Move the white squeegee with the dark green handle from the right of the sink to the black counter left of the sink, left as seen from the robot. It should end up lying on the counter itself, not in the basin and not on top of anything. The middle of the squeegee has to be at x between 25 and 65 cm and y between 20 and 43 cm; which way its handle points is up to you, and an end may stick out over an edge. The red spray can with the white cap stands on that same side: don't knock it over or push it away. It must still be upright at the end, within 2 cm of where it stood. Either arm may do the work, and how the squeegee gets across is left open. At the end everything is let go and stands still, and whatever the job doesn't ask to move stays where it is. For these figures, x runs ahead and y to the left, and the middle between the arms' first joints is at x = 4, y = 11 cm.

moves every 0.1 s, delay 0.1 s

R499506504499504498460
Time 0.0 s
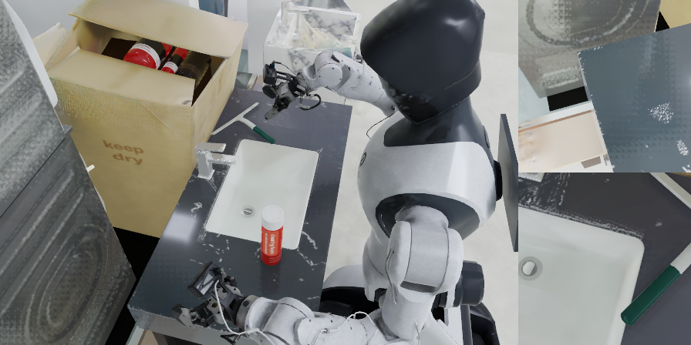C548 R501725524419559499497498600121e622724526 L459719359417528549551501586120e575746340

R498511508498508496460
R497517512497512493460
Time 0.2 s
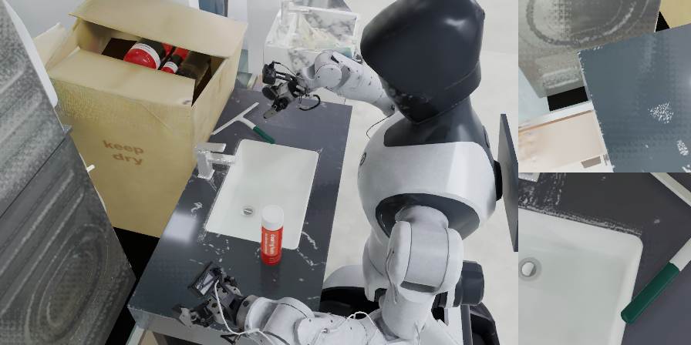C548 R501727525420560502502499600099e621724527 L459719359417528549551501586120e575746340

R497520515497514491476
R496521516497515491488e488485513
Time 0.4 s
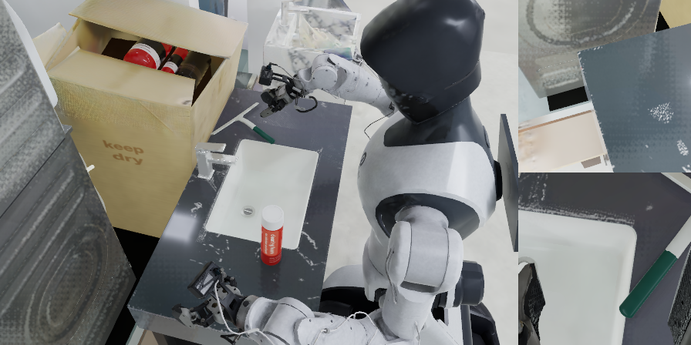C548 R501730528424565508512502599073e619723528 L459719359417528549551501586120e575746340

R495521516497515492500e486484513
R496522517498515491500
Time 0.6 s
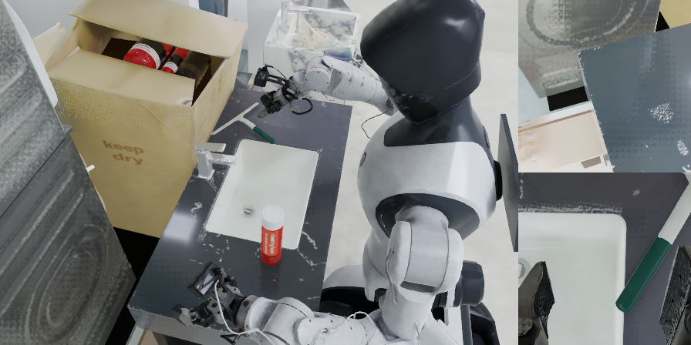C548 R500735531430570514523504597066e617721530 L459719359417528549551501586120e575746340

R496522516497515491500
R495520516497515491500
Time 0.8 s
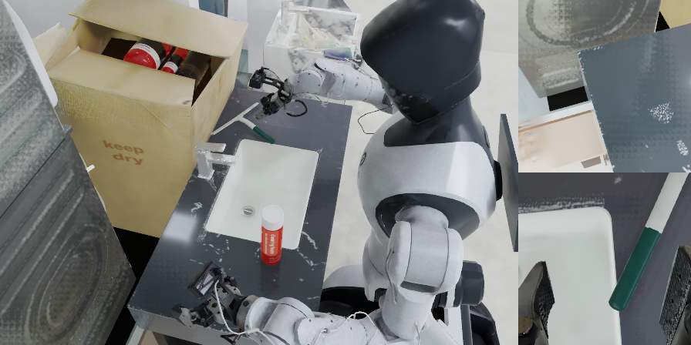C548 R500740535437575521535504594066e613719531 L459719359417528549551501586120e575746340

R495520516496516492500e477491506
R495519513497514493500e479490506
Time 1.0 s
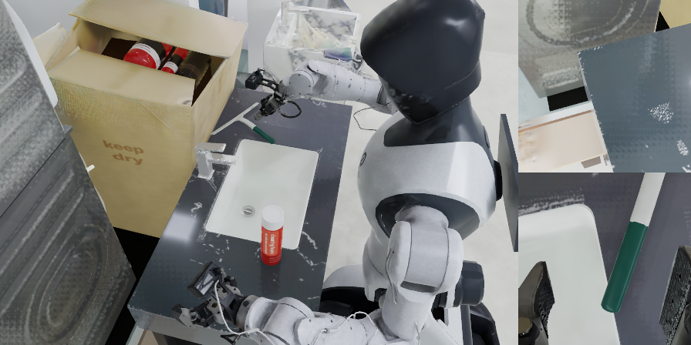C548 R499745538444579525546504589066e609719532 L459719359417528549551501586120e575746340

R496515513498511493500
R497512511498509494500
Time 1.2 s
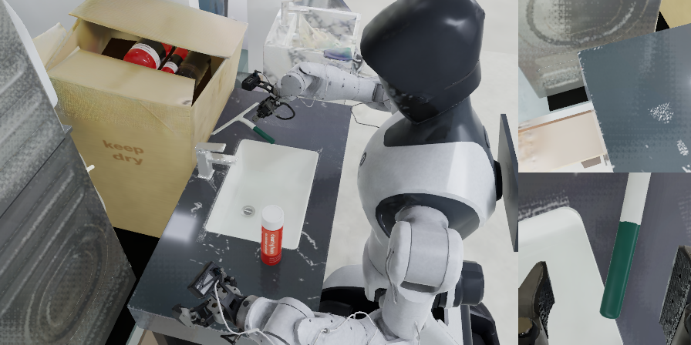C548 R499749541451582529554503584066e605717533 L459719359417528549551501586120e575746340

R497506506499506497500
R497505504499505498500
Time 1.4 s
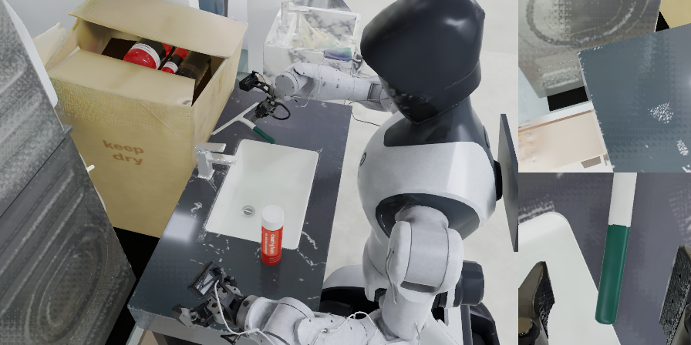C548 R498751543456585530559502581066e602717533 L459719359417528549551501586120e575746340

R498506504499505498500e493492503
R498507504499504498500e494491504
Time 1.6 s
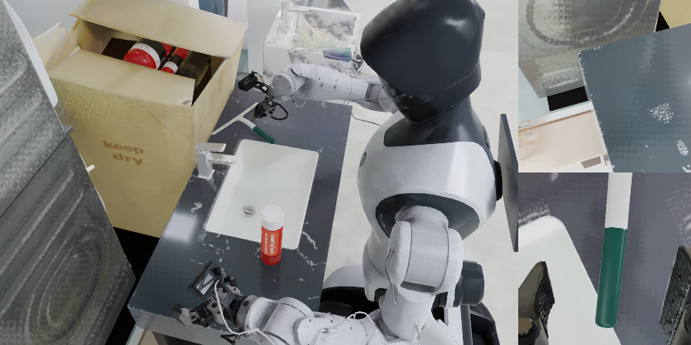C548 R498752544458585531562502578066e600716533 L459719359417528549551501586120e575746340

R499505506500504497500
R499504506499504498500
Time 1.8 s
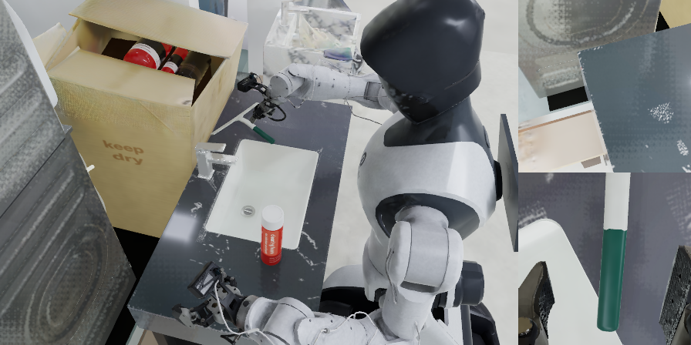C548 R498753545461586532564501577066e599715534 L459719359417528549551501586120e575746340

R498504504499504498500
R499505503499504498500
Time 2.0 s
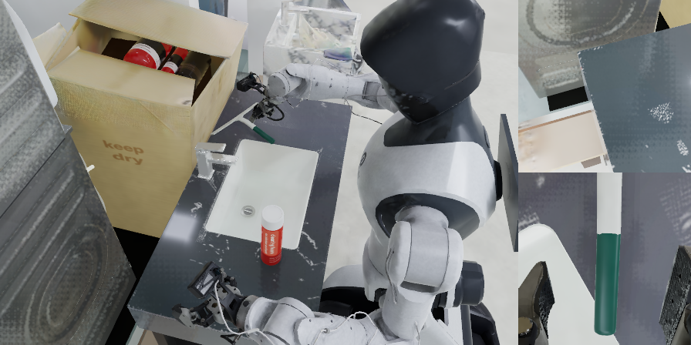C548 R498754546463587532567500575066e598715533 L459719359417528549551501586120e575746340

R498503502e496493503
R499501501e498493503
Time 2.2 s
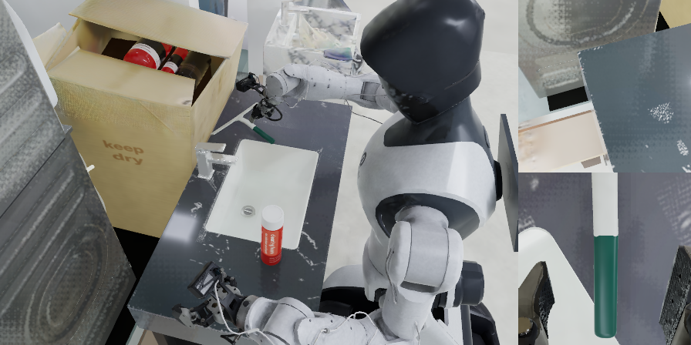C548 R497755546465588532568500573066e596714533 L459719359417528549551501586120e575746340

R500499503
hold
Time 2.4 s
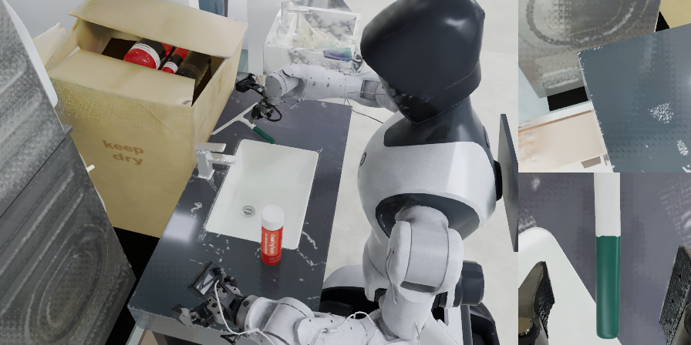C548 R497756546465588532568500573066e596713534 L459719359417528549551501586120e575746340

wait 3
R496510504
R492519507
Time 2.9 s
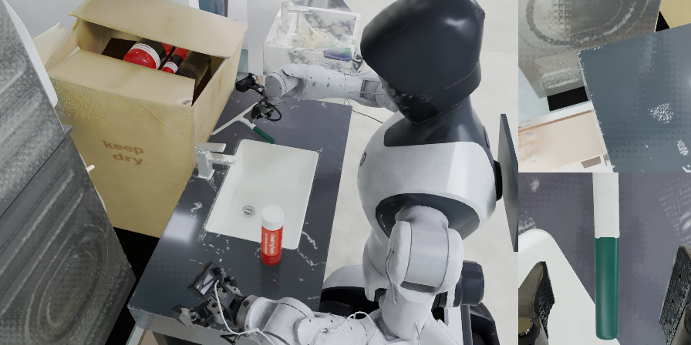C548 R497756547465588533569500573066e596714534 L459719359417528549551501586120e575746340

R496517503
R496515502
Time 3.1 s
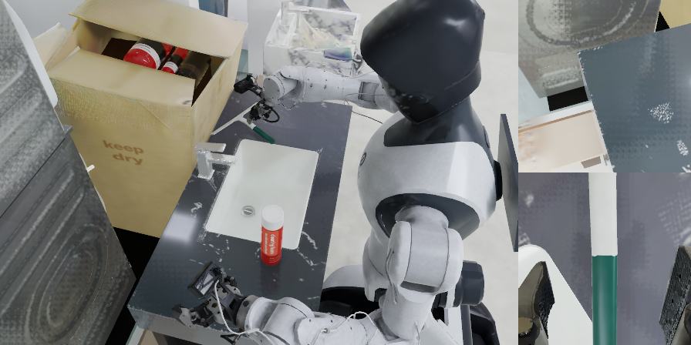C548 R495759549465587533569500573066e595715533 L459719359417528549551501586120e575746340

R494515504499501500500
R495517503
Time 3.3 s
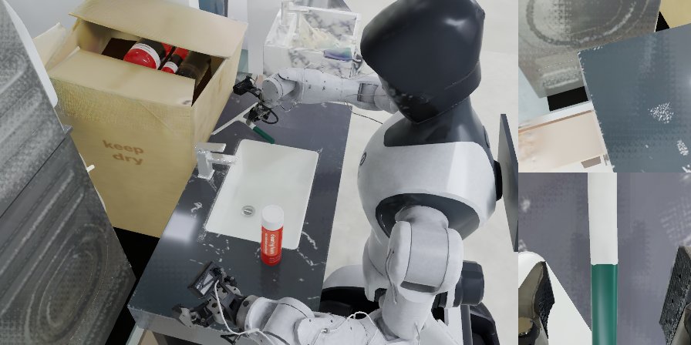C548 R494761550465587534569500573066e594716532 L459719359417528549551501586120e575746340

R497510501
R498508501
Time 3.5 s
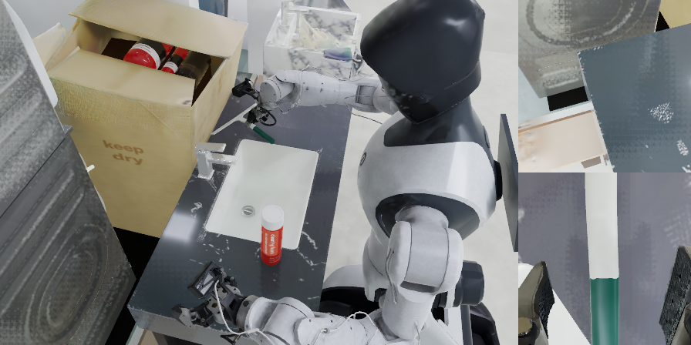C548 R493764551465588533569500572066e593717531 L459719359417528549551501586120e575746340

R497508501
R497509501
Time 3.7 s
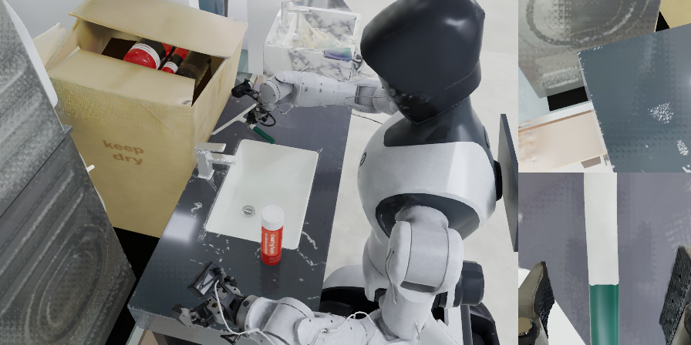C548 R493765551465588533569500572066e593718531 L459719359417528549551501586120e575746340

R498509500
R498508500
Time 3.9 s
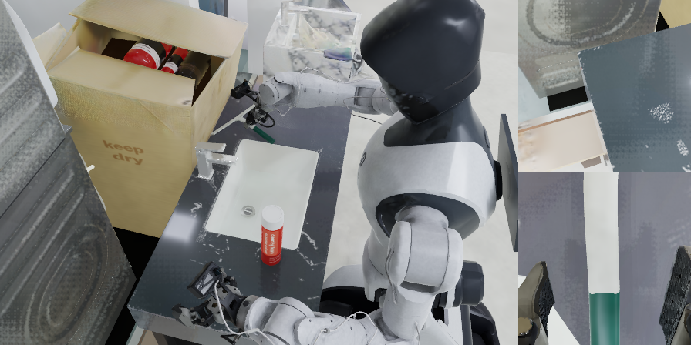C548 R492767552465588533569500572066e593718530 L459719359417528549551501586120e575746340

R498508500
R498507501
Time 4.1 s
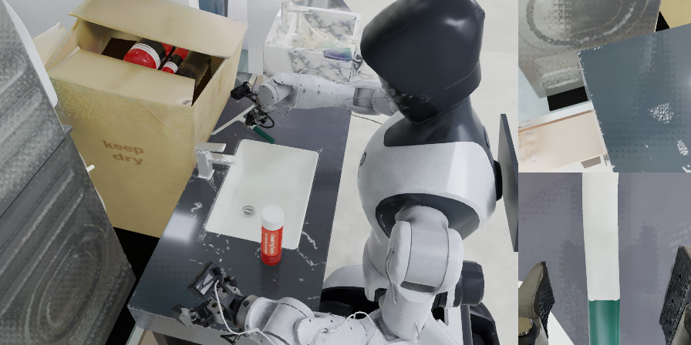C548 R492768552465588533569500572066e592719530 L459719359417528549551501586120e575746340

R499505500
R499503499
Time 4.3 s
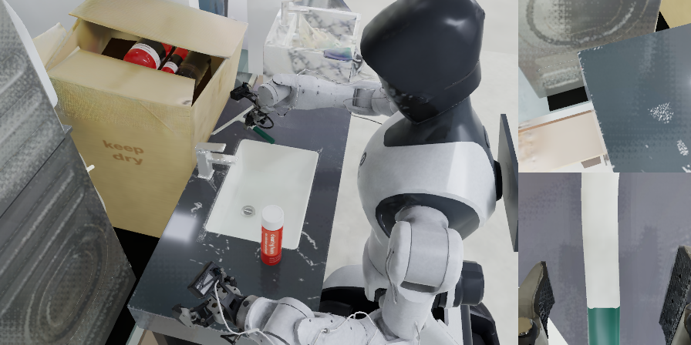C548 R491769553465588533569500572066e592719529 L459719359417528549551501586120e575746340

R499502498
R500501498
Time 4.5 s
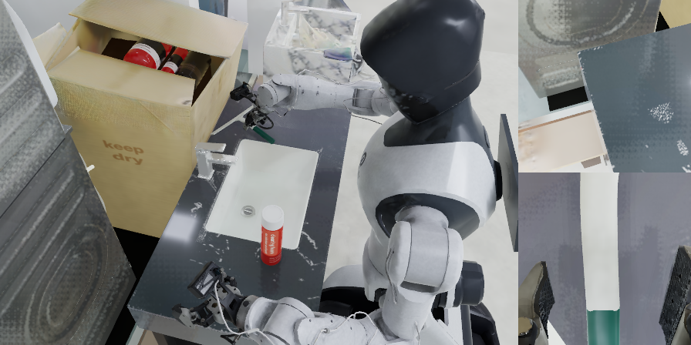C548 R491770553466588533569500572066e592719529 L459719359417528549551501586120e575746340

hold
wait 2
R500500499500500500460
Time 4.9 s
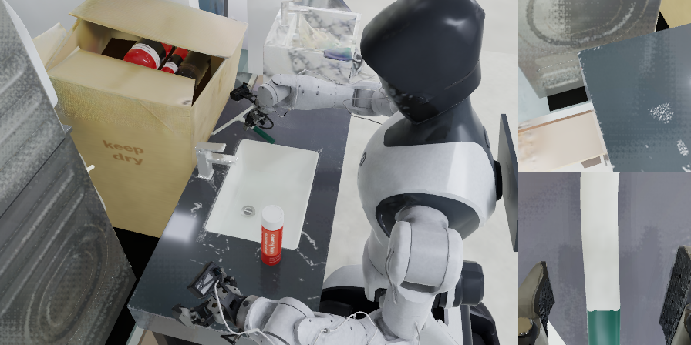C548 R491770553466588533569500572066e592719529 L459719359417528549551501586120e575746340

R500500499500500500460
R500500499500500500460
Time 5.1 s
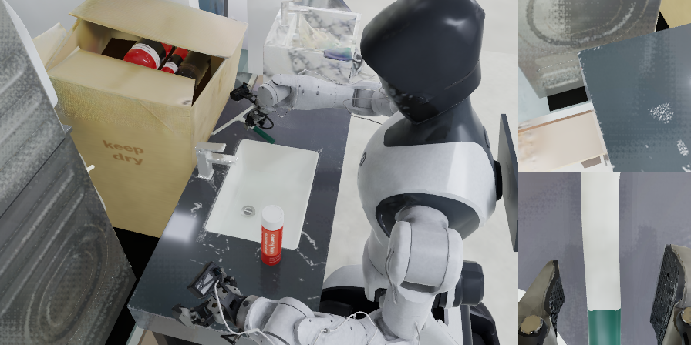C548 R491770553466588533569500572044e592719529 L459719359417528549551501586120e575746340

R500501499500500500465
R500501500500500500476
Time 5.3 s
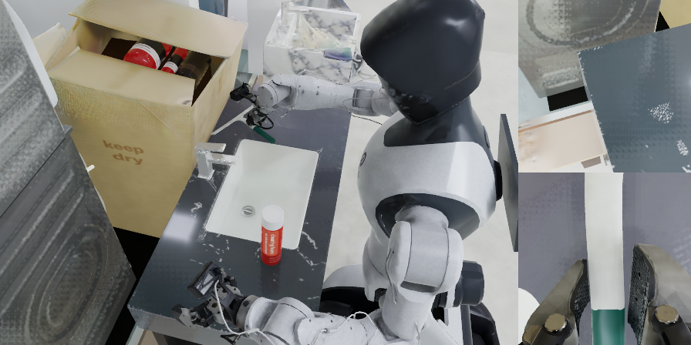C548 R491770552465588533569500572022e592719529 L459719359417528549551501586120e575746340

R500500500500500499480
R500500500500500499480
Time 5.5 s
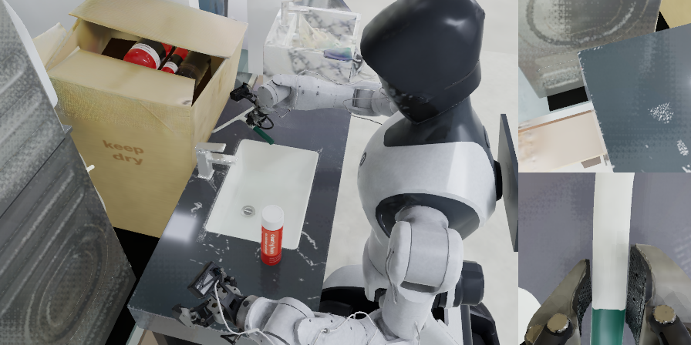C548 R491770552466588533569500572020e592719529 L459719359417528549551501586120e575746340

R500500500500500500480
R500489500
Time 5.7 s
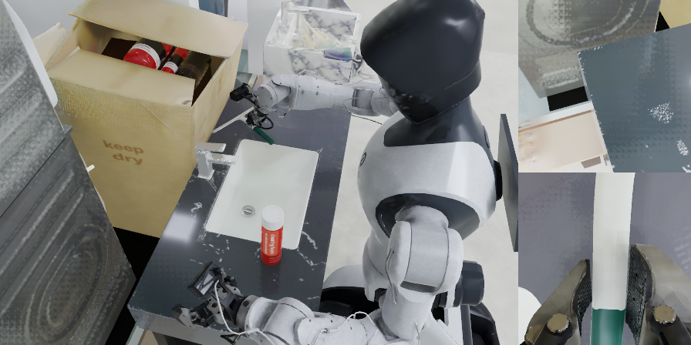C548 R491770552466588533569500572020e591719529 L459719359417528549551501586120e575746340

R500477500
R500461500501498501490
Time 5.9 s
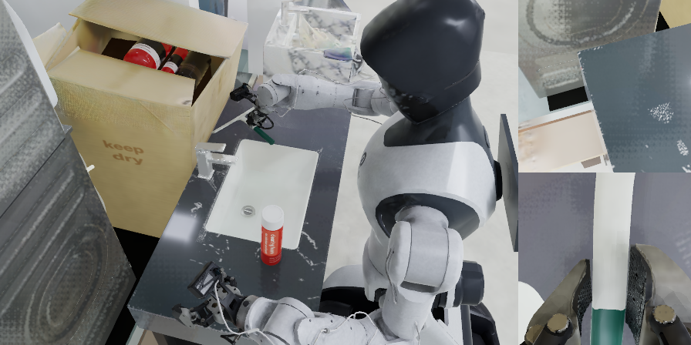C548 R492768551466589532569500572020e591719530 L459719359417528549551501586120e575746340

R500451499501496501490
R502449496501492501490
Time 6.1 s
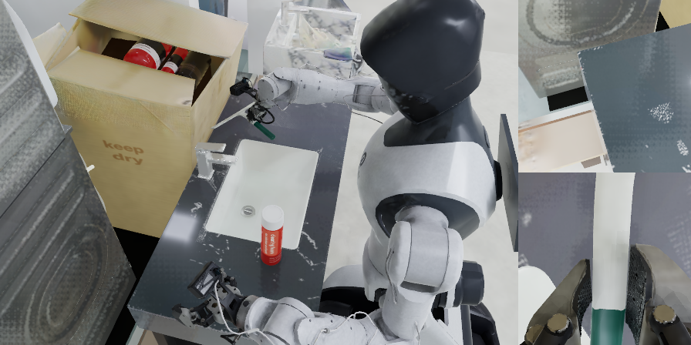C548 R492761551466589531568500573020e592716532 L459719359417528549551501586120e575746340

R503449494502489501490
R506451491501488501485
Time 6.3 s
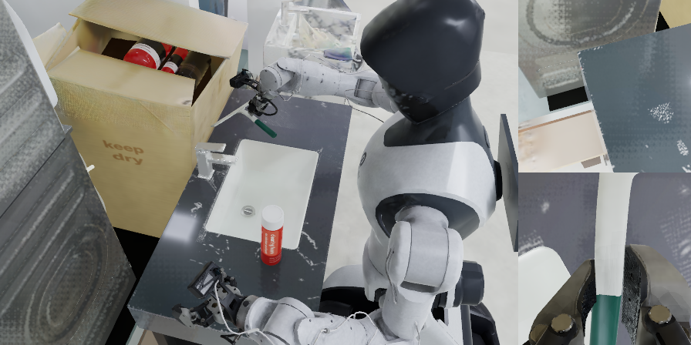C548 R493751549464589529563500578007e592712534 L459719359417528549551501586120e575746340

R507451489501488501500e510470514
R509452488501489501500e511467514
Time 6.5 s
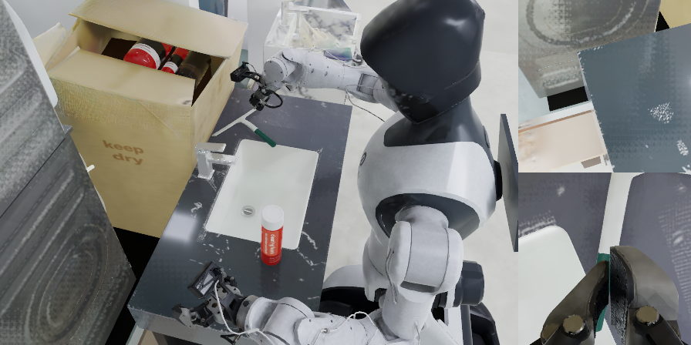C548 R494742546461589525555500583000e594707536 L459719359417528549551501586120e575746340

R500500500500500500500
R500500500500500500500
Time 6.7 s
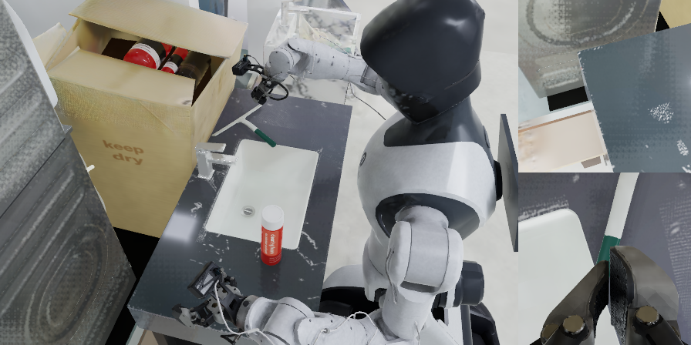C548 R495735545459588524551501586000e595703538 L459719359417528549551501586120e575746340

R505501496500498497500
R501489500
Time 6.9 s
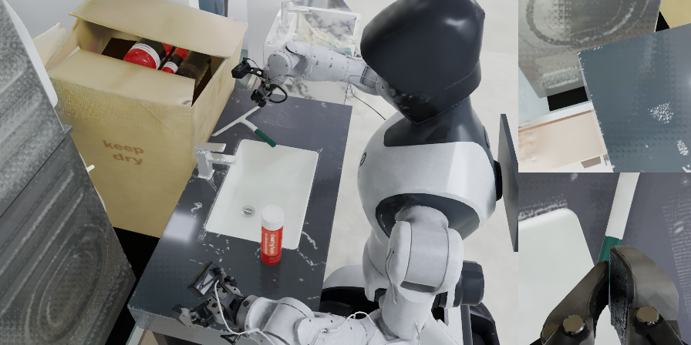C548 R495737544460589523551500586000e595703538 L459719359417528549551501586120e575746340

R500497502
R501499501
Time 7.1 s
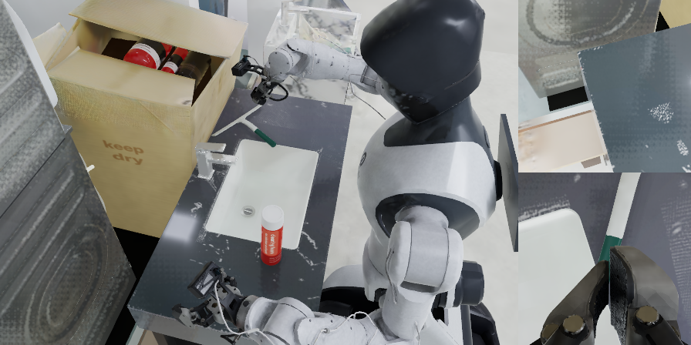C548 R495736544460589523550500586000e595702538 L459719359417528549551501586120e575746340

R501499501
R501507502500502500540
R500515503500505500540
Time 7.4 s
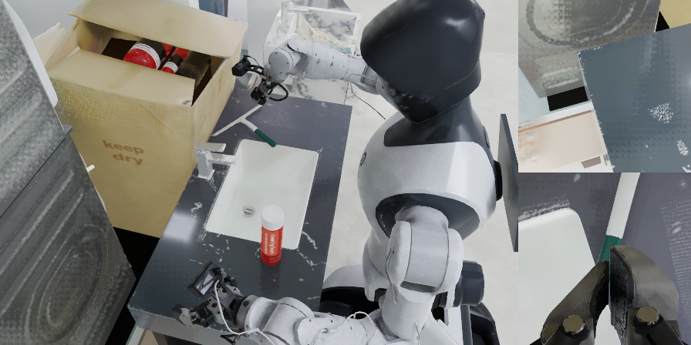C548 R495736544460588523551500586004e595702538 L459719359417528549551501586120e575746340

R501527503500508500540
R501533502500510500537e501503499
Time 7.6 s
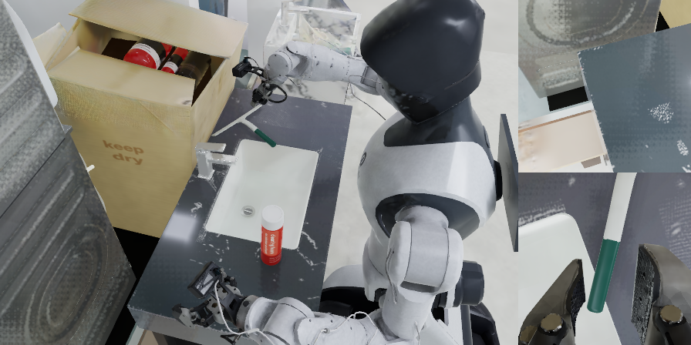C548 R495739545460588526555501583035e596703538 L459719359417528549551501586120e575746340

R501537502500510499524e499505498
R500536505501510499512
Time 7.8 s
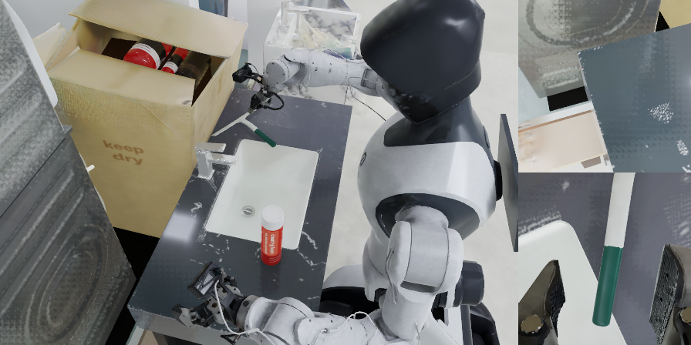C548 R495746545462588529561501579058e596704538 L459719359417528549551501586120e575746340

R497534506501510500500
R497537504500510499500
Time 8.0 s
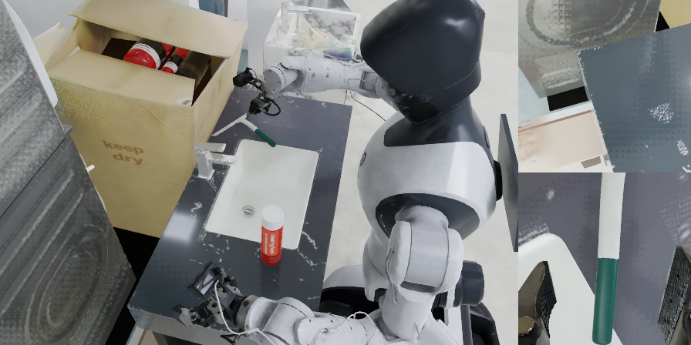C548 R494752547464587532567500574064e595706537 L459719359417528549551501586120e575746340

R495533505500506499500
R495527505
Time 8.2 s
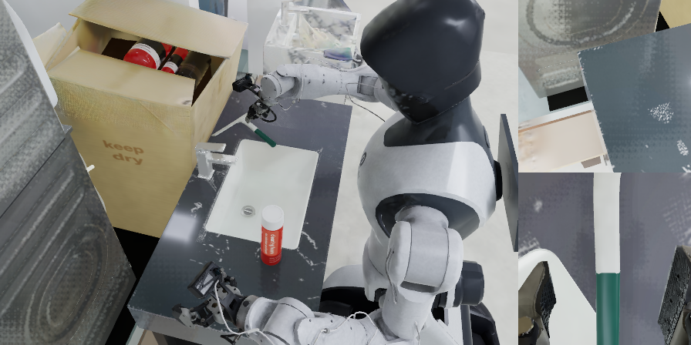C548 R494758548466587535572500570065e593709535 L459719359417528549551501586120e575746340

R496521505
R498512503
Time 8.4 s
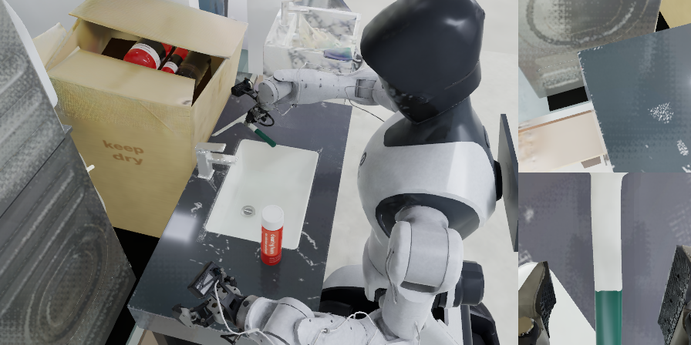C548 R492763550467587535572499570065e592711534 L459719359417528549551501586120e575746340

R497510502
R496510502
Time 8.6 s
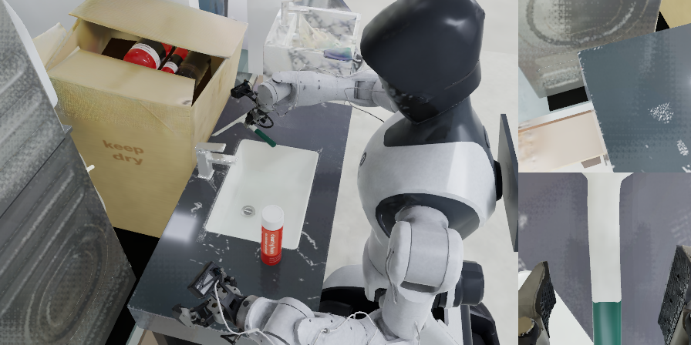C548 R492765550467587535572499569065e592712533 L459719359417528549551501586120e575746340

R497511502
R498509502
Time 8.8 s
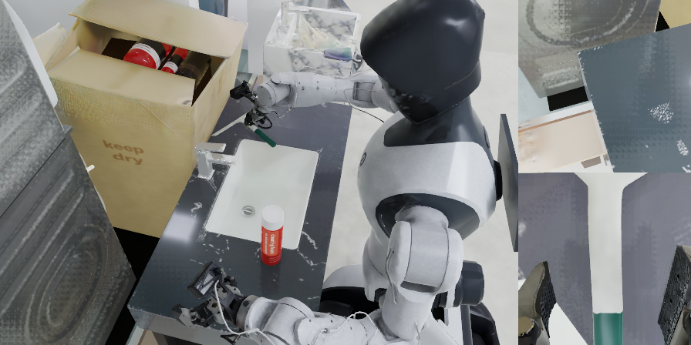C548 R491767551467587535572499569065e591713533 L459719359417528549551501586120e575746340

R498508502e498510494
R498507501e498511493
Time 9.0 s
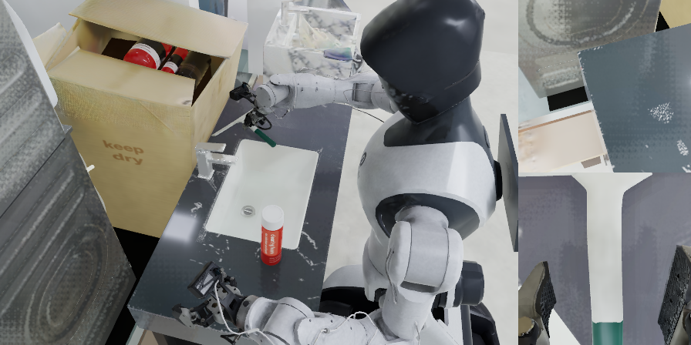C548 R491768552467587536572499569065e591714532 L459719359417528549551501586120e575746340

R498508500
R498508501
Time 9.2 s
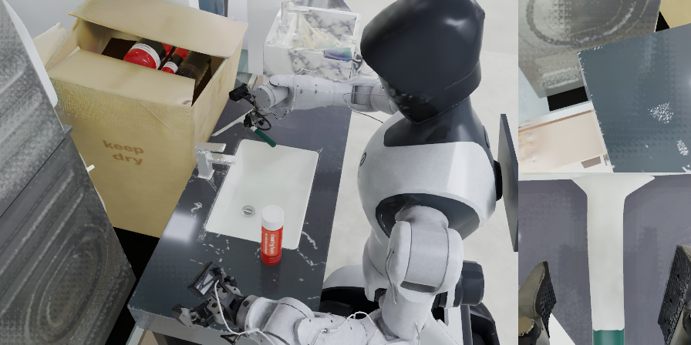C548 R490770552467587535572499570065e590716531 L459719359417528549551501586120e575746340

R499505501
R500503500
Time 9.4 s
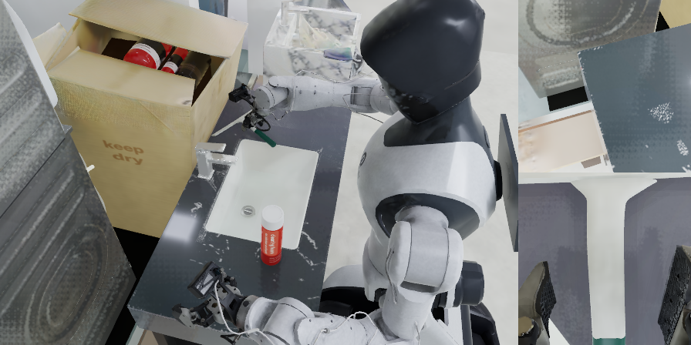C548 R490771552467588535572499569065e590717530 L459719359417528549551501586120e575746340

hold
hold
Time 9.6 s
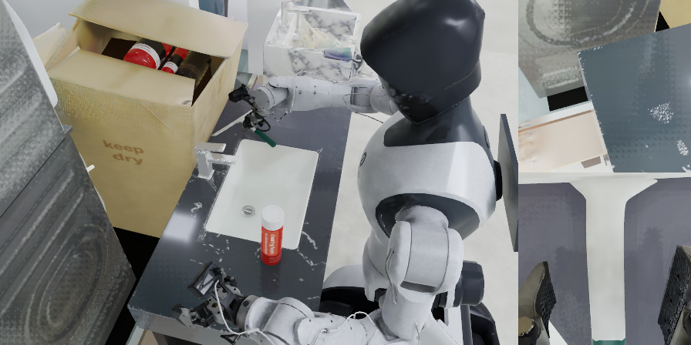C548 R490771552467588535572499569065e590717530 L459719359417528549551501586120e575746340

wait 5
R499502500499499500473
R499504499499497500473
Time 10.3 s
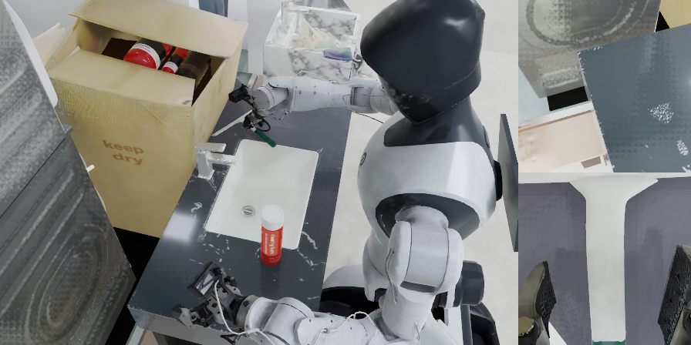C548 R490772552467588535572500570060e590717530 L459719359417528549551501586120e575746340

R500503499499498500482
hold
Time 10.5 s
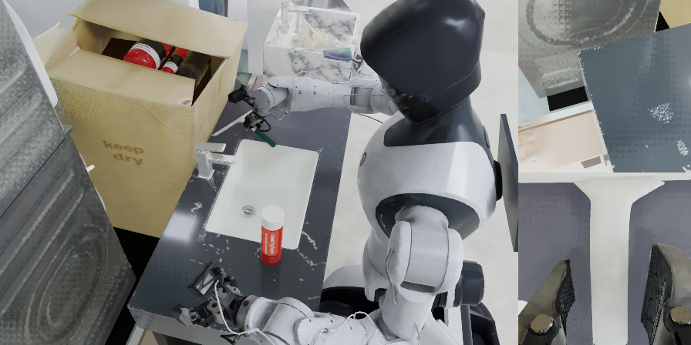C548 R489772552466588533570500571040e590717530 L459719359417528549551501586120e575746340

hold
hold
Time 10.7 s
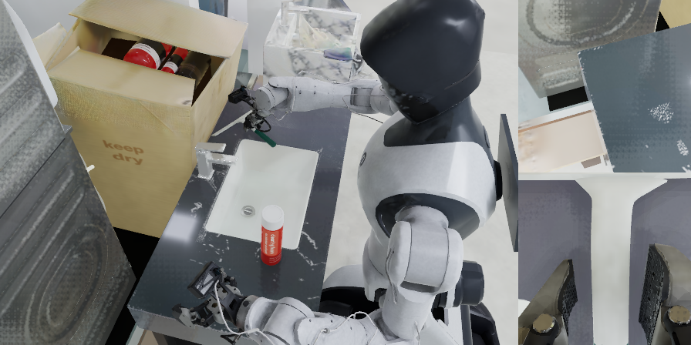C548 R489772552466588533570500571039e590717530 L459719359417528549551501586120e575746340

hold
R500500500500500500461
R500500500500500500461
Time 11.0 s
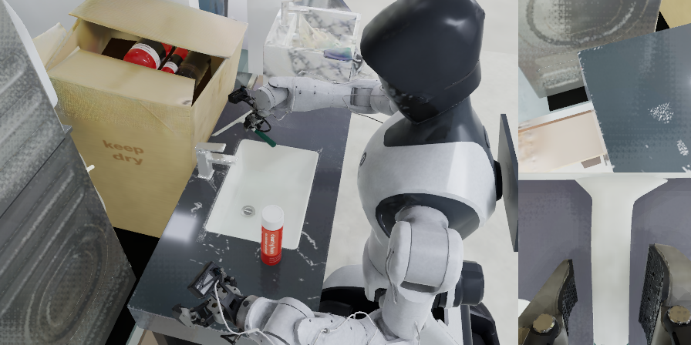C548 R490772552466588533570501571032e590717530 L459719359417528549551501586120e575746340

R500500500500500500475
R500500500500500500480
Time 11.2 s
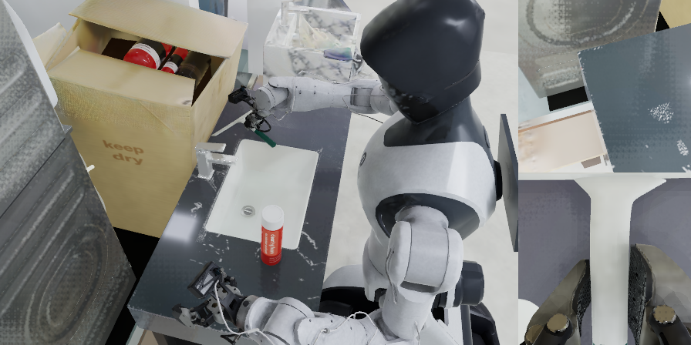C548 R489772552466588533570501571020e590717530 L459719359417528549551501586120e575746340

R500500500500500500480
R500500500500500500480
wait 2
R500489500
R500478500
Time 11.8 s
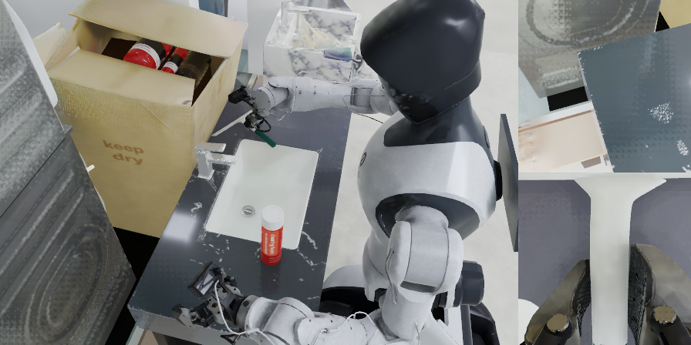C548 R490772552466588533570501571020e590717530 L459719359417528549551501586120e575746340

R500461500501498501490
R500452498501495501490
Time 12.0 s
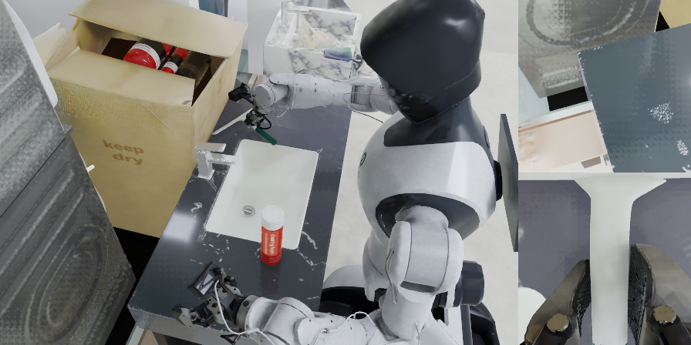C548 R490768551467589532570500572020e590715531 L459719359417528549551501586120e575746340

R501448495501491501490
R503449493501489501490
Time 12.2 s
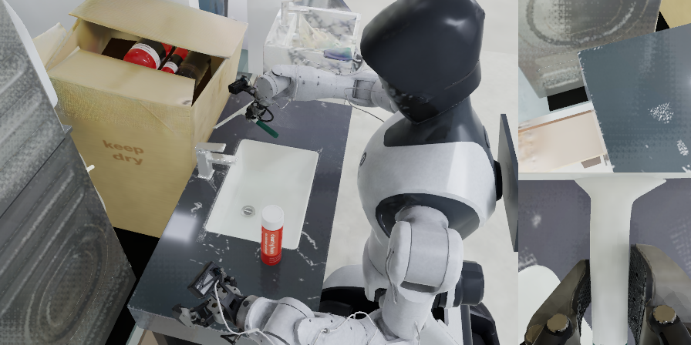C548 R491758550465589530567500575020e591711534 L459719359417528549551501586120e575746340

R505451490501489502490
R506451488501488502490
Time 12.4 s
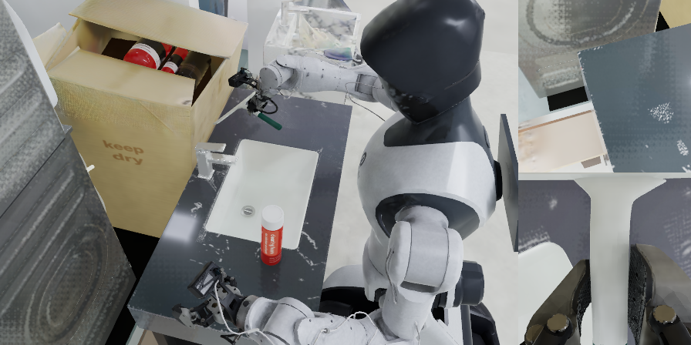C548 R492749548463589528560500580020e593707536 L459719359417528549551501586120e575746340

R508452486501488501490
R508452486501488501490e509474510
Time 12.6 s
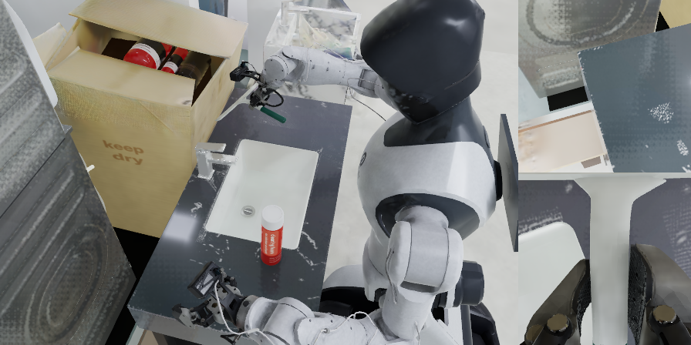C548 R494741545461589524553500585020e594704538 L459719359417528549551501586120e575746340

R504469492501493502490e506480507
R501486501
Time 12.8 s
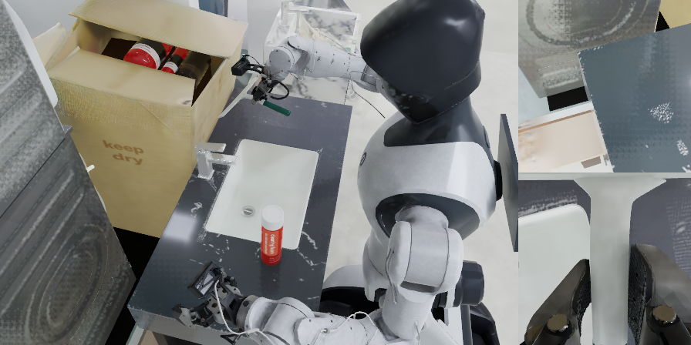C548 R495732542458588521546501589020e596700539 L459719359417528549551501586120e575746340

hold
hold
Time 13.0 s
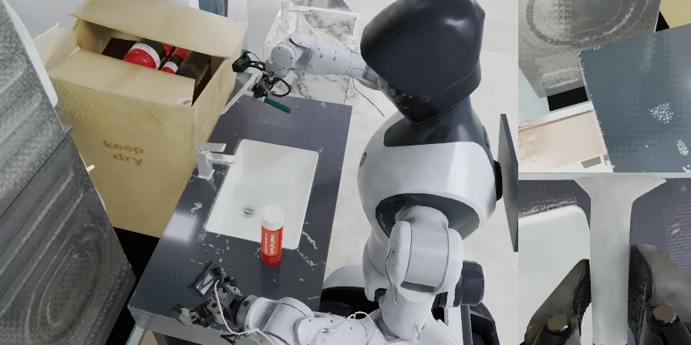C548 R495731543458588521546500589020e596698540 L459719359417528549551501586120e575746340

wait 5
R500497492500497500490
R501493483500494500490
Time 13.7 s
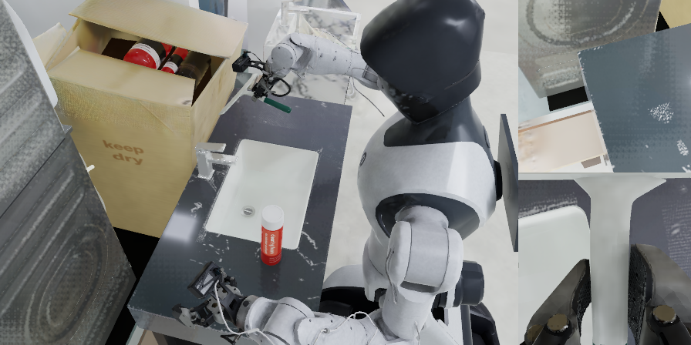C548 R495730542457588521545500589020e596698540 L459719359417528549551501586120e575746340

R501490473500491500490
R500488469500489500490e499488503
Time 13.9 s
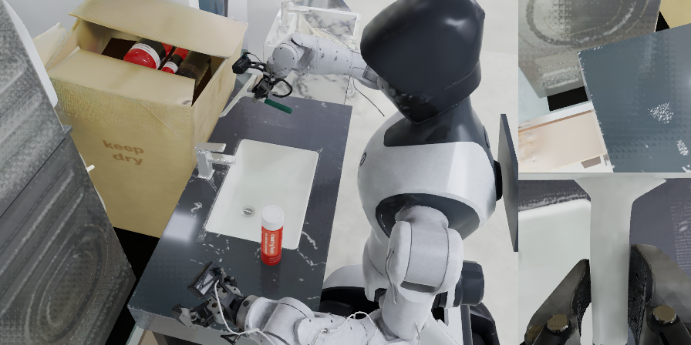C548 R496729538456588519541500591020e596698540 L459719359417528549551501586120e575746340

R498487466500488500490e497487502
R497487468501488500490
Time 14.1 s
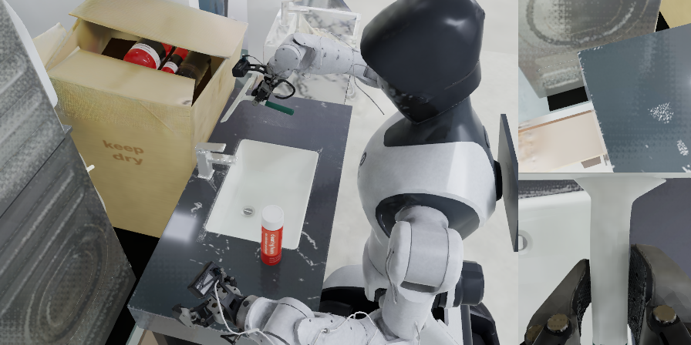C548 R496727531455588515533501594020e596696540 L459719359417528549551501586120e575746340

R496488465500488501490
R495490463500487501490
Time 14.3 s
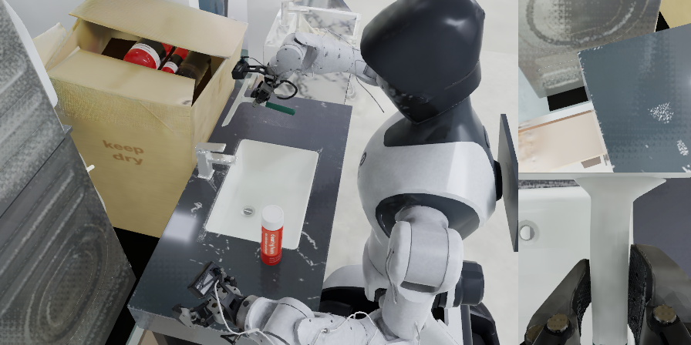C548 R495724525454588512526500597020e595695540 L459719359417528549551501586120e575746340

R494492463500487500490e488491499
R493492463500488500490e486489499
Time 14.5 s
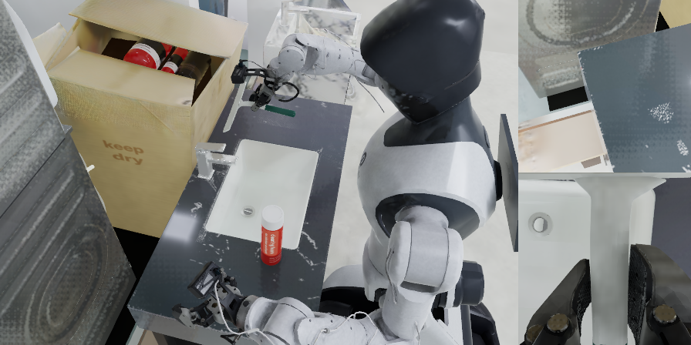C548 R494723518453588507517501599020e592694540 L459719359417528549551501586120e575746340

R493492465501488500490
R492493464500488501490
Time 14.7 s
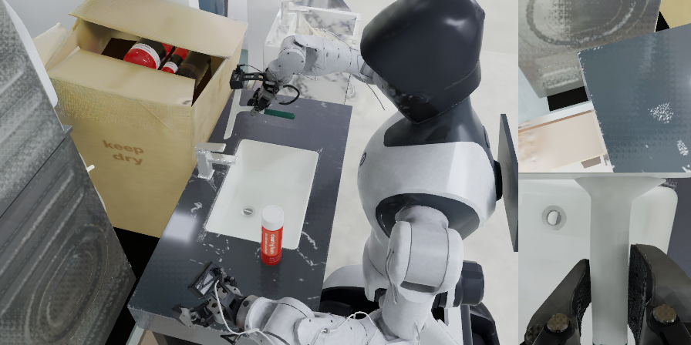C548 R493721511453588504509500600020e590692540 L459719359417528549551501586120e575746340

R492495463500488500490
R492496463500487500490e482491495
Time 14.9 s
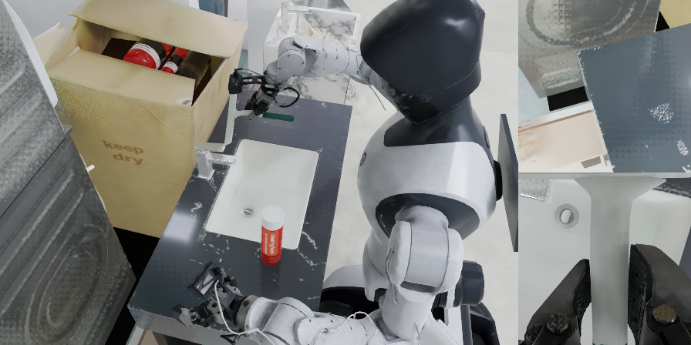C548 R492720504452588500500500600020e586692539 L459719359417528549551501586120e575746340

R491497462500487500490e483488495
R491497466500489500490
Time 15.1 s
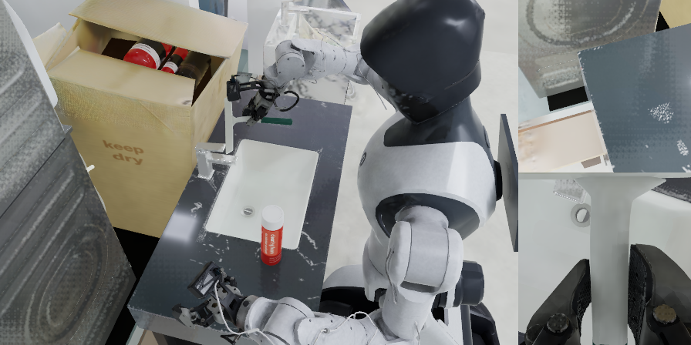C548 R490719496453588495491501600020e583691538 L459719359417528549551501586120e575746340

R490498464500488500490
R490500464500488500490
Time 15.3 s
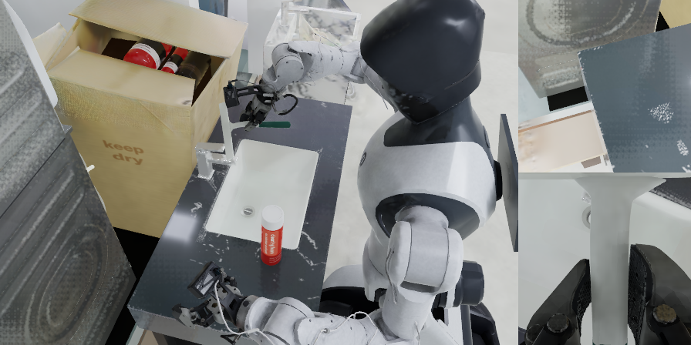C548 R488719489453588492483500599020e579689536 L459719359417528549551501586120e575746340

R490501464500488500490e481490491
R490502464500488500490e482487491
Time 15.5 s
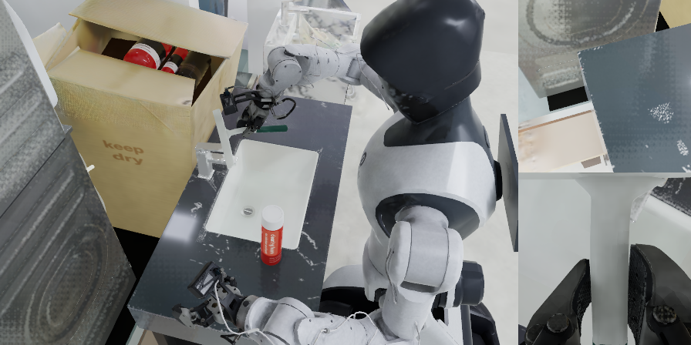C548 R487719481454588487475501597020e575689534 L459719359417528549551501586120e575746340

R490502466501489501490
R490503465500489500490
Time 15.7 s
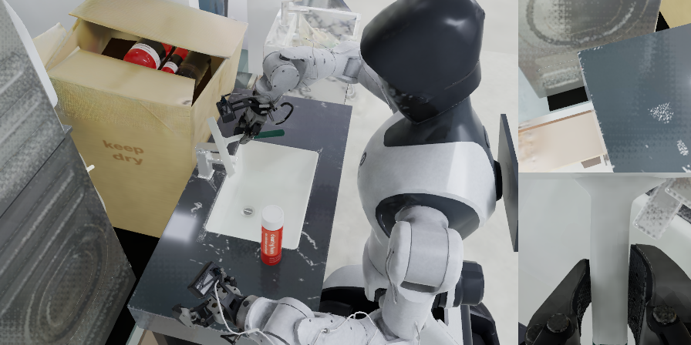C548 R485719474455588484467500594021e571687532 L459719359417528549551501586120e575746340

R490505464500488500490
R489506465500488500490e481490486
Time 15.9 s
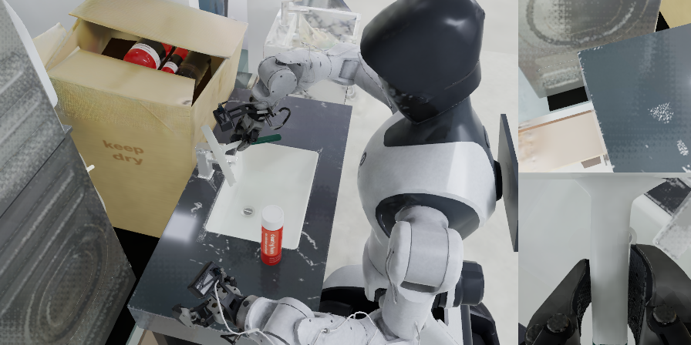C548 R483720468456588480459500591021e567686530 L459719359417528549551501586120e575746340

R490508465500489500490e481489486
R490508468501489500490
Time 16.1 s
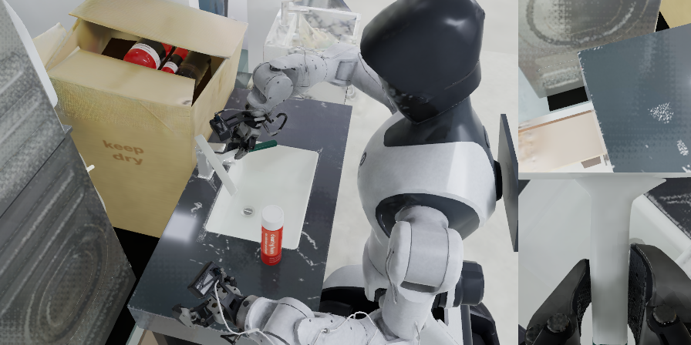C548 R481722460458588476451500587021e563685527 L459719359417528549551501586120e575746340

R490509466500488500490
R490511465500489500490
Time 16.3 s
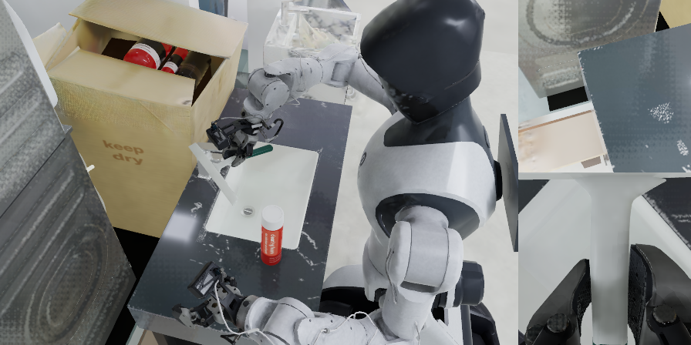C548 R479723454460588473444500583021e559684524 L459719359417528549551501586120e575746340

R491514466500489499490e482497481
R492515466500489499490e482496480
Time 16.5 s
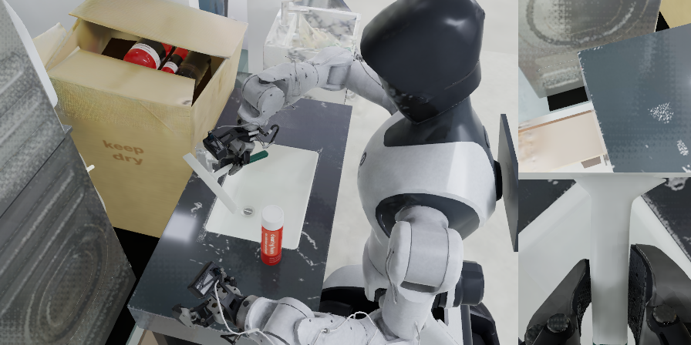C548 R477725447462587470438500578021e556684520 L459719359417528549551501586120e575746340

R491514469500489500490
R491514468500489500490
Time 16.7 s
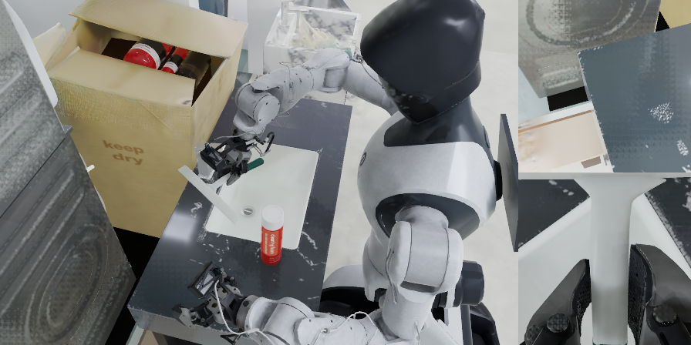C548 R475728440465588467432500573021e552684516 L459719359417528549551501586120e575746340

R491517468500489500490
R492519468500489499490
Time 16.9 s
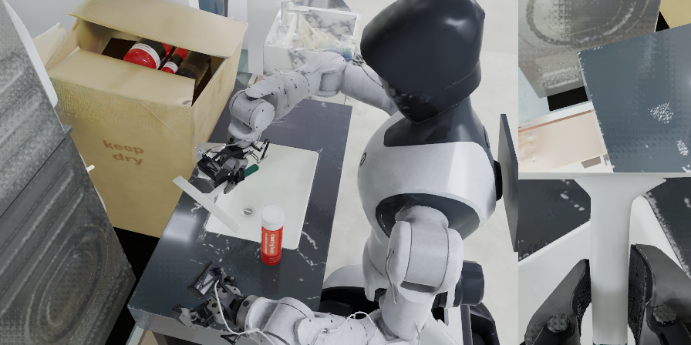C548 R473730434467587464426500567021e549685512 L459719359417528549551501586120e575746340

R493521469500489499490
R492521469500490500490
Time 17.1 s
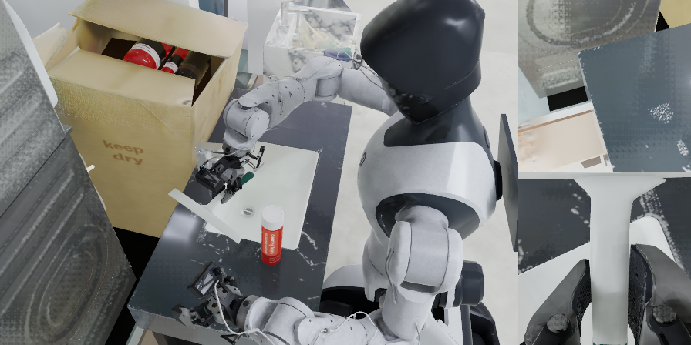C548 R472734428470587461421500561021e546686507 L459719359417528549551501586120e575746340

R493523470500490500490
R494523470500489499490
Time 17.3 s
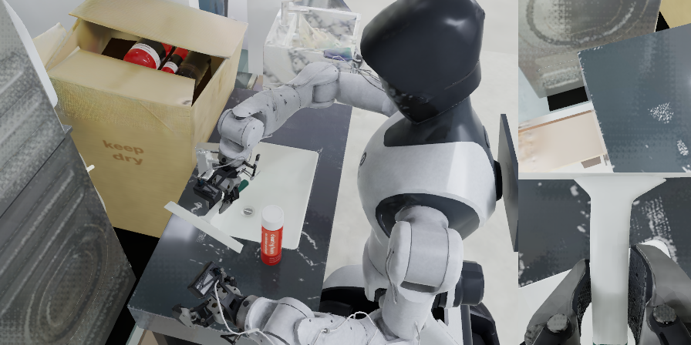C548 R470738422473587459416499555021e544687502 L459719359417528549551501586120e575746340

R494524472501490499490
R494525472500490499490
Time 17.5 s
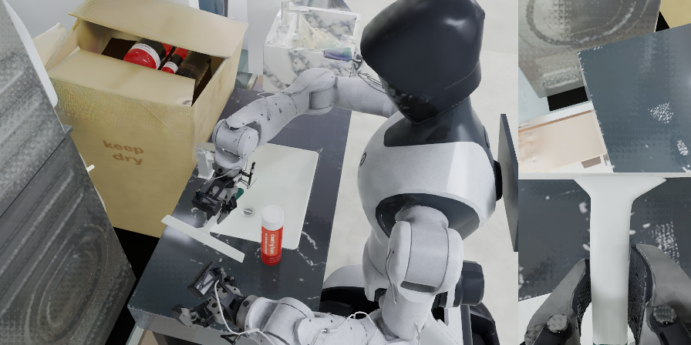C548 R469742416476587458412500548021e541688496 L459719359417528549551501586120e575746340

R495527473500490499490
R496528474500491500490
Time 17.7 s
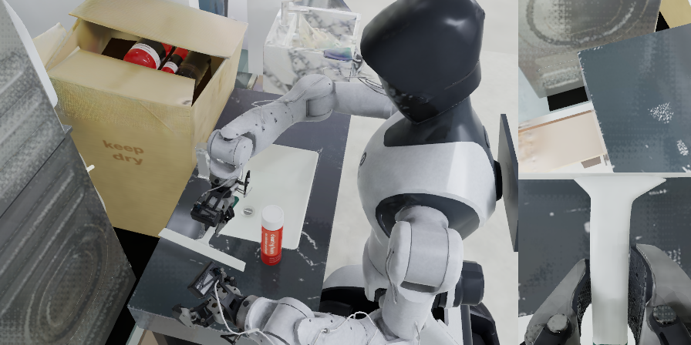C548 R467747411480587456409500541021e539690490 L459719359417528549551501586120e575746340

R496528474500492500490
R497529475500493499490
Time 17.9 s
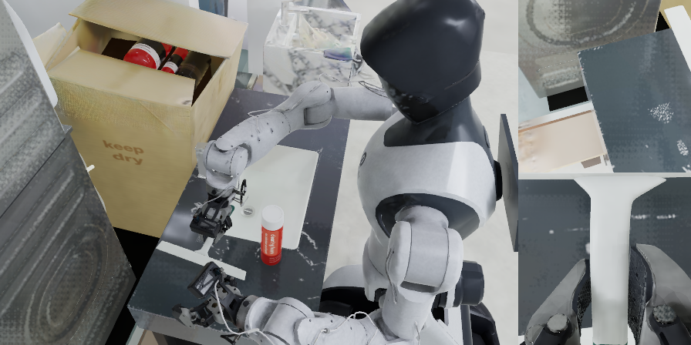C548 R466752406482587454406499535021e538692483 L459719359417528549551501586120e575746340

R498519485501497499490
R499517488
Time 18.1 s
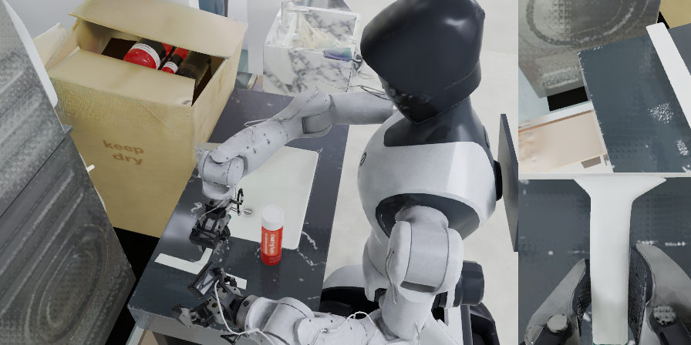C548 R466757401485587454405499531021e538693477 L459719359417528549551501586120e575746340

R498518488
R500521487
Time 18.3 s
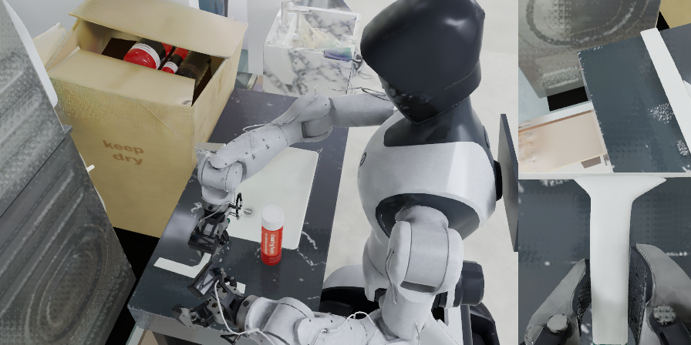C548 R465759399484588454405499531021e538694474 L459719359417528549551501586120e575746340

R501513491
R501512495
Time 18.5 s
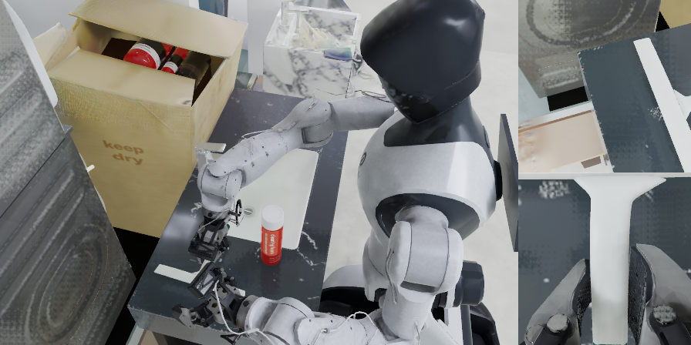C548 R465763397485588454405499531021e538695471 L459719359417528549551501586120e575746340

R501512496
R502513497
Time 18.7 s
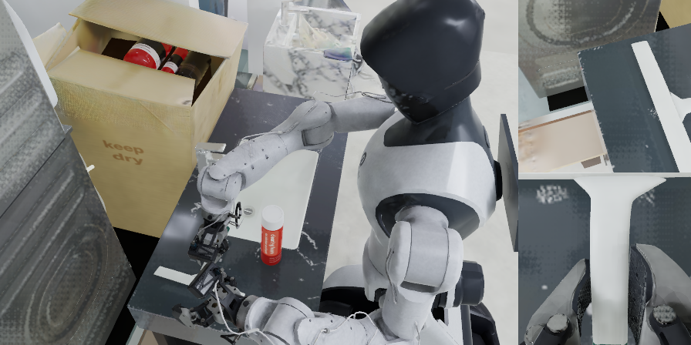C548 R464765397484588454405499531021e538696469 L459719359417528549551501586120e575746340

R501511497
R501509497
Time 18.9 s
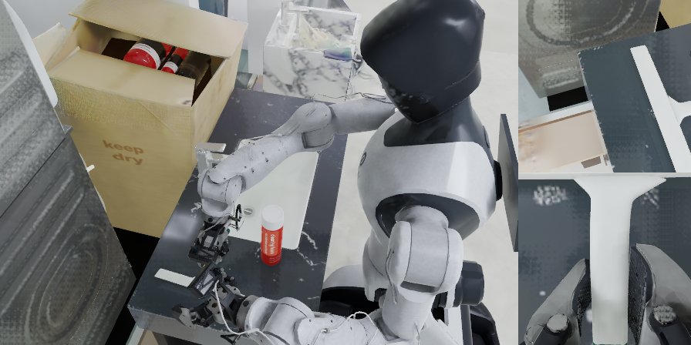C548 R464767396485588454405499531021e538697468 L459719359417528549551501586120e575746340

R501509497
R502508497
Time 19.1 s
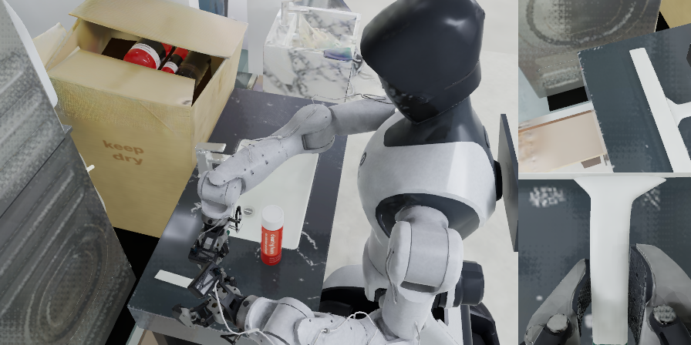C548 R464768396485588455405499531021e539698467 L459719359417528549551501586120e575746340

R502509497
R501507497
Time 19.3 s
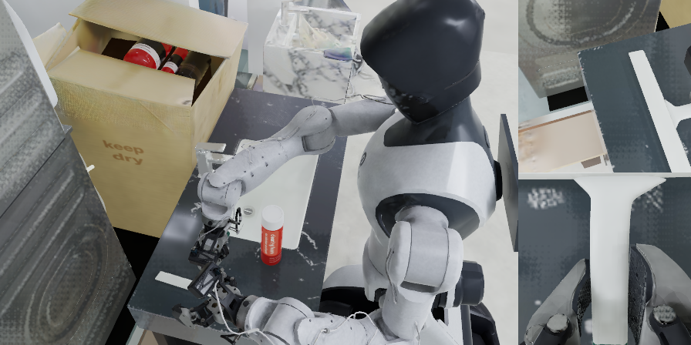C548 R464769396485588455405499531021e539698466 L459719359417528549551501586120e575746340

R502504498
R502502498
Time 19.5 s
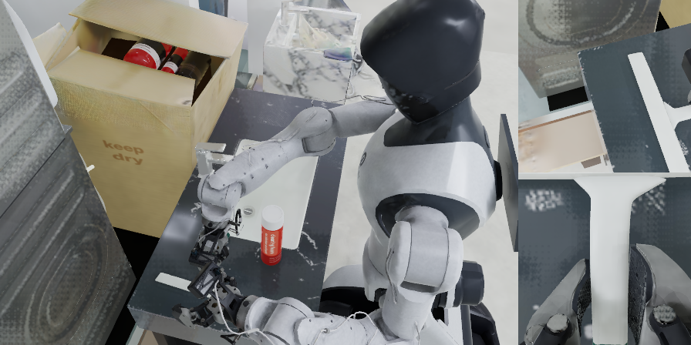C548 R464770395485588455405499531021e539698465 L459719359417528549551501586120e575746340

R502501498
hold
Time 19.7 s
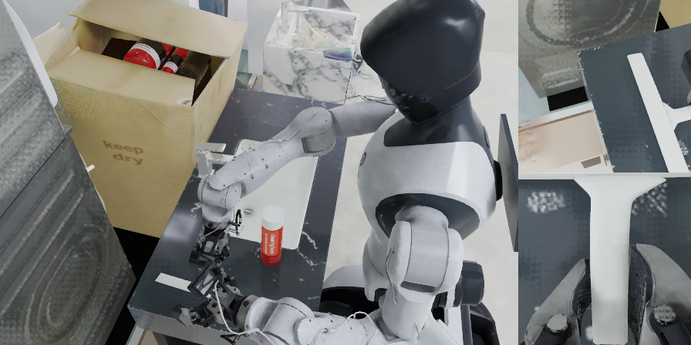C548 R464770395485588454405499531021e539698465 L459719359417528549551501586120e575746340

hold
R500503497
R500503495
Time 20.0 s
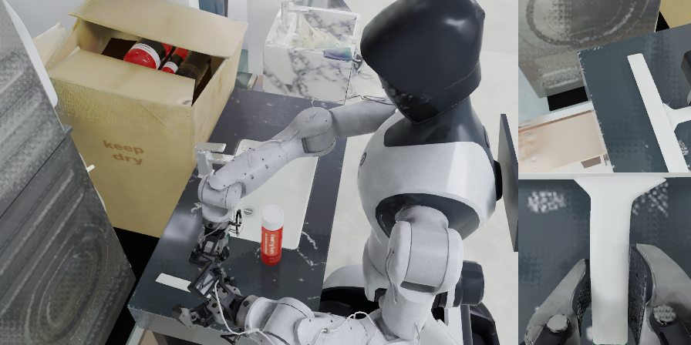C548 R464771395485588455405500531021e539699465 L459719359417528549551501586120e575746340

R501503493
R500503493
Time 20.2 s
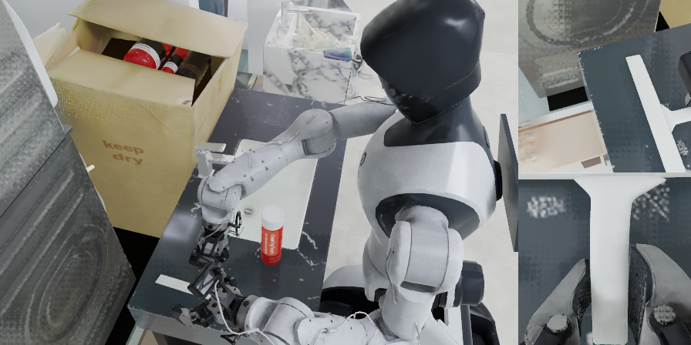C548 R464771394485588455405500531021e539699463 L459719359417528549551501586120e575746340

R500503494
R500502496
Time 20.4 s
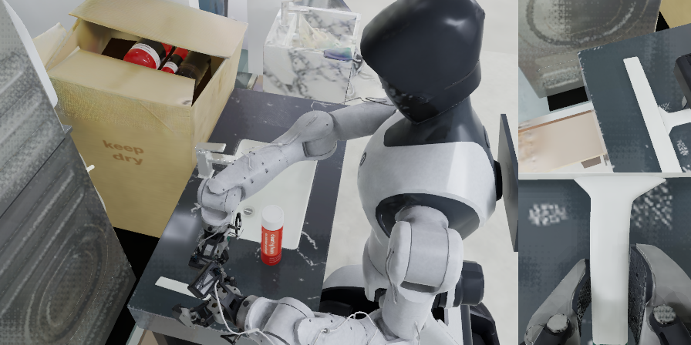C548 R464772393485588455405500531021e539699461 L459719359417528549551501586120e575746340

R501501498
hold
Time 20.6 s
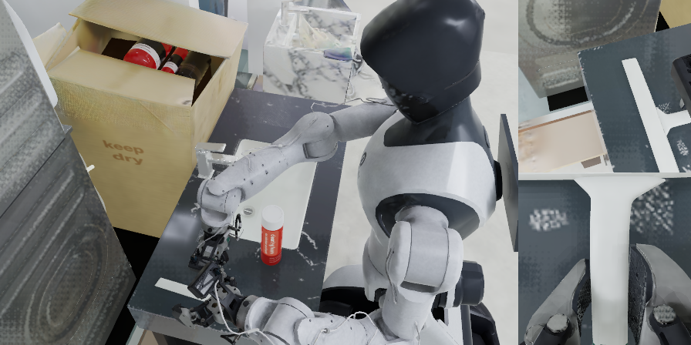C548 R464772392485588455405500531021e540699460 L459719359417528549551501586120e575746340

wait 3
R500501500500500500540
R500501500500500500540
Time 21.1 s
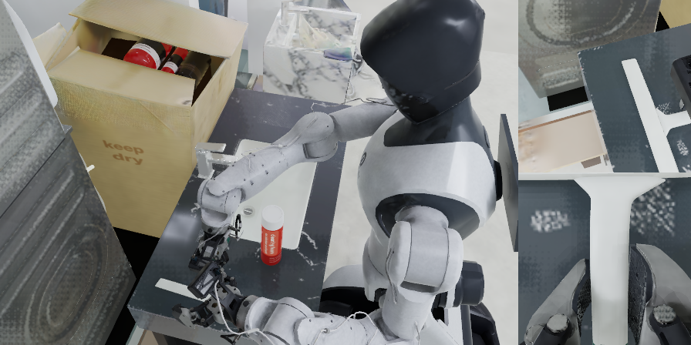C548 R464772392485588454405500531023e540699460 L459719359417528549551501586120e575746340

R500500500500500500533
R500500500500500500513
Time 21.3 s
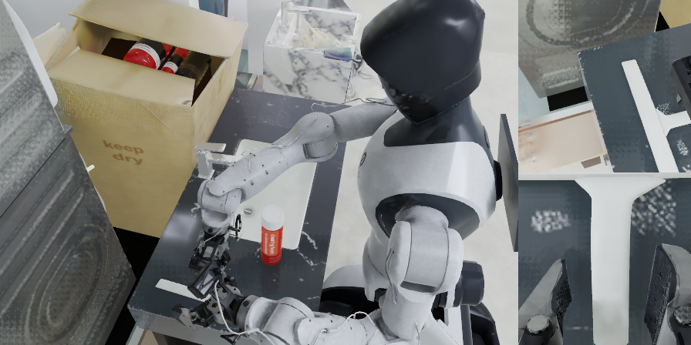C548 R464772392485588454405500531051e540699460 L459719359417528549551501586120e575746340

hold
hold
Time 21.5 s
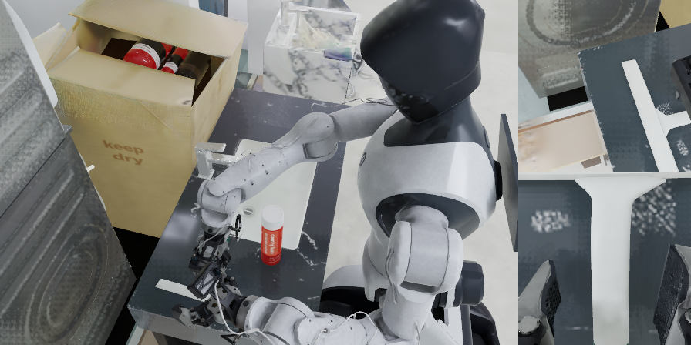C548 R464772392485588454405500531058e540699460 L459719359417528549551501586120e575746340

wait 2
R501490505
R503481509
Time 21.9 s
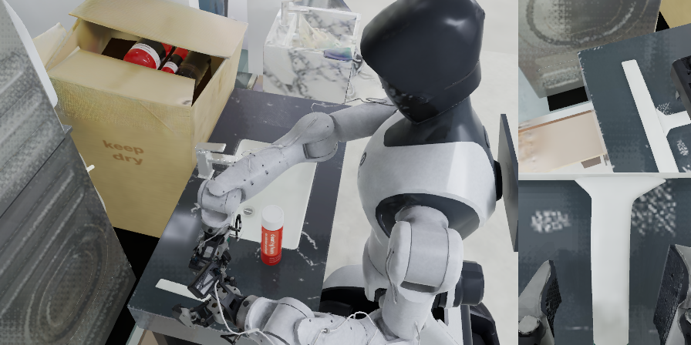C548 R465772392485588455405500531058e539699461 L459719359417528549551501586120e575746340

R503467515
R504459518
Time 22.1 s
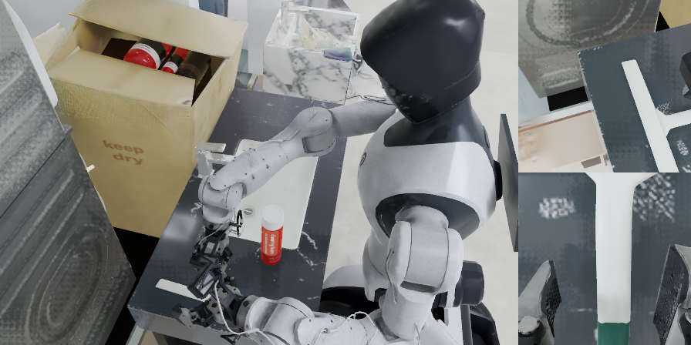C548 R466768395485588455405500531058e539698467 L459719359417528549551501586120e575746340

R503455519
R503456519
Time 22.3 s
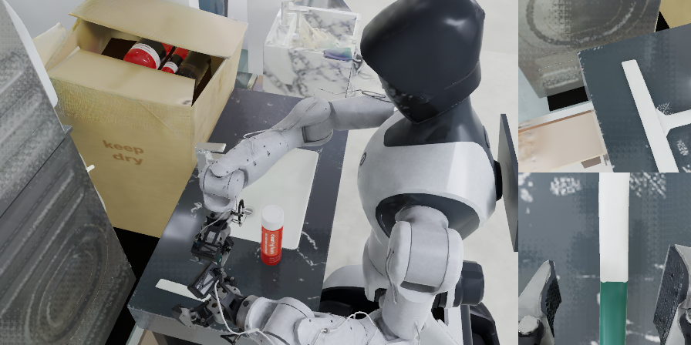C548 R467760398486588455405500531058e538695474 L459719359417528549551501586120e575746340

R502473511
R500489504
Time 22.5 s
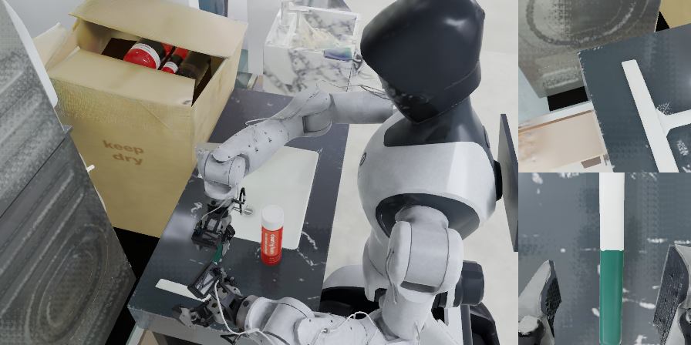C548 R467753402485588455405500531058e538692479 L459719359417528549551501586120e575746340

hold
hold
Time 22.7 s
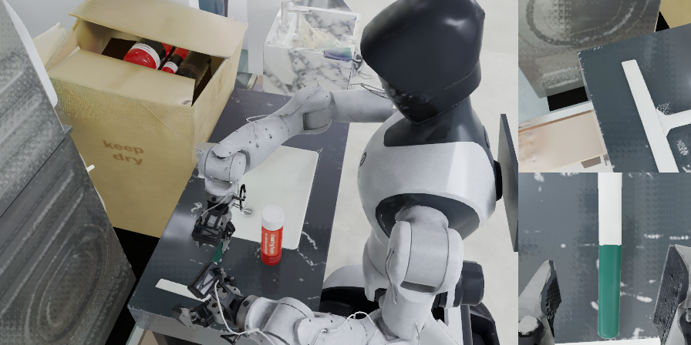C548 R468752402485588454405500531058e538691480 L459719359417528549551501586120e575746340

hold
hold
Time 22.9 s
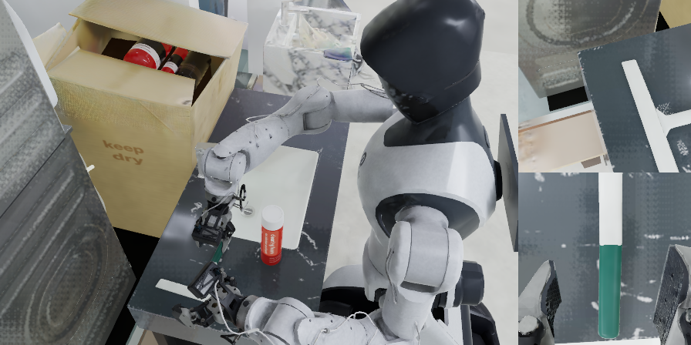C548 R468752402485588454405500531058e538691480 L459719359417528549551501586120e575746340

hold
hold
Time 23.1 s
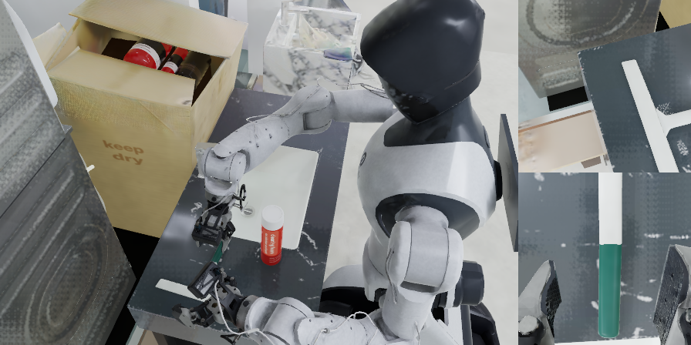C548 R468752402485588454405500531058e538691480 L459719359417528549551501586120e575746340

hold
hold
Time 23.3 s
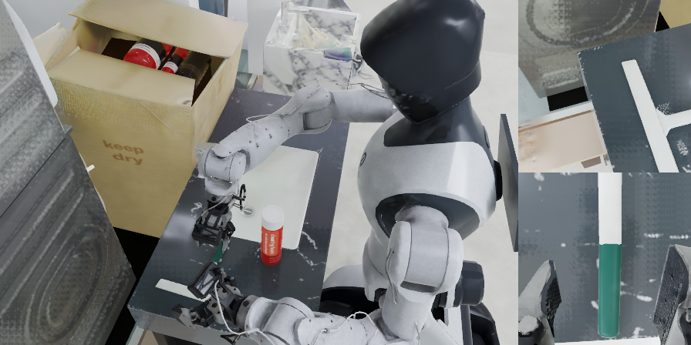C548 R468752402485588454405500531058e538691480 L459719359417528549551501586120e575746340

hold
hold
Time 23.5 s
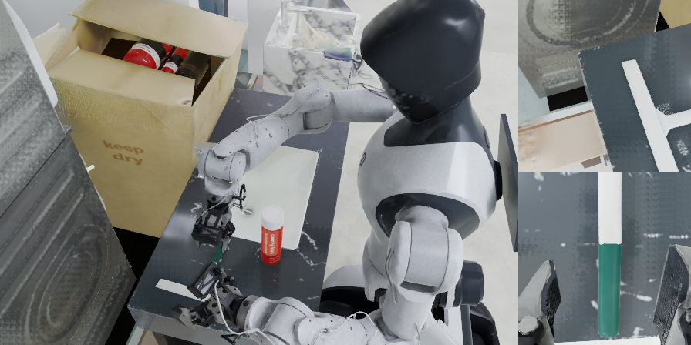C548 R468751402485588454405500531058e538691480 L459719359417528549551501586120e575746340

hold
hold
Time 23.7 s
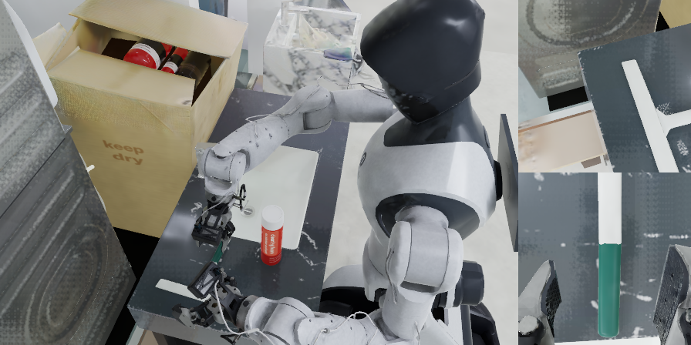C548 R468751402485588454405500531058e538691480 L459719359417528549551501586120e575746340

hold
hold
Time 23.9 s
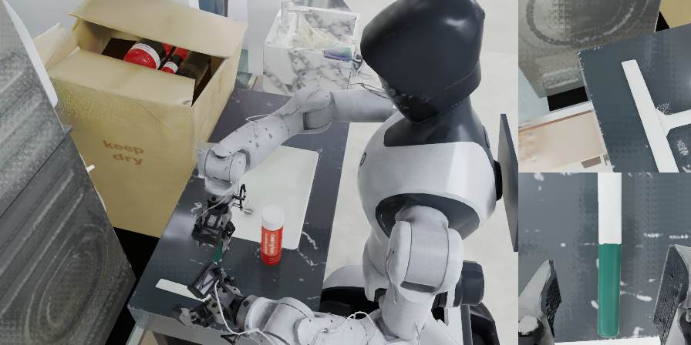C548 R468751402485588455405500531058e538691480 L459719359417528549551501586120e575746340

done
